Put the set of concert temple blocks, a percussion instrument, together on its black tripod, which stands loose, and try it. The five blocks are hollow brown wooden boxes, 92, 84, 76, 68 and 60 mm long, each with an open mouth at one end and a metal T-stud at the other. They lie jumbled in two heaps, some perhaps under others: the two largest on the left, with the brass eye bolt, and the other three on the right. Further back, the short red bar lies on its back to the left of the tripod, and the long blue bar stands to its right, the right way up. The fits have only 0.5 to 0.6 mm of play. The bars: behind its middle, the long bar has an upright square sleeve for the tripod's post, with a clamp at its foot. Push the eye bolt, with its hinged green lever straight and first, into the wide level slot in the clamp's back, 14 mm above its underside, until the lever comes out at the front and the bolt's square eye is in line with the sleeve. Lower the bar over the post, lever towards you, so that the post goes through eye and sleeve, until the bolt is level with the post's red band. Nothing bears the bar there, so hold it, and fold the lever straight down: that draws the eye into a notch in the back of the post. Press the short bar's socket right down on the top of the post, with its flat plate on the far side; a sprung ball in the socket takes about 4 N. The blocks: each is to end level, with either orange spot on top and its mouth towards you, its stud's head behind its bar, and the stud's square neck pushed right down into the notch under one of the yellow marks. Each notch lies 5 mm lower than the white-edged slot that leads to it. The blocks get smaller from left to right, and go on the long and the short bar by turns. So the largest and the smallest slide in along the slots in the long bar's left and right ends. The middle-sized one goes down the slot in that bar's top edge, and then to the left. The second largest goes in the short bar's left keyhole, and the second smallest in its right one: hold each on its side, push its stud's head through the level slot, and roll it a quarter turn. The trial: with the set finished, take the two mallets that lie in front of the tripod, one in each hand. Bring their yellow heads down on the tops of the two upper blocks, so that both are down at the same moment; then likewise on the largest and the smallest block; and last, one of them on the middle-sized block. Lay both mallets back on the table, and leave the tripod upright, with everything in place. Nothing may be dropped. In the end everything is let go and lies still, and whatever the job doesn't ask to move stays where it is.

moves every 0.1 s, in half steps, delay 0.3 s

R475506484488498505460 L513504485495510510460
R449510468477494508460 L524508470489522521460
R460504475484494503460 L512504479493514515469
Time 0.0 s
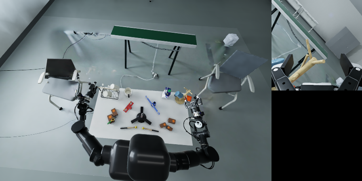C564 R638727354491499600570428506088e630708229 L409738386529507595516401503088e404709270

R462512481484496503478 L511500483497510512489
R450528478477496508490 L520506476493516517500
R444526478478494508500 L518504477493518517500
R447532482478496508500 L516504477493516517500
R445540486477496508500 L520506474493516517500
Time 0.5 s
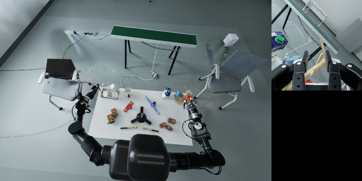C564 R627732348487517598574436521034e632701225 L414741379541520589531405507045e401704268

R443542486477494508500 L520506474493516517500
R443540488478496508500 L520508474493516517500
R443542492478498508500 L520508474493516517500
R439544492477496508500 L520508474493516517500
R460524497486496505500 L511504485495510510500
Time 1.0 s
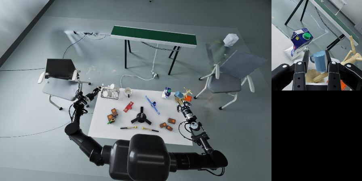C564 R615742344483535592577446534034e633698224 L418743373550531581544411507045e398700266

R462524499488498505500 L513506485495510510500e496500494
R452540496480500505500 L518512479493514517500e495498492
R437546495477498508500 L520514474493516517500
R458526499486498507500 L513508483497510510500
R460524499486498505500 L515506485497510508500
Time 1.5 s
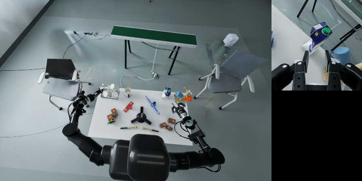C564 R602754342480551583579458545034e632703229 L423747366555544571558419506045e397697265

R452540496478498506500 L518514479493514515500
R438544497478498508500 L522516474493516517500
R462526501486500505500 L515508485497510510500
R462526499486500505500 L513510485495510510500
R454540497480500503500 L516514477493514515500
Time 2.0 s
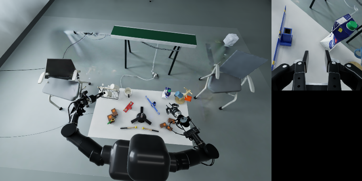C564 R591763341476563574580470551034e629708235 L427750361557553563567426503045e396695264

R440546496476500506500e480508554 L522514474493516517500
R460526501484500503500e491490543 L515508485497510510500
R466526502486498501500 L515508485497512510500
R458542501480502501500 L516516477493516517500
R444548498476502504500 L524516474493516517500
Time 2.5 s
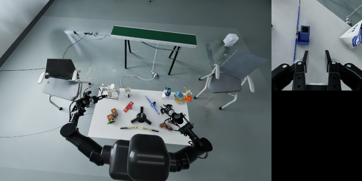C564 R579773340473574562582483555034e625713244 L431754355556563553575434499045e396693264

R464526503486500503500e485482545 L517508487497510508500
R475530510486500501500 L517512481495512510500e507482512
R471548510478502500500 L522520472491518519500e509478515
R464540507482500501500 L522510478495518514500
R486514507494500500500 L524514476493520517500
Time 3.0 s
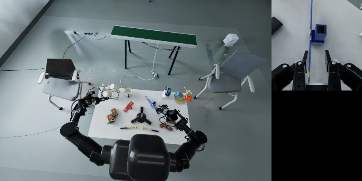C564 R569784340473583548583495556034e619713256 L435759349553574542583444493045e397691266

R498504502 L527526464488524523500
Re501474514 L535524463488526523500
Re501466518 L535524463490528523500
R510498503 L533524461490528523500e526474530
R504498502 L533524461488526523500e531470534
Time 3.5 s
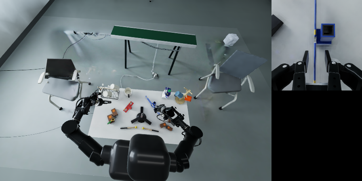C564 R564789340471586542583501556034e615712263 L439764341546585526589457482045e399688269

R500496504 L530518468488528525500
R500498504e499470516 L534518465488528523500
Re499464518 L529522464488528525500
R508498503 L528520466488528525500
L528518470488528525500
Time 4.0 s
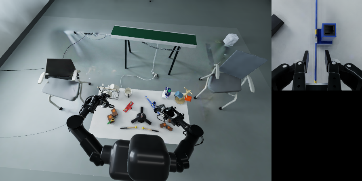C564 R564789340471586541583501556034e615708265 L446771331530595506590474465045e407684277

L526520468486526525500
Re497470514 L522520472486526523500
Re495468516 L520520474486526523500
R504498502 L511510487493516517500e570482521
L509510489495516514500
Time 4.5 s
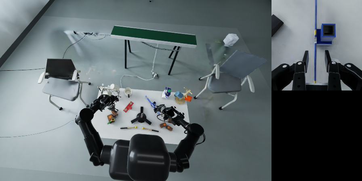C564 R564789340471586542583501555034e615704266 L452777320506599486583488445045e424677288

L505514488491518517500
Re495476512 L511518483491516515500
Re493474515 L503510492497508510500
R504500502 L504508494497506508500e544498505
L500510496497508508500e550502504
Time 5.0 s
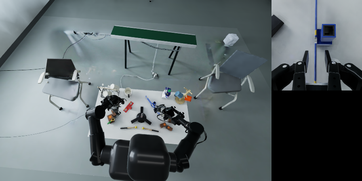C564 R565789340471586542583501556034e615701268 L454780317490597479576494435045e439676293

L502510496495512508500
L502510496495510510500
Re495482510 L502514494495508510500
Re493480511 L501512492497508508500
L500506496e524502498
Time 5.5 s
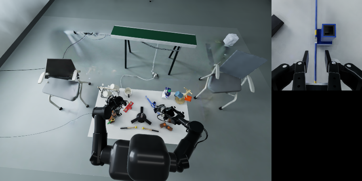C564 R565789340472586542583500556034e614699269 L454783315480595476571497429045e450677294

Le516498499
hold
hold
hold
hold
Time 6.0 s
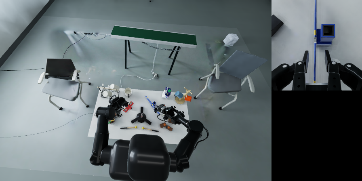C564 R565789341472586542583500556034e614697270 L454785314475594475568499427045e454679295

hold
hold
R494514502 L496516494
R490528507 L493530488500502498500
R492528503 L493528484
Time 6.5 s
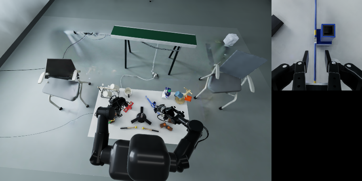C564 R565789341472586542583500556034e613697271 L454785314475594475568499427045e454679295

R496522502 L493522486
R496518506 L493522492
R496518504 L493520492
R496516504 L494518494e510510501
R498510500e489498509 L498510496e512504499
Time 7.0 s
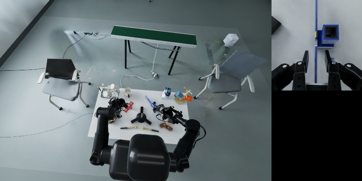C564 R563794342472586542583500555034e611699272 L453790312476594476567498426045e454681295

R496508502e489496509 L496508496
R496510506 L498512496
R496512504 L494516494
R498510502 L496512496
R500506500498500498466 L498506498500500500460
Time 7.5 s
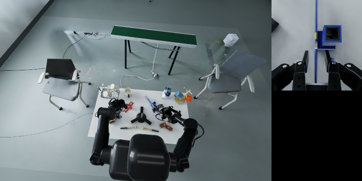C564 R562797344472586542583500555034e608700274 L452793311476594476567498426045e455683295

R500502498498500498466 L498504498500500500460
R500500498500500500481 L498502498500500500470
R500500500500500500495 L498502498498500500485
R500500500500500500495 L498502498498498500485
R502500500500500500495 L498502498500498502485
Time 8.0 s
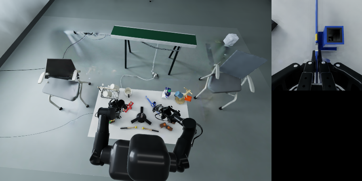C564 R562798344472587541583500555006e607701275 L452795311476594476567498426016e455685295

hold
hold
hold
hold
R500476500
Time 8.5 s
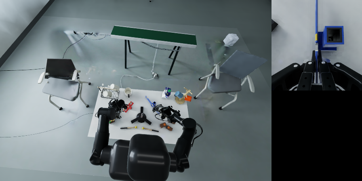C564 R562798344472587541583500556006e607701275 L452795311476594476568498427016e455685295

R500452500
R494438500502496500495
R492436497502490500495
R485434487502484500495
R479432482504480498495
R481448481502484498495
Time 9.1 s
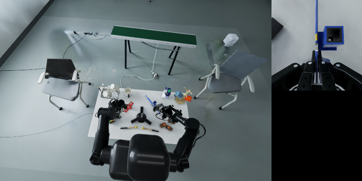C564 R562790343472587540582500557006e610696274 L451795311476594476568498427016e455685295

R480452477502484500495
R476446472502482498495e506448494
R472440470502482498495e502440494
R483460483502488500495
R478450472502484498495 L500476500
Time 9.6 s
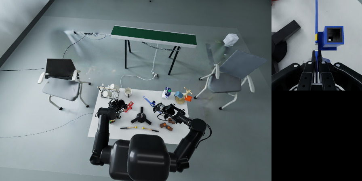C564 R557775337467587537572498569006e613686272 L451795311476594475568498427016e455685295

R464428452502476496495 L500452500
R457424455504476500495 L504450506504496496490
R465438462504480500495e493442486 L509462507508492493490
R469446462504482498495e487440487 L510466505507490491490
R482464477504488498495 L506478504504494494490e504472494
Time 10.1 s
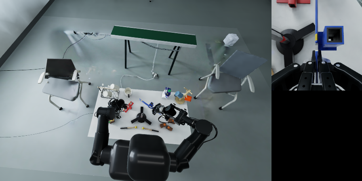C564 R549760328463587532559496581006e614674269 L451789310476594475568498427016e454680295

R480470473502488498495 L515486507508490493490e510476493
R473462460500482496495 L523488506511484491490
R461452455502478498495e481450487 L527484506511482487490
R476468476502488500495e479454489 L514488505507488491490
R478484468502486496495 L525490506506486494490
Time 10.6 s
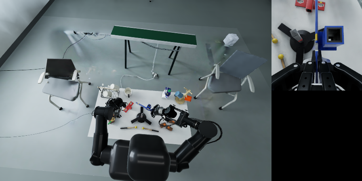C564 R541748318460588526545494589006e612663266 L455784311486597479576497435016e453672293

R466486450502480494495 L539492509507480491490e514486495
R455484439500476494495 L543490511509480489490e514482493
R473488466500484496495e472464496 L521492507506490496490
R474508468500484496495e462466503 L527494508506488496490
R471524456501480492495 L545494513506480494490
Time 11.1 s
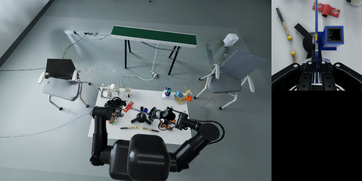C564 R534743309458588522532492594006e609656264 L462782312496599484584494447016e452668292

R462528443499476492495 L551490514506478494490
R465540454499478492495 L553490516506478494490
R469554462499480492495e442500534 L553490518505478492490e504498500
R471560464499480492495e437504537 L554490520505478492490e498502500
R486538477500488494495 L533494512504486496490
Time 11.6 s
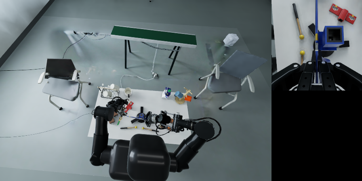C564 R525748297460591514513490599006e599651268 L474781314505599488593491464016e456666291

R486540479500490494495 L533494512502488496490
R482556477504486494495 L547490517500480494490
R480566471504484494495 L556488520501478492490
R488542479500490496495 L535494509502488496490e490508505
R491540481502492496495 L531494510498488496490e486516507
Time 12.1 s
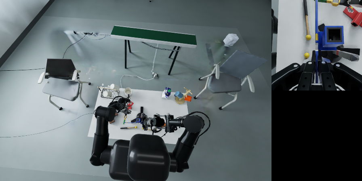C564 R519761291463592511499488599006e588654276 L485779318512599492597487481016e457667291

R487548485506490496495 L537492515494482494490
R488550477502488496495 L537490515496484494490
R491538485502492496495 L531494510498488496490
R493530488502494496495 L525496508498490498490e492516505
R495516492 L514496505e486514505
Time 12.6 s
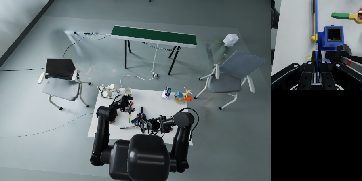C564 R516773286466593510489486598006e579662282 L495777321517598491598482495016e459670292

R498506498 L516496503496492496490
L516496501492490497490
L518498499492492497490
Re508508501 L516498501494492498490
Re508508501 L518498499494492498490
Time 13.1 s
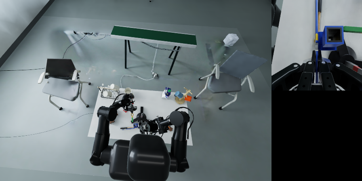C564 R515776285467594510487485598006e576665284 L500776322520597489598481503016e459673293

L518498499494492496490
L514498499494494496490
L508498499
L504498500
hold
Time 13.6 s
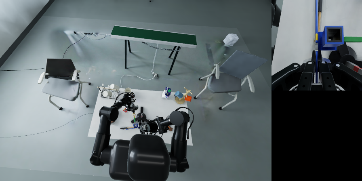C564 R515777284467594509486485598006e576666284 L503775322522596485597479511016e461676293

hold
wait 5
L502502496
L503502490502500500490
L503502488
L501500490
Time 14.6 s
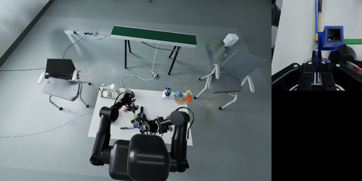C564 R515777284467594510486485598006e577666284 L504775322523596484597479512016e461676293

L501500490
L501500490
L501502488
L501502488500500498490
L501502488
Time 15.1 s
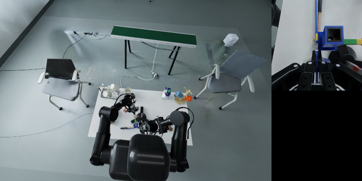C564 R515777284467594510486485598006e577666284 L505776319523596485597479511016e461674293

L501502488
L501502488
L501502488
L501502490498498500490
L503502488
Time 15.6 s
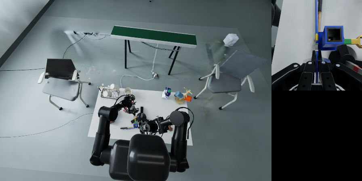C564 R515777284467594509486485598006e577666284 L505776315524596484597478512016e460673293

L501502488
L501502486
L501502488
L501502490
L501502488
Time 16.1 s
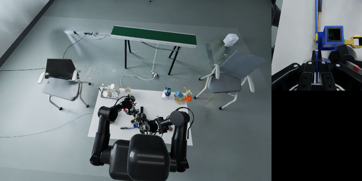C564 R515777284467594510486485598006e577666284 L506777312524596483597478513016e460672293

L503502484
L503502484498502500490
L503502482
L503504480496500498490
L503504484
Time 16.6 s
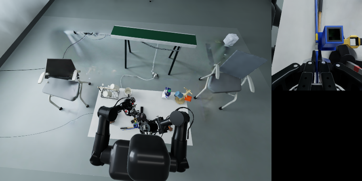C564 R515777284467594509486486598006e577666284 L506777310524596484597478513016e460671292

L501502488
L503502484
L503500486
L503500488
L503500486
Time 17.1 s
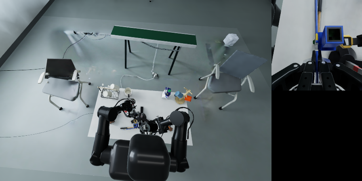C564 R515777284467594510486485598006e577666284 L506778306524595482597478513016e459670292

L503500488
L503500488
L503502486
L503502486
L503502484e490504503
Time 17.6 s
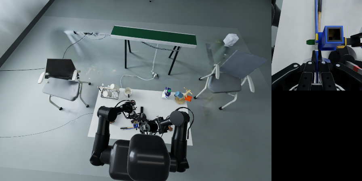C564 R515777284467594510486485598006e577666284 L507778303524595482597478514016e460669292

L503502480e488504503
L504502478
L504502476498502500490
R500500506 L506502471
R501498508 L504500476
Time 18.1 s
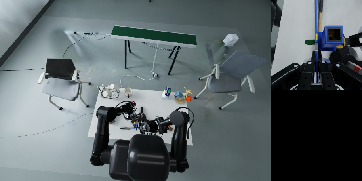C564 R515777284467594509486486598006e577666284 L507779301524596484597478514016e458669292

R501498510 L506500473498504500490
R501498512 L508500469500504500490
R501498512 L506500471e494502502
R501498512 L505500480e492506503
R499498512 L507502479494502498490
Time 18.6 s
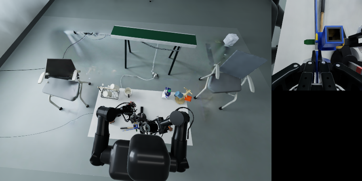C564 R515777283467594508486487598006e577666285 L507779299523596486597479514016e459668292

R499498512 L505502482496504498490
R500500504 L503502490
hold
hold
hold
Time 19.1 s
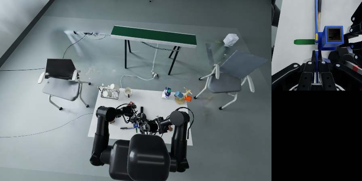C564 R515776285467594510487485598006e577666284 L508779296523596485597478512016e458668292

L500500500500500500516
L500500500500500500516
L500500500500500500513
hold
hold
hold
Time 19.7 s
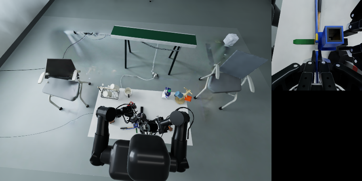C564 R515776285467594510487485598006e577666284 L508779296523596485597478512029e458668292

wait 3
L495482512
L488462523
L484454533506496496469
L484456531507492491469
R526490498496496500495 L471474514513486483483
R552478496490492501495 L458492503518482477500
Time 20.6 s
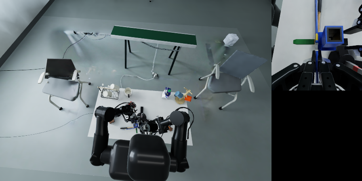C564 R515776285467594510487485598006e578665284 L506774299525596485597477512018e454665291

R563468509492496503495 L457504489514484479500
R561462518492500505495 L465510491515484481500
R555466518492500503495 L471514488511486485500
R552462520496502504495 L473516482509486487500
R552454522498504506495e569478451 L475518482513484487500
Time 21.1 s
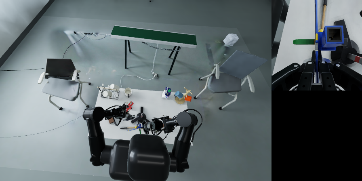C564 R525772284466594502482492598006e587661280 L500771300541591502590460518000e440661288

R552454520498506506495 L474520478511486487500
R540448525503512510495 L480512467513484491500
R532440532505514510495 L483504459516482495500
R526440530505514510495 L490502451514486497500
R501444540507516512495 L494504468504492500500
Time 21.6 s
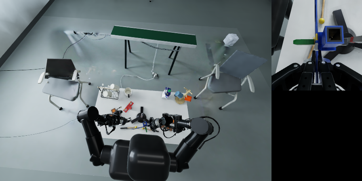C564 R539760288461592499486495599006e603654268 L494775297551583523580445523000e430668288

R479444544507518514495 L499504482
R473448542507516512495
R471470544503514508495
R471488544498510504495
R475496536496506502495
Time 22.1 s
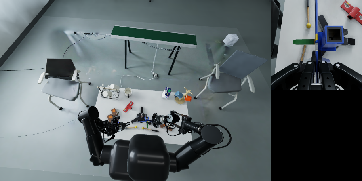C564 R539746296452588508500491600006e609651260 L493776290550581530578443525000e428673289

R480498530496504502495
R486504523494502502495
R489508517494502502495
R491508515
R491506513496502502495
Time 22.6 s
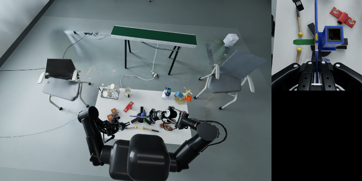C564 R534745304451587508506494600006e605651264 L493776290550581530578443525000e428673289

R491506513494502502495 Le512496503
R491506515 Le512496503
R491506513496500500495
R494502506
R498498504
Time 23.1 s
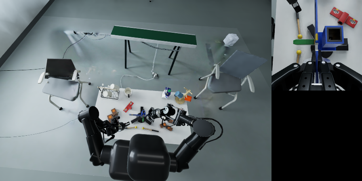C564 R532748307450586505508499600006e602653268 L492776290550581530578443526000e429673290

R498496504
R498496504
R498498504
R498498502
hold
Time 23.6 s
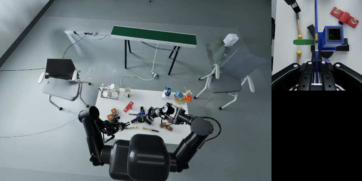C564 R531748308450586503508501600006e601654269 L493776290550581530578443525000e429672290

R498504502502502502495
R498510502502502504495
R500512498502502504495
R502514498
R502516496
R502518498
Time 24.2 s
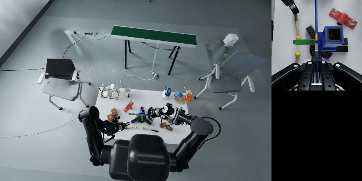C564 R531749309448585506509499600006e601655270 L493776290550581530578443525000e429672290

R502516498
R502514500
R502516500
R502518500
R502518500
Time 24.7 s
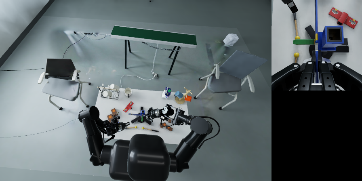C564 R530753308448585506509499600006e602657271 L493776290550581530578443525000e429672290

R502516500
R502516500
R502516500
R502516500
R502516500
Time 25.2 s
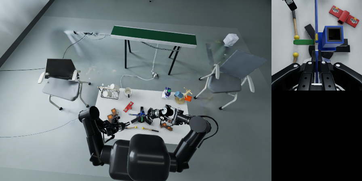C564 R531756308448585506509499600006e601658272 L493776290550581530578443525000e429672290

R502518500
R502518500
R502516500
R502516500
R502518500
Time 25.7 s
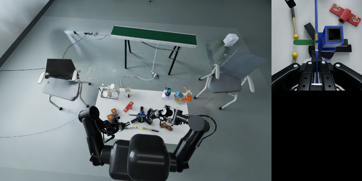C564 R530760308448585506509499600006e601661274 L493776290550581530578443525000e429672290

R502512500
R502504500
hold
hold
R500518500
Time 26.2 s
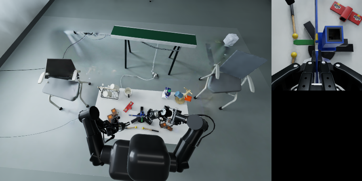C564 R531763308448585506510499600006e600663276 L493776290550581530578443525000e430672290

R500534500
R502542500 L527498506500500498500
R502540500 L553496514498502496500
R502536500 L569492515
R500532500 L571492515498502498500
R500526500 L567492513
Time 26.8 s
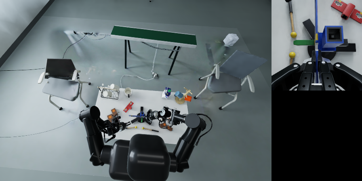C564 R531769308448585506509499600006e599666277 L496775291551581530577442526000e432673290

R500528500 L567492511
R500534500 L571492511e559496508
R500526500 L555492508e548494502
R500510500 L548496504
L552502504504500500500
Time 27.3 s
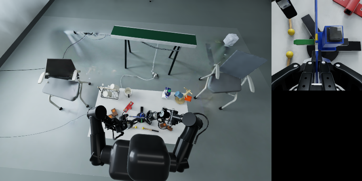C564 R531777308448585506509499600006e598671280 L513774295551581528577442527000e442674293

L538516501
L518530495
L504534498
L502532498
L500534494
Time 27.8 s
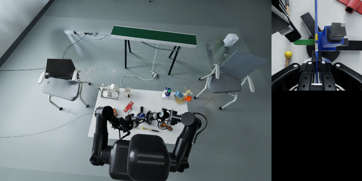C564 R531779308448585506510499600006e597673281 L524776296552580529577441525000e453677294

L499534492
L499534492
L500534494
L498534500
L499532508
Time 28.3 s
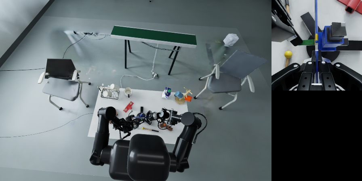C564 R531779308448585506509499600006e597673281 L525783295552580530577441525000e455684295

L499528514
L501526520
L501518520
L499510520
L499504512
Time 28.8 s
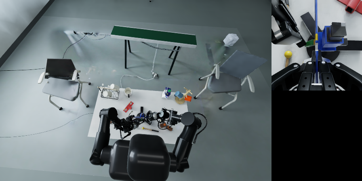C564 R531779308448585506509499600006e597673281 L525791297552580529577441525000e457689295

L497502508
L498502506
L498500504
R500502500 L484494495
L475490486
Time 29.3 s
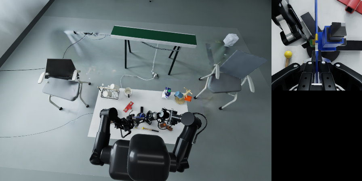C564 R531779308448585506509499600006e597673281 L525792299552580529577441525000e457690295

R500504500 L477490482e472502502
L481490483e474502502
L483494485
L487494487
R500504500 L489496489
L489496489
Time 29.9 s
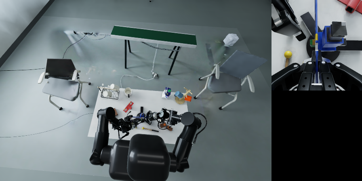C564 R531780308448585506510499600006e597674281 L520790296552580530577441525000e452689296

L489496489
L489496491
L494496494
hold
hold
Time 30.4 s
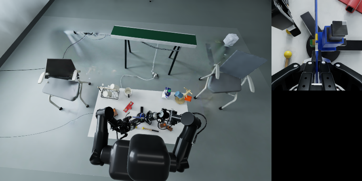C564 R531780308448585506510499600006e597674281 L518789294552580529577441525000e450689296

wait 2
R500500500500500500516 L478498496492488495540
R500500500500500500516 L455496491481478487540
R502502500498500500512 L443502488477472486540
L439504492477470488540
R514480497 L439506490477470488529
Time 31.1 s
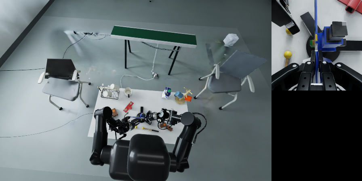C564 R531780308448585506509498600019e597673281 L513787292554579528572439534030e443689295

R524460496 L437506495479470488515
R528458500502498500540 L439508494479470488500e440502476
R528464496504494498540 L440508496479468488500e444500474
R522474496504490496539 L446506502481468489500
R516482497506486494521 L448506506481468489500
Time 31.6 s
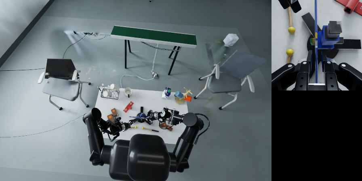C564 R533775308448585506509499600028e599670279 L501787291556578528554440559072e426691291

R516488497508482493509 L457504513481468487500
R516488495508482493500 L458506523483466489500
R522486494509478491500 L468504532485466489500
R525482492511474489500 L475502536485468489500
R531484492513472489500 L479502542485468489500e474508478
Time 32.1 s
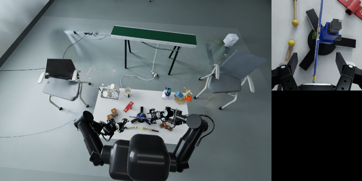C564 R538770307451587504496493600074e601664275 L488788293557577530528448581072e414691284

R533484490513468489500 L481502545485468487500e479510482
R535488489513468487500 L483504545487466487500
R535488491513468487500 L485504545487466489500
R537492489511470489500 L489504545485468489500
R537494491513470489500 L489504547487468489500
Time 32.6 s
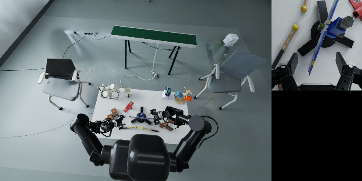C564 R545765305460592503465482592074e601658272 L482788306554575538493460591072e408692279

R537498491513468489500e493478488 L494502549487468487500
R537500491511468489500e491480491 L495504544487468487500
R539506491511468489500 L495504546487468489500
R538508493511468491500 L497506544487468489500
R540512495509468489500 L499506542487468487500
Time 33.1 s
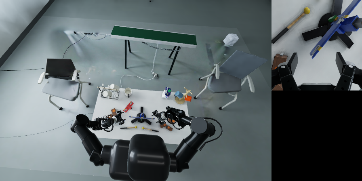C564 R553764303468595504439476576074e602654269 L480789318550575543464472589072e408694279

R538512495509468489500 L501508540487468487500
R538514497509468491500 L505508538487468489500
R540516495509468491500 L506510534487468489500
R540518497509468491500 L512514529489468487500
R538520497507468491500 L514518525489468489500
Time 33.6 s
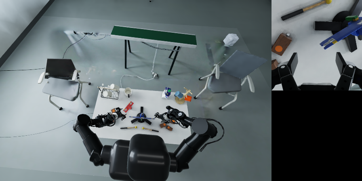C564 R563767302476597505415476546074e603653267 L478790331543575549434489574072e410698280

R540522499507468491500 L513512511491482493500
R540520501508468493500 L508504499
R540520501508468493500
R542522501507466491500
R542522501505466492500
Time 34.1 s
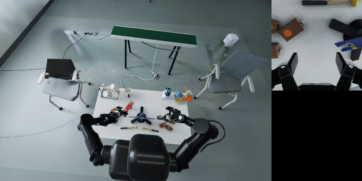C564 R572771301480598506404480517074e606655267 L480793336538576552420500560072e413702282

R540522503506468494500
R540522505506468494500
R542522503506468494500
R542522503506468494500
R540522505506466494500
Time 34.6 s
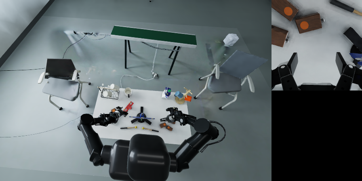C564 R581777302484598507403485482074e609659267 L480793336538576552420500560072e413702282

R541522507505466492500
R541522507505466492500e510520501
R538522505504466494500e510522503
R535522507504468496500
R537522507504466494500
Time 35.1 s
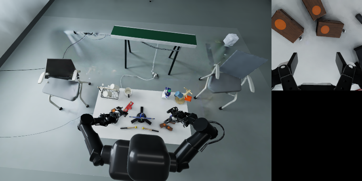C564 R590782302487599507414493450074e610663268 L480793336539576552420500560072e413702282

R534524505504466494500
R533524508504466494500
R531524506502466494500
R520514505500480496500
R516512505500482496500
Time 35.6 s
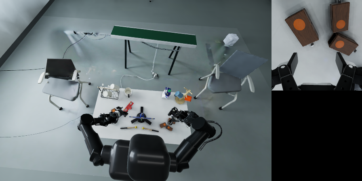C564 R598788303489599507435498424074e610667270 L480793336539576552420500560072e413702282

R517516507502478498500
R516516503502480498500
R514510501500488496500
R510510503500488498500
R510512505500484498500
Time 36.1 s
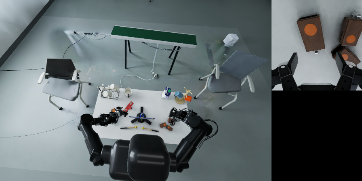C564 R603792304490599505455500410074e608671273 L480793336539576552420500560072e413702282

R510514503500482496500
R508514505502482496500
R508508503500490498500
R506504502
R504502502
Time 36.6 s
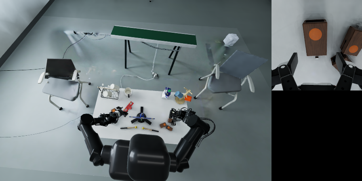C564 R604795304491600503469500405074e607674275 L480793336539576552420500560072e413702282

R504500502
R504500502
R504500502
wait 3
R500518502 L507516510
R500532502 L513526519
R496530498 L513522515
R494524500 L511518511
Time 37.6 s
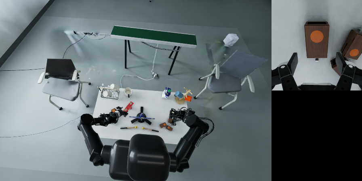C564 R606797305492600503470500405074e606676276 L480794337539576552420500560072e414703282

R494522502 L509518511
R494518502 L509516511
R496516502 L507512510
R496510502 L504508506
R496510500 L504508506
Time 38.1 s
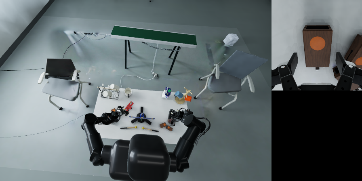C564 R605803305492600502470500405074e605681277 L483799340539576552420500560072e419707284

R494512502 L504508506
R494514500 L507510508
R496510500 L505508508
R496506500500500502460 L502504504502502500460
R496502502502500502460 L500500502502500500460
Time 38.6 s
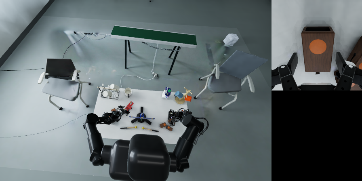C564 R605806305492600502470500405074e605683278 L484801341539576552420500560072e421709284

R496500502500500500460 L498502500500500502460
R496500500500502500460e492498505 L498502498500500502460
R496500500500500500460 L500502498500500500460
R498500498500498500460 L498502498500500500460
L498502498
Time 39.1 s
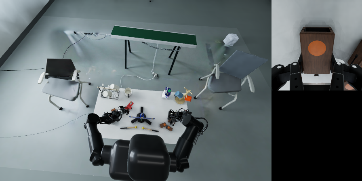C564 R605807305492600503470500405047e605684278 L485802342539576552420500560043e422710285

L498500498
L498500500
hold
hold
R500476500
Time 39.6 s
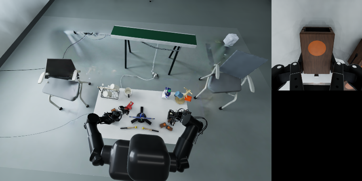C564 R604807305492600503470500405047e604684279 L485802342539576552420500560043e422710285

R500452500
R498438502502510500490
R492436501502518500490
R468434496502528500490
R449432494502536500490
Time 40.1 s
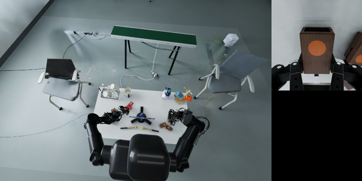C564 R604799305492600503468500405047e605677277 L485802342539576552420500560043e422710285

R431432489502536502490
R423434490502536504490
R415436486502536504490
R415438486504536502490
R423448488502528502490
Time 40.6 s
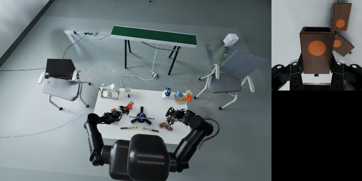C564 R590782302493600506439501421047e605662272 L485802342539576552420500560043e422710285

R433458489502522502490
R439462490502522500490
R435468489500522500490
R433474491500524502490e471486508
R435478493502522502490e471488508
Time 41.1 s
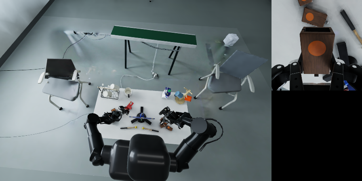C564 R571770299494599510418501442047e600653269 L485802342539576552420500560043e422710285

R433486493500522500490
R429494491500522500490
R431496493500520500490
R431502493500522500490
R430506499500524500490
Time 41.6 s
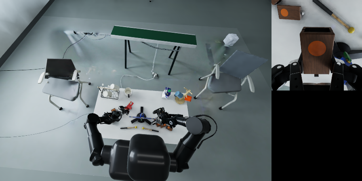C564 R556765297496599510408500461047e591649271 L485802342539576552420500560043e422710285

R436508499500522500490
R442510504500522500490e422500508
R450512506498520500490e426500503
R463510515502516498490
R469510510502514498490
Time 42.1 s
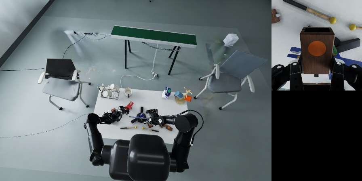C564 R538766295497600509401499484047e576650276 L485802342539576552420500560043e422710285

R478506504500508500490
R484504507500508500490
R485504513500510500490
R485504515500508500490
R487504513500508500490e478502498
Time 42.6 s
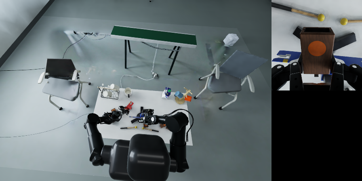C564 R531769297500600509400500497047e564651277 L485802342539576552420500560043e422710285

R487504511500508500490e478502498
R491504513502508500490
R491504513500508500490
R494502506
R496500504
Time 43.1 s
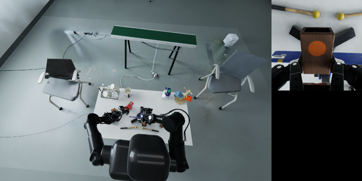C564 R528770300501600509400500505047e560653277 L485802342539576552420500560043e422710285

hold
hold
R498502502
R498506504
R498508506
R501508508502498500490
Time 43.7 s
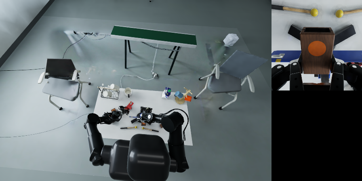C564 R527770301501600509400501508047e560654278 L485802342539576552420500560043e422710285

R500512506
R500514504
R500508502
R500508504
R500512504
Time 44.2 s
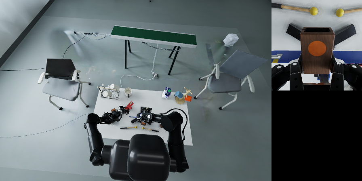C564 R527773302501600509400500507047e559655278 L485802342539576552420500560043e422710285

R502510504
R500510504
R500512504
R500508504
R502508504
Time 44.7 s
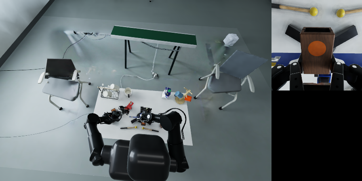C564 R527775302501600509400500507047e558657280 L485802342539576552420500560043e422710285

R502510506
R500512504
R500512504
R500514504e509516509
R500514502e511516509
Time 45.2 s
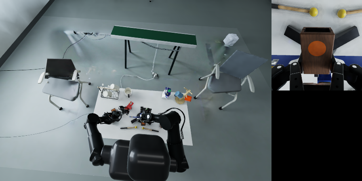C564 R527778302501600509400501507047e558659280 L485802342539576552420500560043e422710285

R498508500
hold
R496500500
R492500501
R488500501
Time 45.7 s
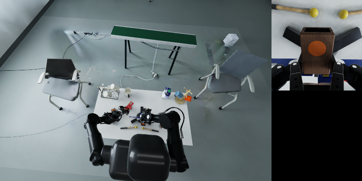C564 R527781302501600509400501507047e558662282 L485802342539576552420500560043e422710285

R484500503
R482500503
R480500503
R484500503
R490500501
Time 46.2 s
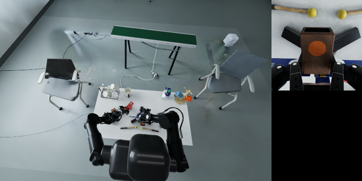C564 R525781302502600509400501507047e557663282 L485802342539576552420500560043e422710285

R496500500
R498502500
R498506500
R500508502
R500510500
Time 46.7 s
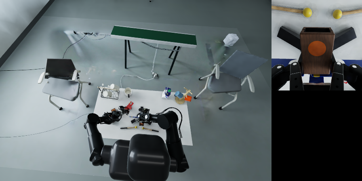C564 R523781302501600509400501507047e556663282 L485802342539576552420500560043e422710285

R500506500
hold
hold
hold
R500502500500500500516 L500478500
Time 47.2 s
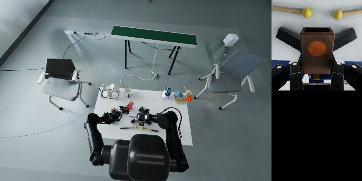C564 R523782302501600509400501507047e556664282 L485802342539576552420500560043e421709285

R500502500500500500516 L500454500
R500500500500500500513 L506438504506506500490
L509434507514512499490
R502476500 L506436506522518502490
R500454498 L504440506526522504490
R500446496500504502500 L508440501526522504490
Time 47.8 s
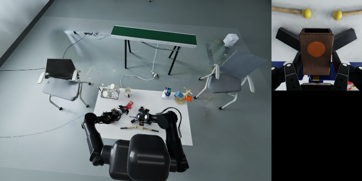C564 R522783302501600509400500507061e556664282 L484794342539576553422497562043e418704284

R502450494500508504500 L512438501528522504490
R517462489500520506500 L520440497530522504490
R529472486501532510500 L522442492530520504490
R541482483501536508500 L525442486528520504490
R547486483500536506500e537472485 L527442486529520506490
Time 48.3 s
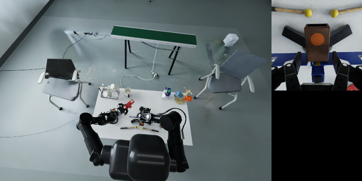C564 R524772301500600510401499513061e560657279 L485780342546564561436476573043e413697283

R553492480498536504500e533476486 L531444486531520506490e487502489
R557496480498536502500 L533446482531518506490e487510487
R557500480498536500500 L530452478530516504490
R557502480498536498500 L534452475530516504490
R559504480498536498500 L534456473531516506490
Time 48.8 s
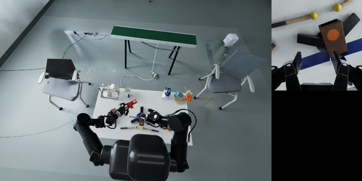C564 R536769297498599510412493547061e571650276 L491764338554548569454448572043e410695281

R559506480498536498500 L540454471531516506490e493524490
R559508480496538498500e526496494 L542454469531516508490e491536485
R557510482496538498500e526498494 L538458469529514506490
R559512486498536496500 L538460469531512506490
R557514484498536496500 L542460469531514506490e499542486
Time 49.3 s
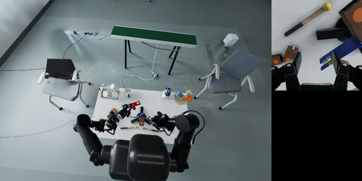C564 R552770292502600508433496574061e580650275 L499753331561531573469425558043e409699279

R555518486498536498500 L542466467529512506490
R553520488496536498500 L544468469531510508490
R555520490496538496500 L552472464531510510490
R554520494498538496500 L552478464529510510490
R554522494498538498500 L550486466529510510490
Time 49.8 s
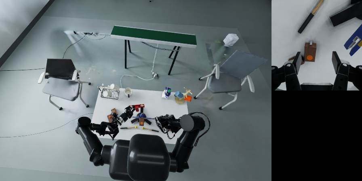C564 R566773289507600505458498591061e587651274 L507744325566516573481409537043e410707277

R554524494500538498500 L546498471531508512490
R552524496500538496500e516516503 L538510475529506512490e511570465
R550524494498536496500e510514503 L531518480527504512490e497586436
R552524496500536496500 L508522493511498507490
R550526494500538498500 L500512496
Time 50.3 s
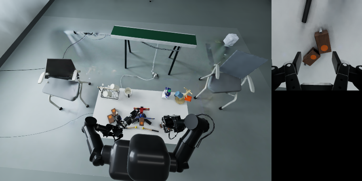C564 R582780287512599500496501600061e596657274 L520741316571500570496400505043e416716278

R548528494498538498500 L504494498
R546528497500536496500e508520505 L504494498e494520474
R528516498500520498500e495508508 L504494500e492524469
R522516496500516498500
R522520498500524498500 L502496498
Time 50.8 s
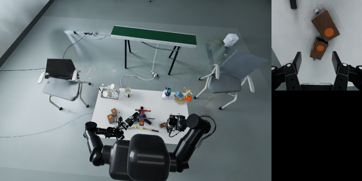C564 R595787286514599495530501596061e600662275 L521744315571499570500400499043e416725271

R522520496500522498500 L502496498
R512510499500512498500 Le494522468
R506510498500512500500e490506507 Le493526462
R506512500500512500500e491508509 L496506500
R510512497500510498500
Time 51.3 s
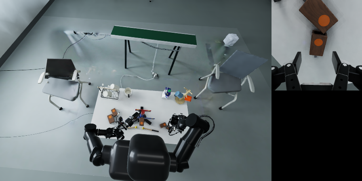C564 R600790285515599493543500590061e601665276 L521743315571499570499400499043e415728268

R508512499500512498500
R506514500500512500500 Le498520468
R506512500500512500500 Le497524464
R502508500500508500500 L496504502
Re490500505
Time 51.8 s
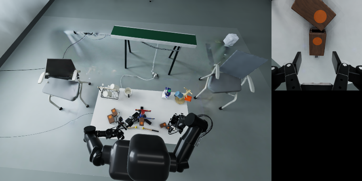C564 R602794285515598491553500585061e600667277 L521743315571498570499400499043e415730263

Re490498505
hold
hold
hold
hold
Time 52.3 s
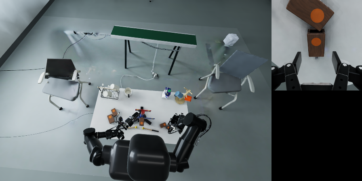C564 R603795285515598490556500583061e600669278 L521744315571499571499400500043e414732260

hold
hold
R500506498 L500504500
R502512498 L500508498
R502512498 L498506498498500500490
R502512498 L500506498e500514476
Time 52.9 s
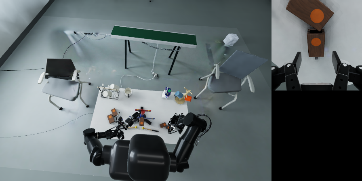C564 R603795285514598490556500583061e600669278 L521744315571499571499400500043e414733259

R502514498 L498508500e502516470
R500512498 L496512500496498500490
R500512500 L498514500
R500514500 L500512500498500502490
R502512498 L500512500
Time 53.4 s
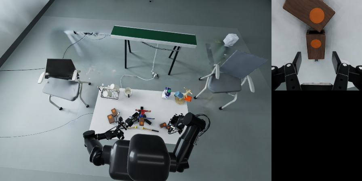C564 R603798284515598490556500583061e600671279 L520745315571500570499400501043e415735256

R502512498 L500510500e504514476
R502514498 L500508500e506516471
R500514498 L498510500
R500514498 L500506500
R500514498 L500506500
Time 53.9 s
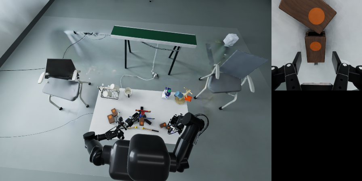C564 R604801284515598490556500583061e600674279 L520748315571501570500400502043e415737253

R500512498 L500504500
R500512500 L500506500e505510482
R502514500 L500506500e505512480
R502512498 L498508500
R500506498 L500508498
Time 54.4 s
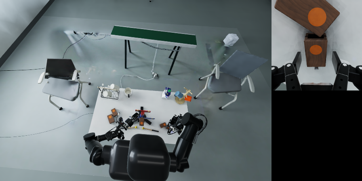C564 R604804284515598490556500583061e600677280 L521749315571501570500400502043e416738252

L500510498
R498502500500500500460 L500512498
R498502500500500500460 L500516498
R500500500500500500460 L500518498
R500500500500500500464 L500522498e505508486
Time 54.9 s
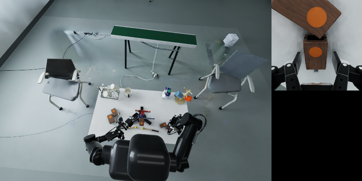C564 R604806284515598490556500583055e600678280 L520750315571501571499400501043e417739249

R500500500500500500464 L500520498e505508484
R500500500500500500464 L498518498
L500518498
L500520498
L500516498
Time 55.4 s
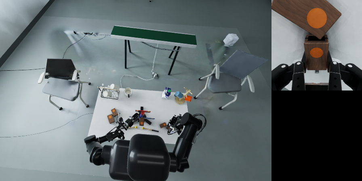C564 R604806284515598490556500583037e600679280 L521752315571500571499400501043e418741247

L500510498
L500506498
L500506498
L500506498
L500506498
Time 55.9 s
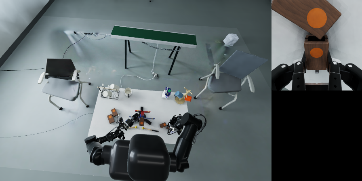C564 R604806284515598490556500583037e600678280 L521754315571501571500400502043e418741247

L500504498
L500504498
R500476500 L500504498500500500516
R500452498 L500504498500500500516
R502448500500492500490 L500504498498500500514
R500454500500484500490 L500494502
R494462500500474500490 L483494485
R490468501498464502490 L464496469
R484476503498462502490 L459500463504504506526
R480480505500462500490 L465502464507508512526
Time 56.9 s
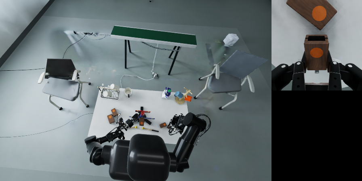C564 R604795285516599493545500589037e599668278 L520755314571501570499400502058e416740246

R476482504498462500490 L472502472513514519515
R474482504498462500490 L478502478518518525500
R474484506498462500490e486486499 L479500484518520527500
R472486504498462500490e488488499 L479500486518522527500
R468488506500464502490 L477502486520520529500
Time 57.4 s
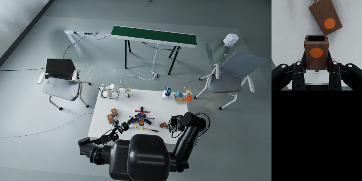C564 R598789287516599498511501599037e594662278 L511756305577505564512401493084e407732243

R468488506500462502490 L477504486520520529500
R468488506500462500490 L477506486520522527500
R468490506500462500490 L475508490520522527500
R466490506500462500490 L475508490520522527500
R466488506500462500490 L475506490520522527500
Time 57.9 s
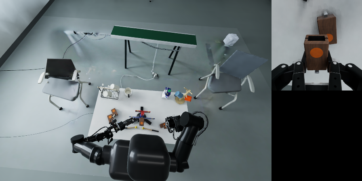C564 R590786289516599503476501597037e589659278 L506758301586516549533410472084e398721248

R466490506500460500490 L477506490520520525500
R466490506500462500490 L477506490520520525500
R466490506500462500490 L475508490518522527500
R466490506500460500490 L475508492518524527500
R466490504500462500490e486490497 L475508494520522525500
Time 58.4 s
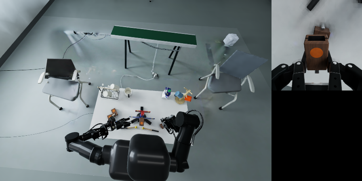C564 R582784291514599508446501584037e582656279 L499761298588528537544424452084e394711250

R468490506500462500490e490492497 L475510494520522525500
R466490506500462502490 L475512492518524525500
R466492506502462500490 L475510494518524525500
R467494508502462500490 L474510496518522525500
R469494508500462500490 L474510496520522525500
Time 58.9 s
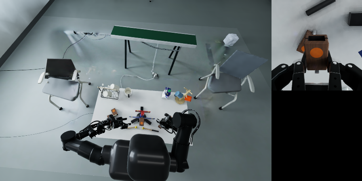C564 R572781293509599513417500556037e576654278 L492765294586546523547447429084e392702252

R469494512502462500490e498498498 L474512496518524525500
R467494514504462500490e504500500 L476512496518524523500
R469496514502466502490 L474510500518524523500
R473498514500466500490 L474512498516524525500
R485498511502480500490 L474512500518524525500
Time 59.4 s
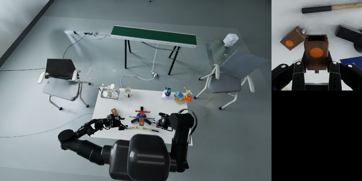C564 R563780295504598517403500523037e572652278 L484769293577562514540471413084e392697254

R494500504e518504503 L476510498518526523500
Re526506502 L474512498516526523500
L474512500516526523500
L474512500516526523500
L474512500516526523500
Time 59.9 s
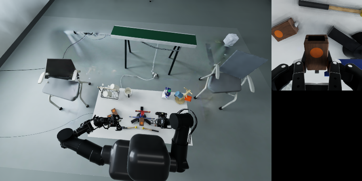C564 R560779297502598518400500508037e572653278 L476773293563577508522492403084e392694256

L474510502514526521500
L474510502514528521500e510476525
Re518504501 L472512506514528523500e512472529
Re520504501 L473508512516528523500
L475510510516528523500
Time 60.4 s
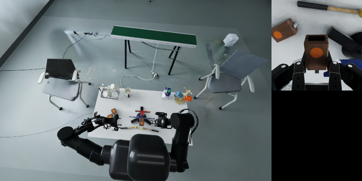C564 R559779297501598518400500508037e574653278 L468777293549587506501506400084e393691259

L475510510514530523500
L473506518516532523500
L472506522516532521500
L471508520514532523500
L469510518514532523500
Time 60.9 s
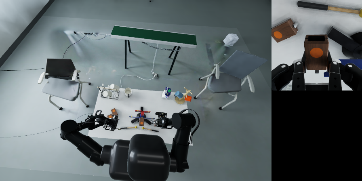C564 R559779297501598518400500508037e575653278 L459781294530595505474514405084e400680268

L471510516512534523500
L471512516512532523500
L473514518512534523500
Re512502501 L471516514508534523500e607476540
Re512504501 L473516514508534522500
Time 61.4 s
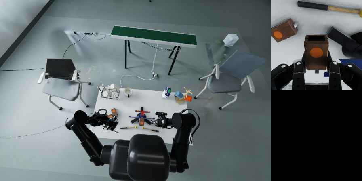C564 R559779297501598518400500508037e576654278 L451785298513599510446516417084e417667280

L475514514508532522500
L484508507505520514500
L488508507505518512500e563506511
L488512507505520512500e567510511
L488512505503520512500
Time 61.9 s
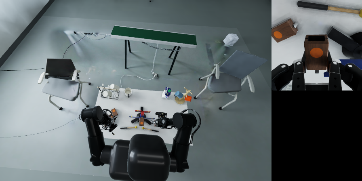C564 R559779297501598518400500508037e577654278 L445788301498599516424509436084e439663289

L490508503501514510500
L494508502503514508500e548514504
L492510505503516510500e560518504
L490512501503518512500
L494512502503514510500
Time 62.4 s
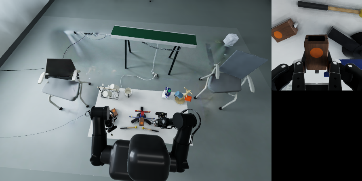C564 R559779297501598518400500508037e577654278 L442790304492597522414504449084e452666291

L498508496500506504500e526512500
L500502498e518504499
hold
hold
hold
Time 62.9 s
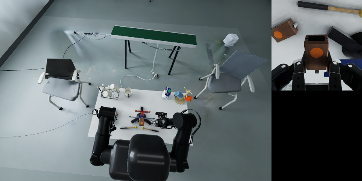C564 R559779297501598518400500508037e577654278 L441792305489596524409500457084e460669292

R500500506 L498506500
R499500510 L498512502
R497500512 L498512502
R497500512 L498512502e516514501
R497500512 L498514504e518516501
R497500512 L498512502
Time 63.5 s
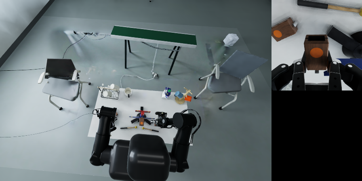C564 R559779298501598518400500508037e577654279 L441794305489596524409500457084e461671292

R494500506 L500512502
R490500503 L498514502
R490500501 L498512502
R490500503 L500512504
R490500503 L498514504
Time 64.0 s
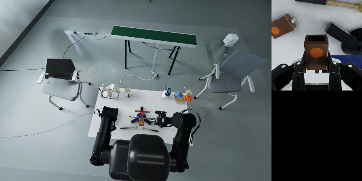C564 R558779300501598518400500508037e577655279 L441797305489596524410500457084e463674293

R490500503e506506504 L498512502
R490500503e506508504 L498512502
R488500503 L498512504
R490500503 L498512502
R490500503 L498512502
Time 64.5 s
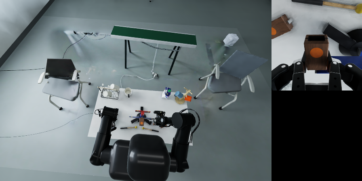C564 R556779300501598518400500508037e576655279 L440800306489596524409500457084e462677293

R488500503 L498514504
R488500503 L498512502
R488500503 L500506500
R486500503 Le510504499
R490500503 Le510502499
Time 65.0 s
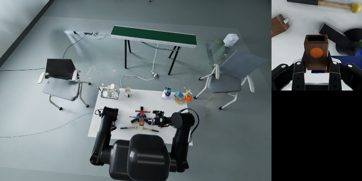C564 R553779300501598518400500508037e576656280 L440803307489596524409500458084e462680294

R490500503 L500500502500502502460
R486500503 L500500502500500500460
R490500503e502506504 L500500502500500500460
R490500503e502506504 L500500500500500500460
R486500503 L500500500500500500460
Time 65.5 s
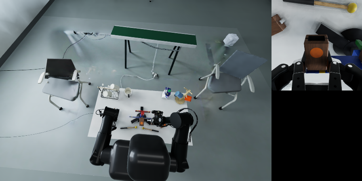C564 R550779301501598518400500508037e574656280 L440803307488596524409499458057e463681294

R490500503 L500500500500500500460
R496500502
R498502502
R498504502
R498506500
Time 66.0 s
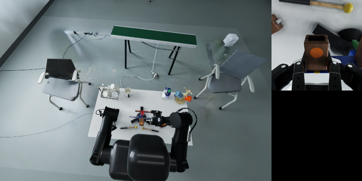C564 R549779301501598518400500508037e574657281 L440803307488596524409499458057e463681294

R500508500
R500510500
R500506500
hold
hold
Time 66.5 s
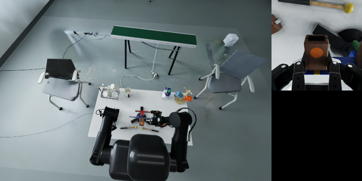C564 R549781301501598518400500508037e573658281 L440803307488596524409499458057e463680294

hold
R498500500500500500516 L500476500
R498500500500500500516 L500452500
R500500500500500500514 L502450504502496500490
L502458504502488500490
R502476496 L506470500502476498490
R501454492 L510478499502466496490
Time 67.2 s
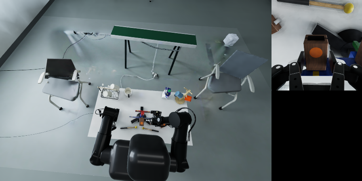C564 R548781301501598518400500508051e573657281 L440796307488596524410499456057e463675293

R499448492502494500517 L514482495502464496490
R501454492502488502517 L518482497502464496490e462474497
R512466493500476504510 L520484497502462498490e454476499
R520474495500468504500 L522484498504460496490
R530482494500466504500 L524486498504462496490
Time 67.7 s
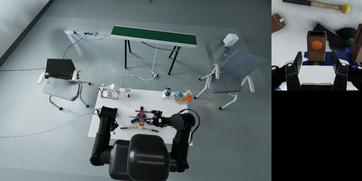C564 R549773299501598519400500505063e575652277 L441791305483596521424501435057e462668291

R530486496500466504500 L522488498502462496490
R534492496500468504500 L524488498502464496490e472494498
R534496498500466504500 L526488498502464496490e470496500
R536504495500466504500 L528490496502462496490
R534508498502468504500 L526490496502462496490
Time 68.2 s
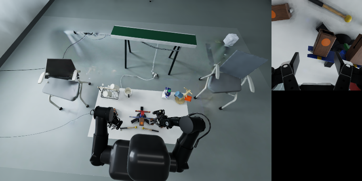C564 R554768298490598518405496470068e585647271 L446787303478596515455504411057e455664290

R532514496502468504500 L526490496500462496490
R532518498502466504500 L526490498500462496490
R532522498502468504500 L528490500502464496490
R532522498504468506500e538524499 L528492498502464498490
R530524498504466506500e536526499 L526492498500462498490e486508503
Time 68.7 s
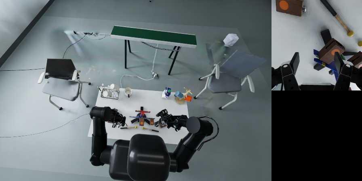C564 R562770296481597514421493438068e594649269 L452785300477597507491505401057e451663290

R530526498502468504500 L528492498500462496490e486506503
R528528498502468504500 L528492496500462496490
R530528498502466504500 L526492498500464498490
R530528496502466504500 L528492498500464498490
R530528498504466504500 L528492498500464498490
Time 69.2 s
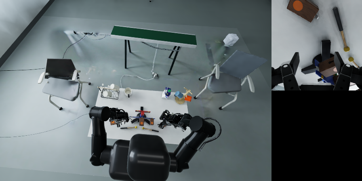C564 R568776295473596510444493418068e601654270 L458783299478598500524505403057e450664291

R530528496504466506500 L528490498500464498490
R528528496504466506500 L528490500500464496490
R528530496504466504500 L528490502500464496490
R528530496502466504500 L528490504500462498490
R526528496502466504500 L528490504500464500490
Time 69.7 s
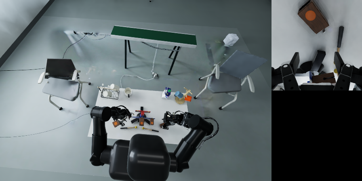C564 R575783294466594503475494403068e603662273 L465781297482598491556503417057e452664290

R524528496504466504500 L526490504500464500490
R518528495504464504500 L526492502498464498490
R516528497502464504500 L526492504498464498490
R510526499502464504500 L527494506498464500490
R506526498504464504500e508538503 L529494508498464502490
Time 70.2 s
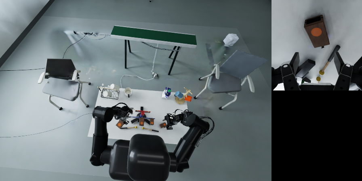C564 R581790292462592494509497400068e604670276 L473779296488598484582500443057e455663290

R500516500502480504500e514524497 L517496507500480500490e496508504
R498504502 L514498505500486500490e490510505
L522500500496478500490
L522500502496478500490
L510500501498488500490
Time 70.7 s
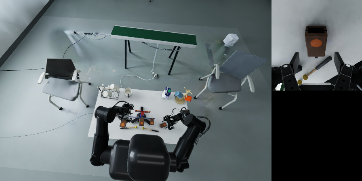C564 R583795291462591485535499406068e604678278 L479777296493598480595500468057e458663290

L508502503498488500490
L512502503498484500490
L512500503498484502490
L512500503496486502490
L508502503498492500490
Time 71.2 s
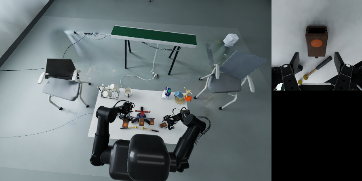C564 R583795291462591486535500406068e605678278 L485777297497597476599499486057e460665290

hold
hold
hold
hold
R498506500 L502500504
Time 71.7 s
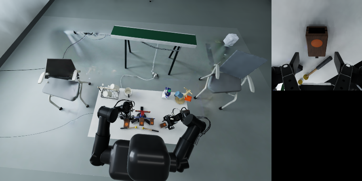C564 R583795291462591486535500406068e604678278 L486777298498597474600500493057e462666290

R496510498 L505500510
R496510498 L505500510
R496512500 L505500510
R496514500 L505500512498500500490
R496512498 L503500510
R496512498 L504500504
R496514498 L508500499
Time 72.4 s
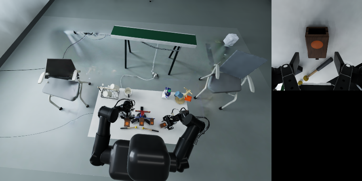C564 R582797291462591486534500406068e604680278 L487777300499597474600500493057e462667290

R498512498 L510500499
R498512498 L510500499
R496512498 L512500499
R496512498 L512500499
R496512500 L512500499
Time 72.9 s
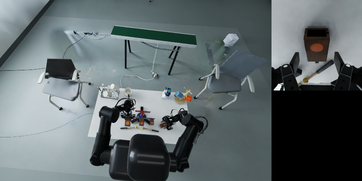C564 R581801290461591486534500406068e603682279 L489777301498596474600500493057e464668291

R496514498e504512498 L512498497
R496512498e506510498 L512498497
R498510498 L512500499
R498512500 L514498501
R498512498 L512498499
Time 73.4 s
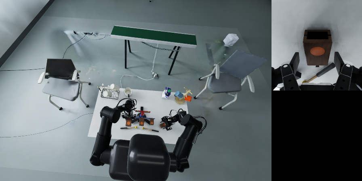C564 R580803290462591486534500406068e603685279 L491778300498596473600500493057e465669290

R498506500 L514500499
L516500499
R500502500500500500460 L518500499
R500502500500500500460 L518500499
R502502500500500498460 L518500499
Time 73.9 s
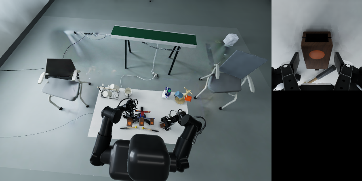C564 R579805290461591486534500406068e603686279 L494777300498596473600500493057e467669290

R500500502500500498460 L516500499
R500500502500500500460 L510500497
R500500500500500500460 L506500498
L502502500
L502506500
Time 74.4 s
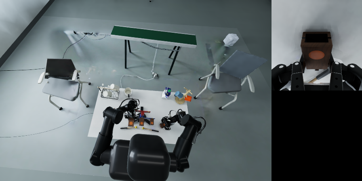C564 R579805290462591486534500406042e603686279 L498778300498596474600500493057e469670290

L502508500
L500508500
L500504500
hold
hold
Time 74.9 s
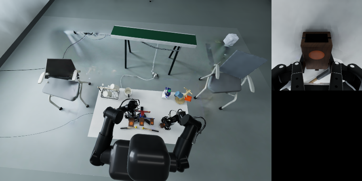C564 R579805290462591486534500406042e603686279 L498779300498596473600500493057e470671290

hold
R500476500 L500502500500500500516
R500454500 L500502500500500500516
R502448504502508504490 L500502500500500500513
R500454502500516506490
R496460500501528508490 L498476500
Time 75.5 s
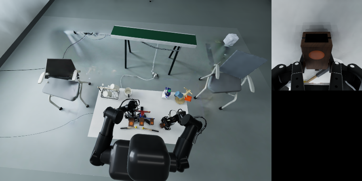C564 R579801289462591485534499406042e604683278 L498779300499596473600500493069e470671290

R490466499501534512490 L496452502
R488466495499534514490 L498446504502504498508
R486466497499534514490 L498454504504508498508
R482464499499536514490e541484455 L492466503508520495505
R482464497497536514490e541486453 L488476501514530495500
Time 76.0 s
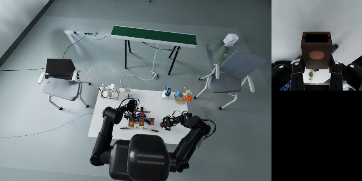C564 R576791289451587496511501401042e611674272 L497772300498596474600500492074e468666289

R476460502497534516490 L482480497514532493500
R476462502497534514490 L480482497514534493500
R476460502495534514490 L476484500512532493500
R478460500493534517490 L476486500510534493500
R476460502491532519490 L472488502510534493500
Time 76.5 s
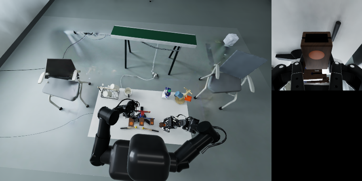C564 R570781290442580511478498402042e619670262 L492767300497599485594498466079e462658286

R474460502489530519490 L472490504508536495500
R472460504489528519490 L472494506506536496500
R470462506487528519490 L472498504504534496500
R467468510486526521490 L470504504504534498500
R465470511484524523490 L470508504502536498500
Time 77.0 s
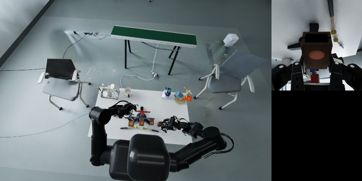C564 R562771290434572522452483414042e623668254 L484765302497600495577499436079e451656286

R467476508482522523490 L472512504500536498500
R469478508482520523490 L473514508502534498500e484504499
R469480508482520523490 L473518508502536498500e496498498
R469480510482520523490e506518502 L469516512502538502500
R467484508480516526490 L471518512500536502500
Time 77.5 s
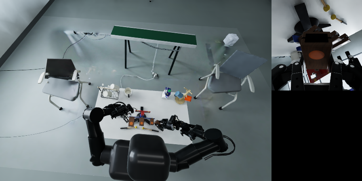C564 R553762293426561528440459431042e624669253 L476768305499600499550500414079e441659287

R469484512480516528490 L471520512500534500500
R473490514480516526490 L471520512500534500500
R473492512482516525490 L471520514500534500500
R473494512482514525490e504538506 L471522514500536500500
R473492514482514527490e506542502 L469522514500536500500
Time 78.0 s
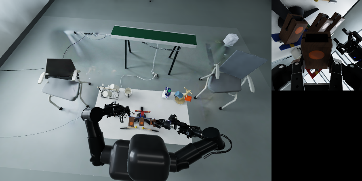C564 R546758296418549530443436449042e624673255 L469772309498600502520502402079e439660288

R477492516482516529490 L471522514500534500500
R479496514480514528490 L471520516500534502500
R481498513482512527490 L471522514498536502500e512506505
R481496515484512529490e514566477 L473522514498538500500
R485496517482514531490 L471522516500536502500
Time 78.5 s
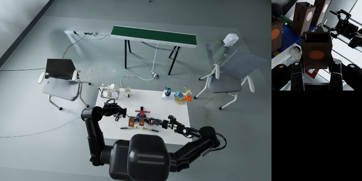C564 R539755300412533535456415470042e625683257 L462777314499600503485502401079e438662289

R491496519482514531490 L473522516500536502500
R491498519482514531490 L475522514498536500500
R493498521484514531490 L475522514498536500500e527512508
R498500522484514529490 L475524514498536502500e535512509
R500500522486512527490 L477522514500536504500
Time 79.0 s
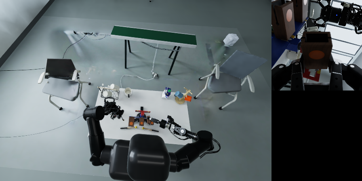C564 R534753305410512541482402491042e626701251 L455783319500600502448502415079e441666290

R501500514491508515490 L488514507500520500500
R502502506498504504490 L490512505498518500500
Re499516480 L491514509500522500500e538510505
Re498520476 L490516507500520500500e547510507
R504502504 L492508507500514502500
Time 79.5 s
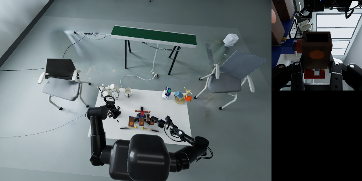C564 R533752308412501547500400501042e625714243 L451788322499600501427500432079e445669292

R502502504 L496508506500514502500
L496512504498518500500
Re496520474 L496514504498520500500e526516504
Re496522470 L494512504500518500500e530514502
R504498502 L498506502500510502500
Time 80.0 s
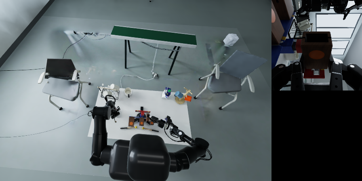C564 R533752309412500548500400500042e625716241 L450791323499600500417499445079e451672293

L498502500
hold
hold
hold
hold
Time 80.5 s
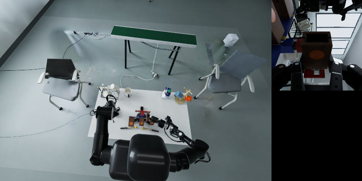C564 R534752309412500548500400500042e624718238 L449793324499600500412499452079e454674294

hold
hold
hold
R500500504
R501500508
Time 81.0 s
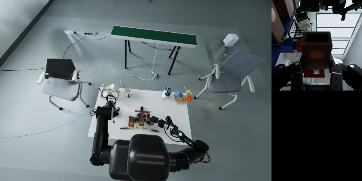C564 R534752309412500548500400500042e624718238 L449793324499600500412499452079e454674294

R501500512
R501498514e493516488
R503498512e493518482
R505500510
R503502508
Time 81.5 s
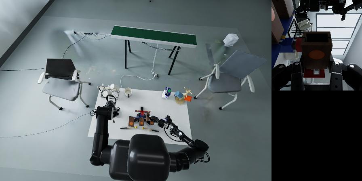C564 R533752310412501547500400500042e624719238 L449793324499600500413499452079e454674294

R503502508
R503500510e493514490
R503500510e491516487
R503502510
R503502510
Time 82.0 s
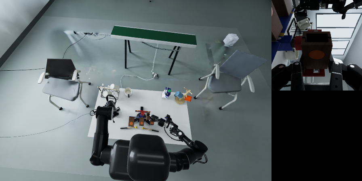C564 R534752312412500547500400500042e622722237 L449793324499600500413499452079e454674294

R501500510
R501500510
R501500508e493512490
Re495512488
R504500502
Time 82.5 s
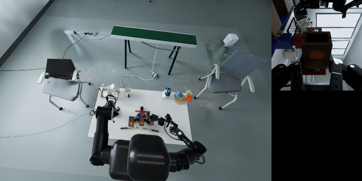C564 R534752313412500547500400501042e621724236 L449793324499600500413499452079e454674294

hold
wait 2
R500502502497502488490 L502506500
R500502502496502476490 L502512500
R500494498501500480490 L502512502
R500496498501498480490 L502512502
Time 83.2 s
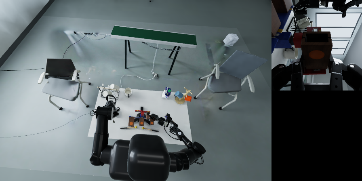C564 R534752314412502548498400501042e620725235 L449793324499600500413499451079e454674294

R500500500498498474490 L502514502
R500494500500498478490 L504512500e518512501
R500494500500500478490 L504512500e518512501
R500498500498500474490 L502514500
R498494500501498480490 L502512500
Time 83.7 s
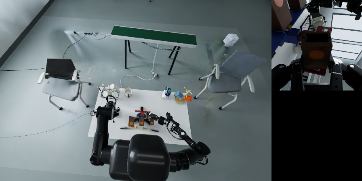C564 R534754314415522548477403503042e624719235 L449796324499600500413499451079e454677294

R498494500501498480490 L502512502
R500498500498500476490 L502514502
R498494500501498480490 L502512500
R498494500500498478490 L502512500
R500498500498500474490 L504512502
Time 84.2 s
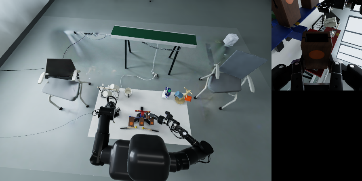C564 R534755314422541547457410505042e627713238 L449799324499600500413499451079e456680295

R498496500499498480490 L504512502
R498498500501498480490 L504512502
R500498500500500474490 L504514500
R498496500499500480490 L504512500
R496496500500498478490 L504506500
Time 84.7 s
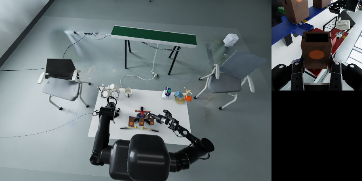C564 R534755314433558545437423506042e626709244 L448803324498600500413498451079e456683295

R498500500500498468490e489448563 L506502502
R496496500500498466490e484388587 L506500502500500498460e512502499
R502498500499496464490 L504500502500500498460e512502499
R504500500499496464490 L500500500500502502460
R502498502499496464490 L502500500500502500460
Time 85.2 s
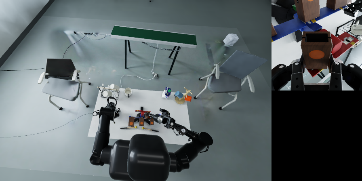C564 R534756314448573544422439508042e623702254 L449804324499600500413499451073e456684295

R502500502499496462490 L502500502500502500460
R502500502499496460490e387380548 L502500502500500500460
R502500500499496458490
R502500500499496460490
R502500500497496460490
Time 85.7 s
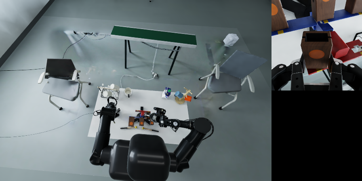C564 R536757314473587541406467509042e607670272 L449804324499600500413499451052e458685295

R500500502497496460490e359436490
R500500502501496482490
R498502502502496504490
R500506498498498506490e489486489
R500506498e469482488
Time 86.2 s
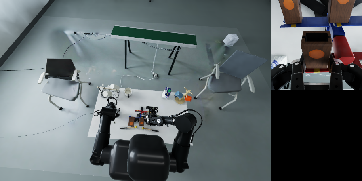C564 R537757314503592538400499509042e577650276 L449804324499600500413499451052e458685295

R500504500
R500506498
R498506498e480494495
R498504498e482494495
hold
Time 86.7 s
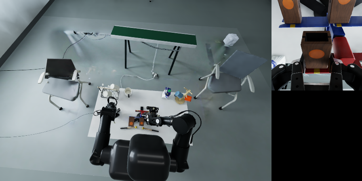C564 R537758314500592538400497507042e572647274 L449804324499600500413499451052e458685295

R498502498
R498502498
R498502498
R498502498
R498502498
R498502498500500500516 L500476498
R498502498500500500516 L500454498
R498502498500498500514 L496450506502494500490
R496502498e477490492 L494458504502486500490
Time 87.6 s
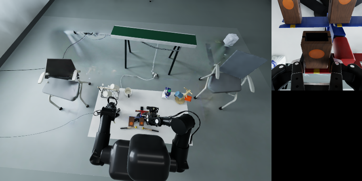C564 R537759314500592539400497508043e570646273 L449803323499600499413499451052e458683295

R496476494e482472473 L490474499502474500490
R497450492 L488486497502466500490
R500444494500494502485 L485494491500464500490
R505450490496488500484 L485496491502464500490e464488501
R511462479492478501490e521468460 L485498491502466500490e460490499
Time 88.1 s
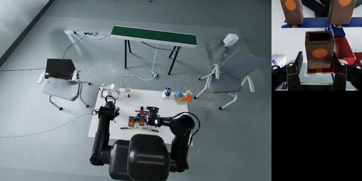C564 R537756313501592538400498507056e569643270 L448795323500600500421500439052e457676294

R516472473490468503500e529474462 L489498491500464498490
R526484466488466501500 L487500491500464500490
R527490462486468501500 L487502489500464500490
R527500458486468501500 L487502487498464500490
R529506458488466501500 L485502487498464500490
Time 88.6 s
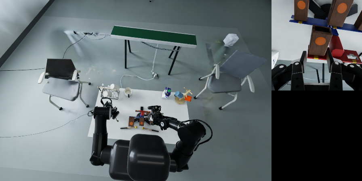C564 R539746306491595530402496483041e577636261 L444795320500600501448501415052e450674294

R531518458488466501500 L487504487498464500490
R531526462488468501500e561530512 L487504487498464500490
R534542467488466499500e558542522 L489506489498464500490
R530554472490466501500 L489508489498464500490
R528560476492468501500 L491510491498468500490
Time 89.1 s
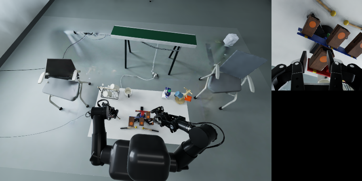C564 R546748296485597516411494454041e589638259 L441796318500600501476501403052e446674294

R528562476494470500500 L491512491498470500490
R523546482498480500500 L496510494498478500490
R521546482498482500500 L498512498498488500490
R522558478500474500500 L500516500498494498490
R520554478500478500500e519540519 L498514496500496500490
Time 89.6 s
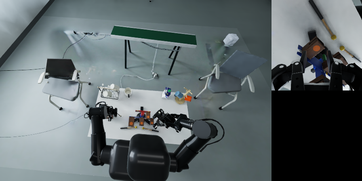C564 R555762289482598505430491429041e600649266 L439799315499600499507500400052e443676294

R514552477500478500500e517542519 L500516496
R510560475502474502500 L502520496
R508552477502478502500 L502516498
R506554475504478500500 L502508500
R500562478508472499500
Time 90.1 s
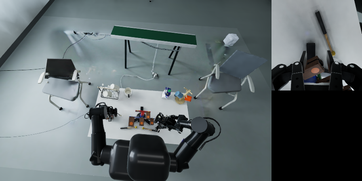C564 R559775285482598503448493415041e603658270 L439802315499600500510500401052e442679294

R500548476502478500500 Le490500499
R497542482504480502500 L500498500498500500514e490500499
R493544490508478501500 L498498500498498498512
R493542486504480500500 L500500500500500500510
R495524492502488500500
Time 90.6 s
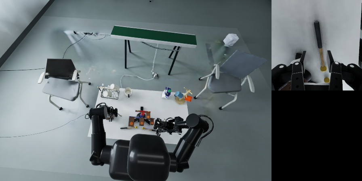C564 R560788279481598503468497405041e602667276 L439804315499600499510499401052e442681294

R500508498
hold
L490500499501500488500
L480500497502500478500
L472500496503498480500
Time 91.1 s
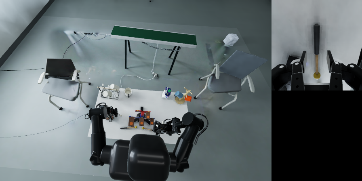C564 R559795278480598504479500402041e599673280 L439804315499600499511499401063e440681294

L480502497501498490500
L484502499499498492500
L486500499501500488500
L482502497501498486500
L482502495501498486500
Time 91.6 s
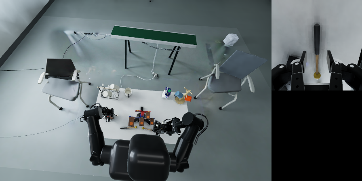C564 R559795278480598504479500402041e599673280 L436804314515599500510499400063e431683292

L484502497501498488500
L490502499
L496500500
hold
hold
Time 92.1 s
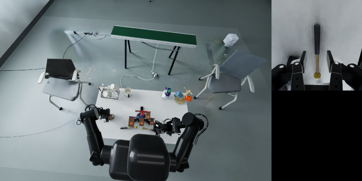C564 R559795278480598504479500402041e599673280 L432804314525597501510499401063e426685290

L502500502500502500517
L502500502500504500517
L500500502500504500460
L500500500500502500460
L500500500500500500460
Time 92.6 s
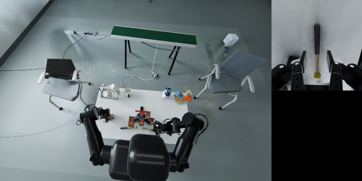C564 R559795278480598504479500402041e599673280 L432804314525597501510499400078e425685290

L500500500500500500460
L500500500500500500460
L500500500500500500460
hold
hold
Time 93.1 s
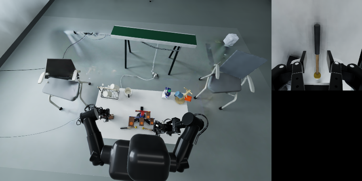C564 R559795278480598504479500402041e599673280 L432804314525597501509499400052e425684290

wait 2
L500476500
L500452500
L504440502502492496490
L512440497501484492490
L529446490499474488490
L545452487499468484490
L555458482495470480490
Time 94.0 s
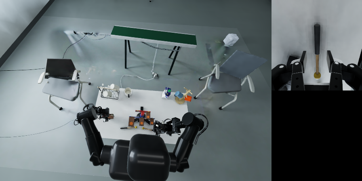C564 R559795278480598504479500402041e599673280 L434796313527596502513498401052e424677288

L561460482493472480490
L541474489495482486490
L541474489495482486490
L553468484491476483490
L543474489493484486490
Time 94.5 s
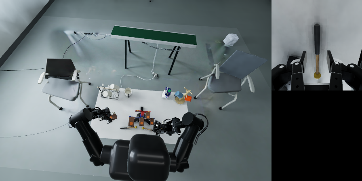C564 R559795278480598504479500402041e599673280 L446786308540592506537490407052e419668283

L541474491491484485490
L553468486486480479490
L539476491491486485490
L539474491489486485490
L553464486482480479490
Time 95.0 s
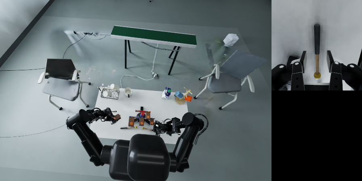C564 R559795278480598504479500402041e599673280 L460779303553585506551474418052e416666280

L559458486482480473490e473508482
L557460488482482473490e469514482
L553462488478480474490
L551464486478482472490
L549466486480484471490
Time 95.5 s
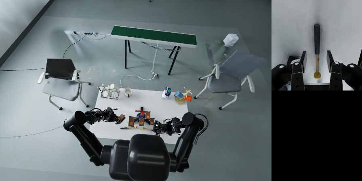C564 R559795278480598504479500402041e599673280 L472771300566575504556455430052e413666278

L549470488478484474490
L549472488478486474490e480538495
L551474488478486472490e477546494
L548480493476484472490
L549486490476486472490
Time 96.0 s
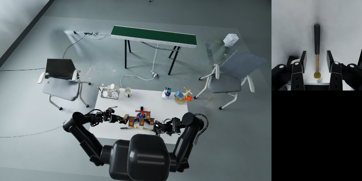C564 R559795278480598504479500402041e599673280 L486762297582557502550429450052e410671277

L552488492478486472490
L552490492478486472490e492566503
L550492496478488472490e490572497
L538498501478486474490
L524500498485492485490
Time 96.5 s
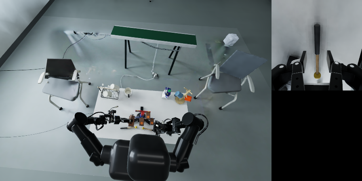C564 R559795278480598504479500402041e599673280 L502755295595531505531409474052e409684279

L522500500487492487490
L525494508487490483490e493552486
L521498507487492483490e493554482
L510502505491494489490
L508502505493494492490
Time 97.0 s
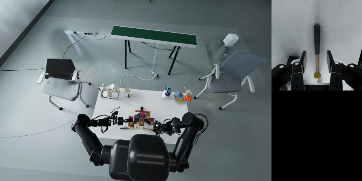C564 R559795278480598504479500402041e599673280 L510753296598515511516402490052e408696279

L509498509491494491490
L509498511491494489490e495538482
L507500512491494489490e497540480
L507504510491494491490
L504504506496496494490
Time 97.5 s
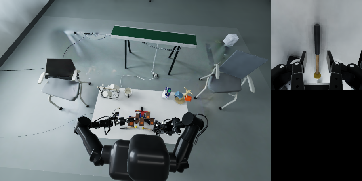C564 R559795278480598504479500402041e599673280 L513753297599507515508400498052e408704277

hold
hold
hold
hold
L498498506
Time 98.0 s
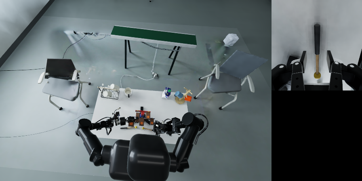C564 R559795278480598504479500402041e599673280 L514753299598503518502400502052e408710274

L499498510
L499498512
L499496514e491518481
L499496512e490522477
L495504510
L498504506
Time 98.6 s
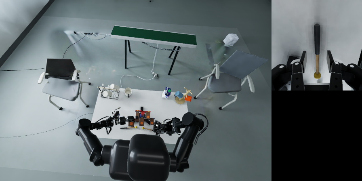C564 R559795278480598504479500402041e599673280 L515752301599502517502400502052e408711274

L501502508
L501500508e495520480
L501500510e494524476
L499502508
L501502508
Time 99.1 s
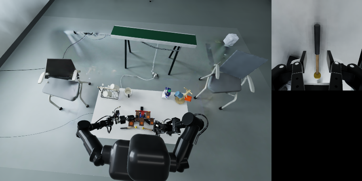C564 R559795278480598504479500402041e599673280 L514752302598503517502400502052e407713271

L501500510
L501500508e499516486
L500498506e499516484
hold
hold
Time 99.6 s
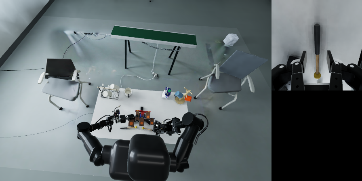C564 R559795278480598504479500402041e599673280 L514753304598503517502400502052e407716269

hold
hold
L500502500503498514490
L500504500504500530490
L498500500502502534490
L498498500502502534490
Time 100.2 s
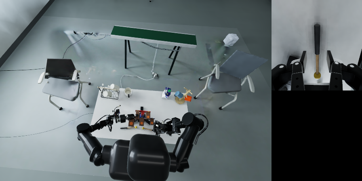C564 R559795278480598504479500402041e599673280 L514753305598504518504400502052e406717267

L498498502504502534490
L498498502504502532490
L498498500502502532490
L498498500502502534490
L498498500504502534490
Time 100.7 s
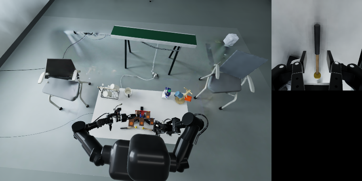C564 R559795278480598504479500402041e599673280 L514754305593534518534406500052e403708270

L500494502504502532490
L500496502504502532490
L502496500504502532490
L502496500504502534490
L502496500504504534490
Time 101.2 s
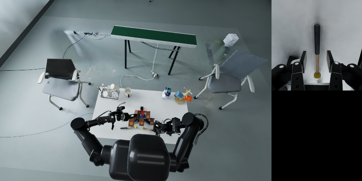C564 R559795278480598504479500402041e599673280 L513755305578561518562421499052e406700276

L502496500504504534490e553442544
L502498502504502534490e567402545
L500498504507504536490
L498496504507504536490
L498496502507504538490
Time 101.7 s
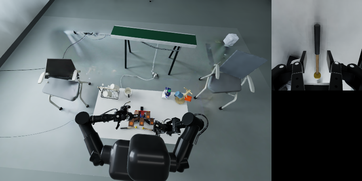C564 R559795278480598504479500402041e599673280 L513756304555581518583444497052e417689285

L498496502505504540490
L498496504505504540490
L498498504505506540490
L496498504505506540490
L496498502505504540490e645442427
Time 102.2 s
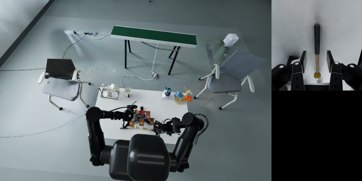C564 R559795278480598504479500402041e599673280 L512756305523595519597477496052e445661287

L498498502505504518490e586462446
L500498504504504498490
L500502502
hold
L500504502e513494489
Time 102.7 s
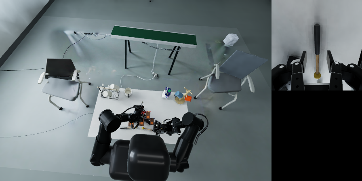C564 R559795278480598504479500402041e599673280 L511757305503598521600499493052e469649277

L500506502e515494487
hold
hold
hold
hold
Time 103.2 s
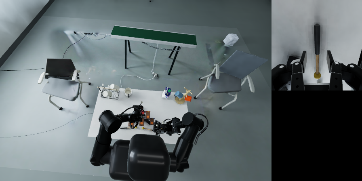C564 R559795278480598504479500402041e599673280 L511758305504598521600497493052e470648276

L502500500500500500516
L502500500500500500516
L500500500500500498513
hold
L496498502
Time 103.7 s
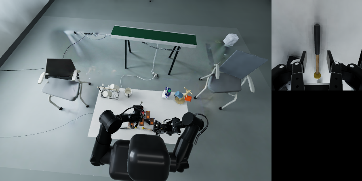C564 R559795278480598504479500402041e599673280 L511758305504598521600497493058e471648276

hold
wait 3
L498476502
L496452502
L498446500500504498475
L498450498500510498475e488468467
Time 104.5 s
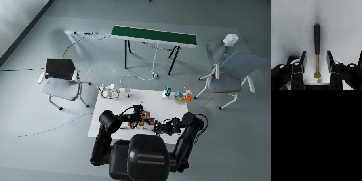C564 R559795278480598504479500402041e599673280 L511757305505598521600497493066e470647275

L489462485498522496484e480466467
L480470477498532496500
L471480466496536496500
L469486460494536494500
L465498456492534497500
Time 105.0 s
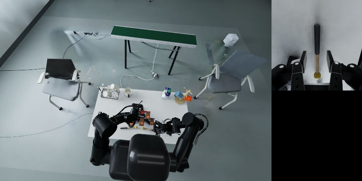C564 R559795278480598504479500402041e599673280 L508745302509598518597495477041e463639270

L463506459494534496500
L461522461492536499500
L459536463490536499500
L457548467492536499500
L458554469492534501500
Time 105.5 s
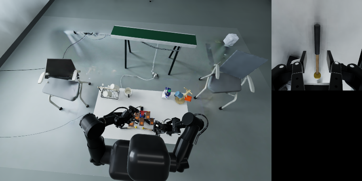C564 R559795278480598504479500402041e599673280 L499745294516598510585492448041e450638270

L460558471490532501500
L460560475490532501500
L474540480492520501500
L476542480496518500500
L471554482498528498500
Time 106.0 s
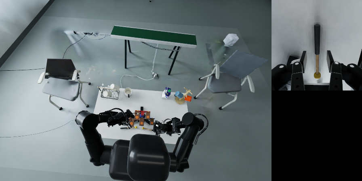C564 R559795278480598504479500402041e599673280 L487758288517599499559489420041e439647278

L472546480494522500500
L477548486498518500500
L477560492504524498500
L479556484500522498500
L485554485502522498500
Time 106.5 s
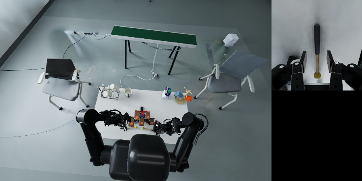C564 R559795278480598504479500402041e599673280 L481768285516599495544488411041e435655283

L490554495506520498500
L489550493506518500500
L494534494504512500500
L498528494502510498500e495528510
L498528498504512498500e495528508
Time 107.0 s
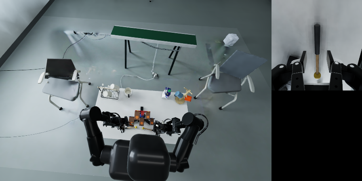C564 R559795278480598504479500402041e599673280 L477782285518598497524493403041e435664289

L500524496502508498500
L500520498502506498500
L500518498502508500500
L498518498502508500500
L500516498504506500500
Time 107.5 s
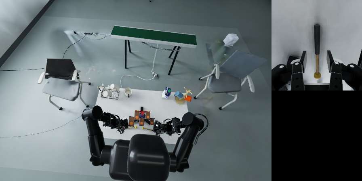C564 R559795278480598504479500402041e599673280 L476789285520598499513497401041e436671291

L498516498502506500500
L500512494
L500506496
hold
hold
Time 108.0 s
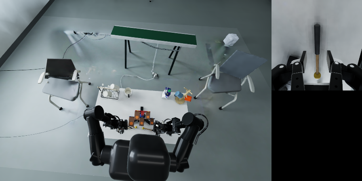C564 R559795278480598504479500402041e599674280 L476793285520598500508499400041e437674292

hold
R496518500 L504520500
R494532500 L506534500
R492528499 L508528497
R494522500 L508522497
R494520502 L508520499
R494518502 L506520498
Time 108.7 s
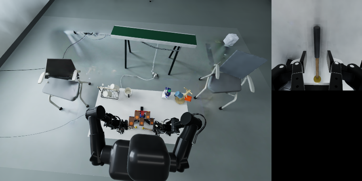C564 R559799278480598504479500402041e598677281 L476797285519598500508499400041e438677293

R494516502 L506516500
R496508502 L504510500
R496508502 L504508500
R496512502 L506512500
R496514500 L506514500
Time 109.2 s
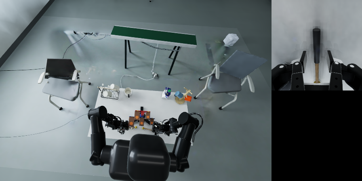C564 R558803278480598504479500402041e597681282 L477801285519598500508499400041e440682294

R496510500 L504510500
R496504502500500500460 L504504500502500498460
R498500502500500500460 L502502500502500498460
R498500502500500500474 L500500496498500500474
R498500500500500500488 L500500498498500500489
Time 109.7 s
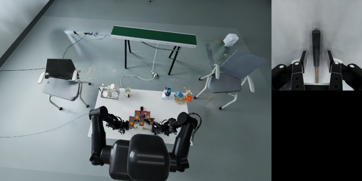C564 R557806278480598504479500402027e596684283 L478804285520598501508499400027e441684295

R500500500500500500488 L500500498500500500489
R500500500500500500488 L500500500500500500489
hold
hold
hold
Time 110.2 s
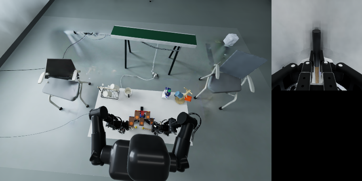C564 R557806278480598504479500402013e596684283 L478804285520598501507499400012e441684295

hold
R500478500 L500478500
R500454500 L500456500
R506446500498500498490 L504444494498502500490
R512448495494498496490 L503444488494506502490
R529448486487498493490 L506442471488510501490
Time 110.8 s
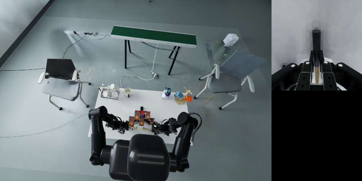C564 R557803278480598504479499402013e596681282 L478801284520598500508498400012e440682294

R547446479483500489490 L509440457486512501490
R541430483483502491490 L512422467486508501490
R529412488486502495490 L515404481486504501490
R510402503490504499490 L517396509492498499490
R497398514494508498490e518434443 L516394525498494496490
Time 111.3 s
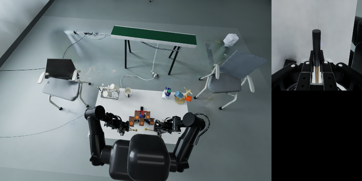C564 R564789273486599492480490403013e599666277 L478786277517598488501488401012e439669291

R476404524500510500490e508444449 L513394539504488496490e458438445
R454408527504510502490 L511396543508486497490e456448443
R448412526508510501490 L509396537510484497490
R446414528512510501490 L506394530512484495490
R468418532516512501490 L505414542516478501490
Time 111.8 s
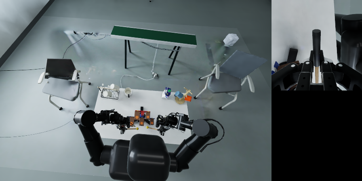C564 R563764275487598485473482405013e601649265 L481761279518597483506481402012e433651279

R489418543520516501490e516472443 L504434554519472507490
R519450545518522497490 L502468550515476511490
R537482543514522495490 L500494534511482511490
R542498531508518493490 L496506522509484511490e549474490
R526498520504512496490 L497504514505490508490e541478487
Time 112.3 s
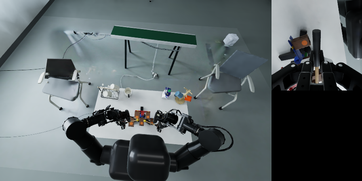C564 R555743283486599499461493408013e600639254 L481740288518598497527492404012e428641267

R509512507 L497512508
R502524504e485496511 L500522502
R502526498e483496511 L498526498
R504518498 L498520496
R502514496 L500516496
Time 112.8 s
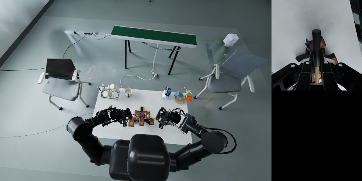C564 R561744290490599506451500413013e602639252 L481741293512599504536499407012e436637266

R502514496 L500516498
R502516498 L498516498
R502512498 L498512498
R502510498 L500510498
R500508498 L500508498
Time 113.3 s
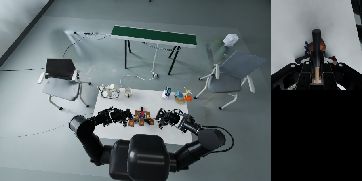C564 R561748290490599506451500413013e600640254 L481746293512599503536499407012e438638268

R500508496 L498508496
R502508498 L498508498
R502506498 L498506498e510496499
R502504498 L498504498e510496497
hold
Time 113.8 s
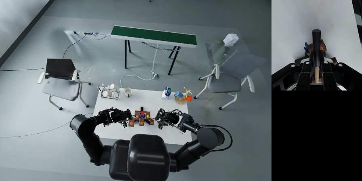C564 R561750289490599506450500413013e599640256 L481748293512599503536499407012e438639270

hold
hold
R502478498 L500476498
R502452498 L500454498
R529462510507504508490 L479458510504504494490
R557482514511508513490 L453474515505508492490
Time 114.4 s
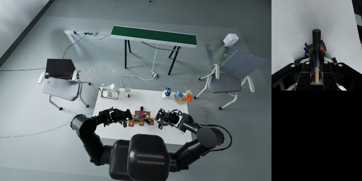C564 R561750289490599505451499413013e600641255 L481748292511599502537498407012e438639269

R538496501505508510490 L466490506502502494490
R532510494498506500490 L464502503500502496490
R549522488495506490490 L442512502500506500490
R551524488493506490490 L444514502500504498490
R529526482489502487490 L466534495496510502490
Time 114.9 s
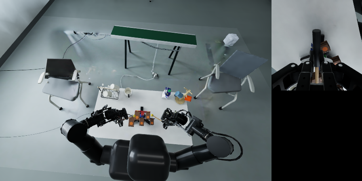C564 R570745290486599509448500415013e609642246 L473742294514599504533499405012e428639264

R512528475487498483490 L477558488494514506490
R504528472485494481490 L477568484493516509490
R486534471486494477490e424486562 L499566480495518508490
R472534476488492477490e407486567 L518558479500518506490
R474530478489490481490 L524548476500516502490e525524540
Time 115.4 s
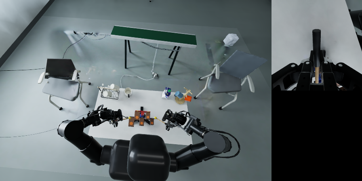C564 R578752284500600498446499416013e604642252 L462752293510599500522498402012e423643267

R483518487493494488490 L517532483498510502490
R494520496500496494490 L509528491
R498526502e473506520 L504528498
R498526498e475508518 L502526498
R502516498 L502516500
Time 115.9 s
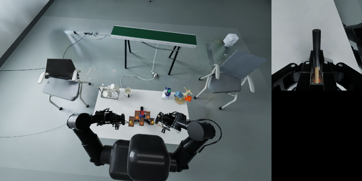C564 R574759279514599492450500413013e589641264 L465762290507600500512499401012e429648275

R502512500 L502514500
R500514502 L502514502
R500514502 L502514500
R500510502 L502510500
R500506502 L502508502
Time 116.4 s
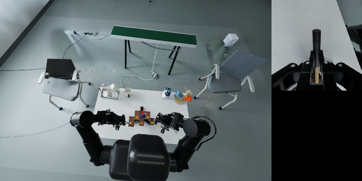C564 R574764279515599492451501413013e586643267 L465768289507600499511499401012e430651279

L502506502
R500502502 L502504502
R498504502 L502504502
hold
R500506502 L502506502
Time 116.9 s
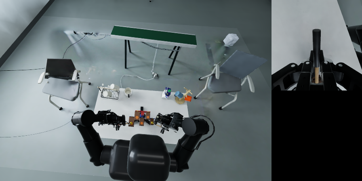C564 R574765279515599492451500413013e585644269 L465769289506600499511499401012e431652280

R500508502 L502508502
R500504502 L500506502
hold
hold
hold
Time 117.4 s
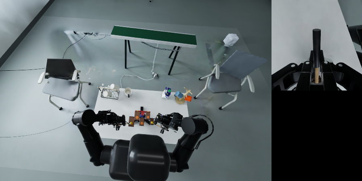C564 R574767279515599492451500413013e585644269 L465770289507600499511499401012e431653280

R500478500 L502476502
R500456500 L500452500
R499454482490496503490 L509458483492512497490
R499462460480492503490 L517474463481522493490
R468480472488494507490 L525504456482522495490
R437498489497496510490 L527528456486518497490
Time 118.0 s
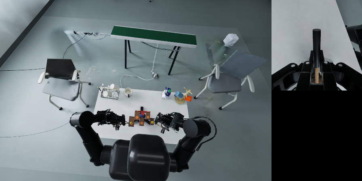C564 R574761278515598490451499413013e585642266 L465765288507600497509496401012e430651279

R443502492499494508490e459494509 L519530457486514499490
R448506502504498506490e456496507 L514544473496508500490
R443510510508500505490 L513562485
R437512511511498507490 L510570477500502502490
R460508507506498506490 L507544483
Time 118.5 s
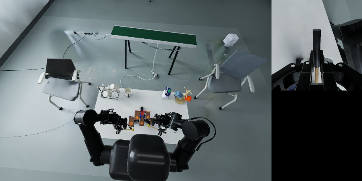C564 R564758273509598484455489411013e582640265 L470769279508598484494484401012e434653282

R475516508508502505490 L508544493502498502490
R469526516517508507490 L513560509510492501490
R467528514519508507490 L512570505508492501490
R480516505510504503490 L508544497e505548518
R496506496 L507534516506490498490e493540511
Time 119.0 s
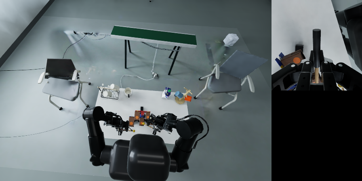C564 R551763277502600495452497412013e575641268 L473785278507599490496490401012e440665290

Re510504505 L511538537512482495490
Re512504503 L508536533512482497490
L507524520508490497490
R498512498 L506510506
R498522500 L504502502
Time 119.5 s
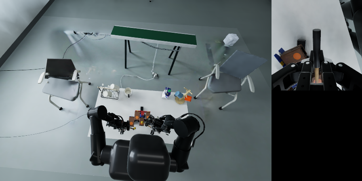C564 R549765278501600500451501413013e573642269 L475795283508600498505497400012e441676294

R502524500
R502518502
R502514500
R502514500e513518515
R502516502e515520517
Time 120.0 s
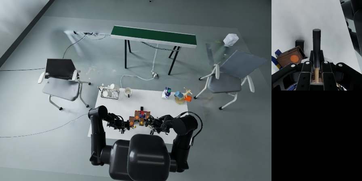C564 R548769278500600500451500413013e572645272 L475797285509600500508499400012e441678294

R496512500
R498510502
R498510502
R500506502
hold
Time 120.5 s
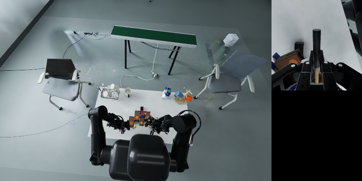C564 R548772278501600500451500413013e573648275 L475797285509600500508499400012e441678294

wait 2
R500476500
R500452500 L500502500
R518456495490488507490
R541472489479478512490
R559494488481482509490
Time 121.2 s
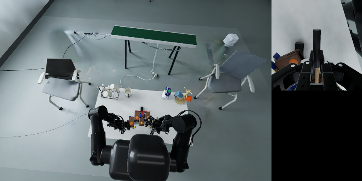C564 R549768278501600500451500413013e577648273 L476797285509600500508499400012e441678294

R563510487487486509490
R555512484490490507490e566522491
R537534485496492504490e543532507
R523558484500490502490
R523566480500488500490
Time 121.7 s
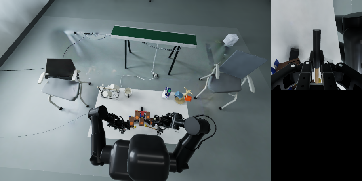C564 R563767274495599485469484406013e591648270 L476797285509600500508499400012e441679294

R513540485498492500490
R504542496502496500490
R497560508510496499490
R496570504510494499490
R494546500506496502490
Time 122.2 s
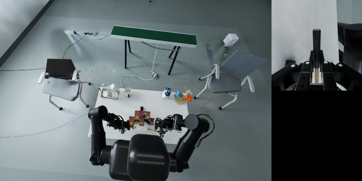C564 R567779272495599486476485404013e595657275 L476797285509600500508499400012e441679294

R489542509508498501490e499546518
R480556524514498501490
R476564522514498501490
R483540511508500499490
R492528501 L500512500
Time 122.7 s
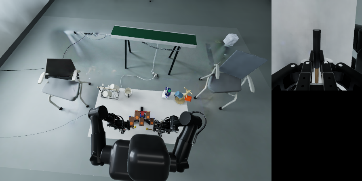C564 R565795276496600497480496402013e593670281 L476797285509600500508499400012e442679294

R496528502 L500526500
R498532500 L498532498
R500532500 L496532496
R500518498 L498518496
R500504500 L498506496
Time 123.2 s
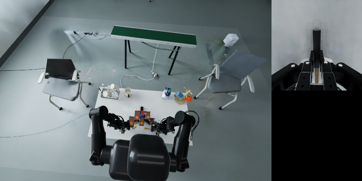C564 R563803277496600501480500402013e590679285 L476800285510600500508500400012e442681295

R500500502500500500523 L498500500500498500524
R500500502500500500523 L498500500500498500524
R500500502502500500518 L498500500498500500518
hold
hold
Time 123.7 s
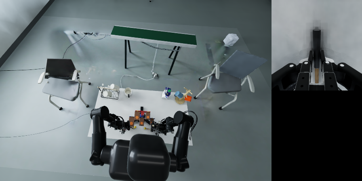C564 R563806277496600500480500402024e589682285 L476804285510600500508500400024e443684295

hold
hold
R500476498 L500476500
R500452498 L500452500
R510438503 L490436503
R522434502 L480432505
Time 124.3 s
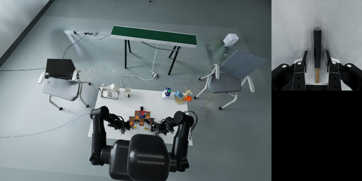C564 R563806277496600501480500402035e590681285 L475803285509600499508499400035e442683295

R538422503e549426456 L466420506
R542412501e556418440 L460410507
R524446502 L477444508
R506484506 L495482508
hold
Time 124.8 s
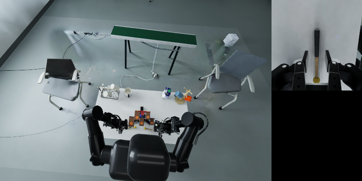C564 R568788276496600500481500402035e596667279 L470786284509600498508498400035e436669290

hold
hold
hold
hold
hold
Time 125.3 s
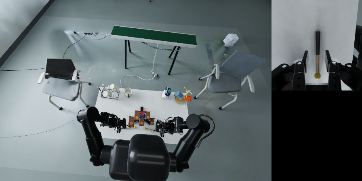C564 R570784277496600501480500402035e600661275 L468781286510600500508499400035e432663287

hold
hold
hold
hold
hold
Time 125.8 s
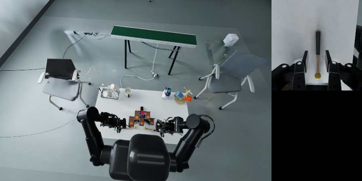C564 R570784277496600501480500402035e600661275 L468781286510600500508499400035e432663287

hold
hold
hold
hold
hold
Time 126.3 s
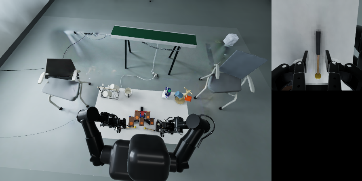C564 R570784277496600501480500402035e600661275 L468781286510600499508499400035e432663287

done
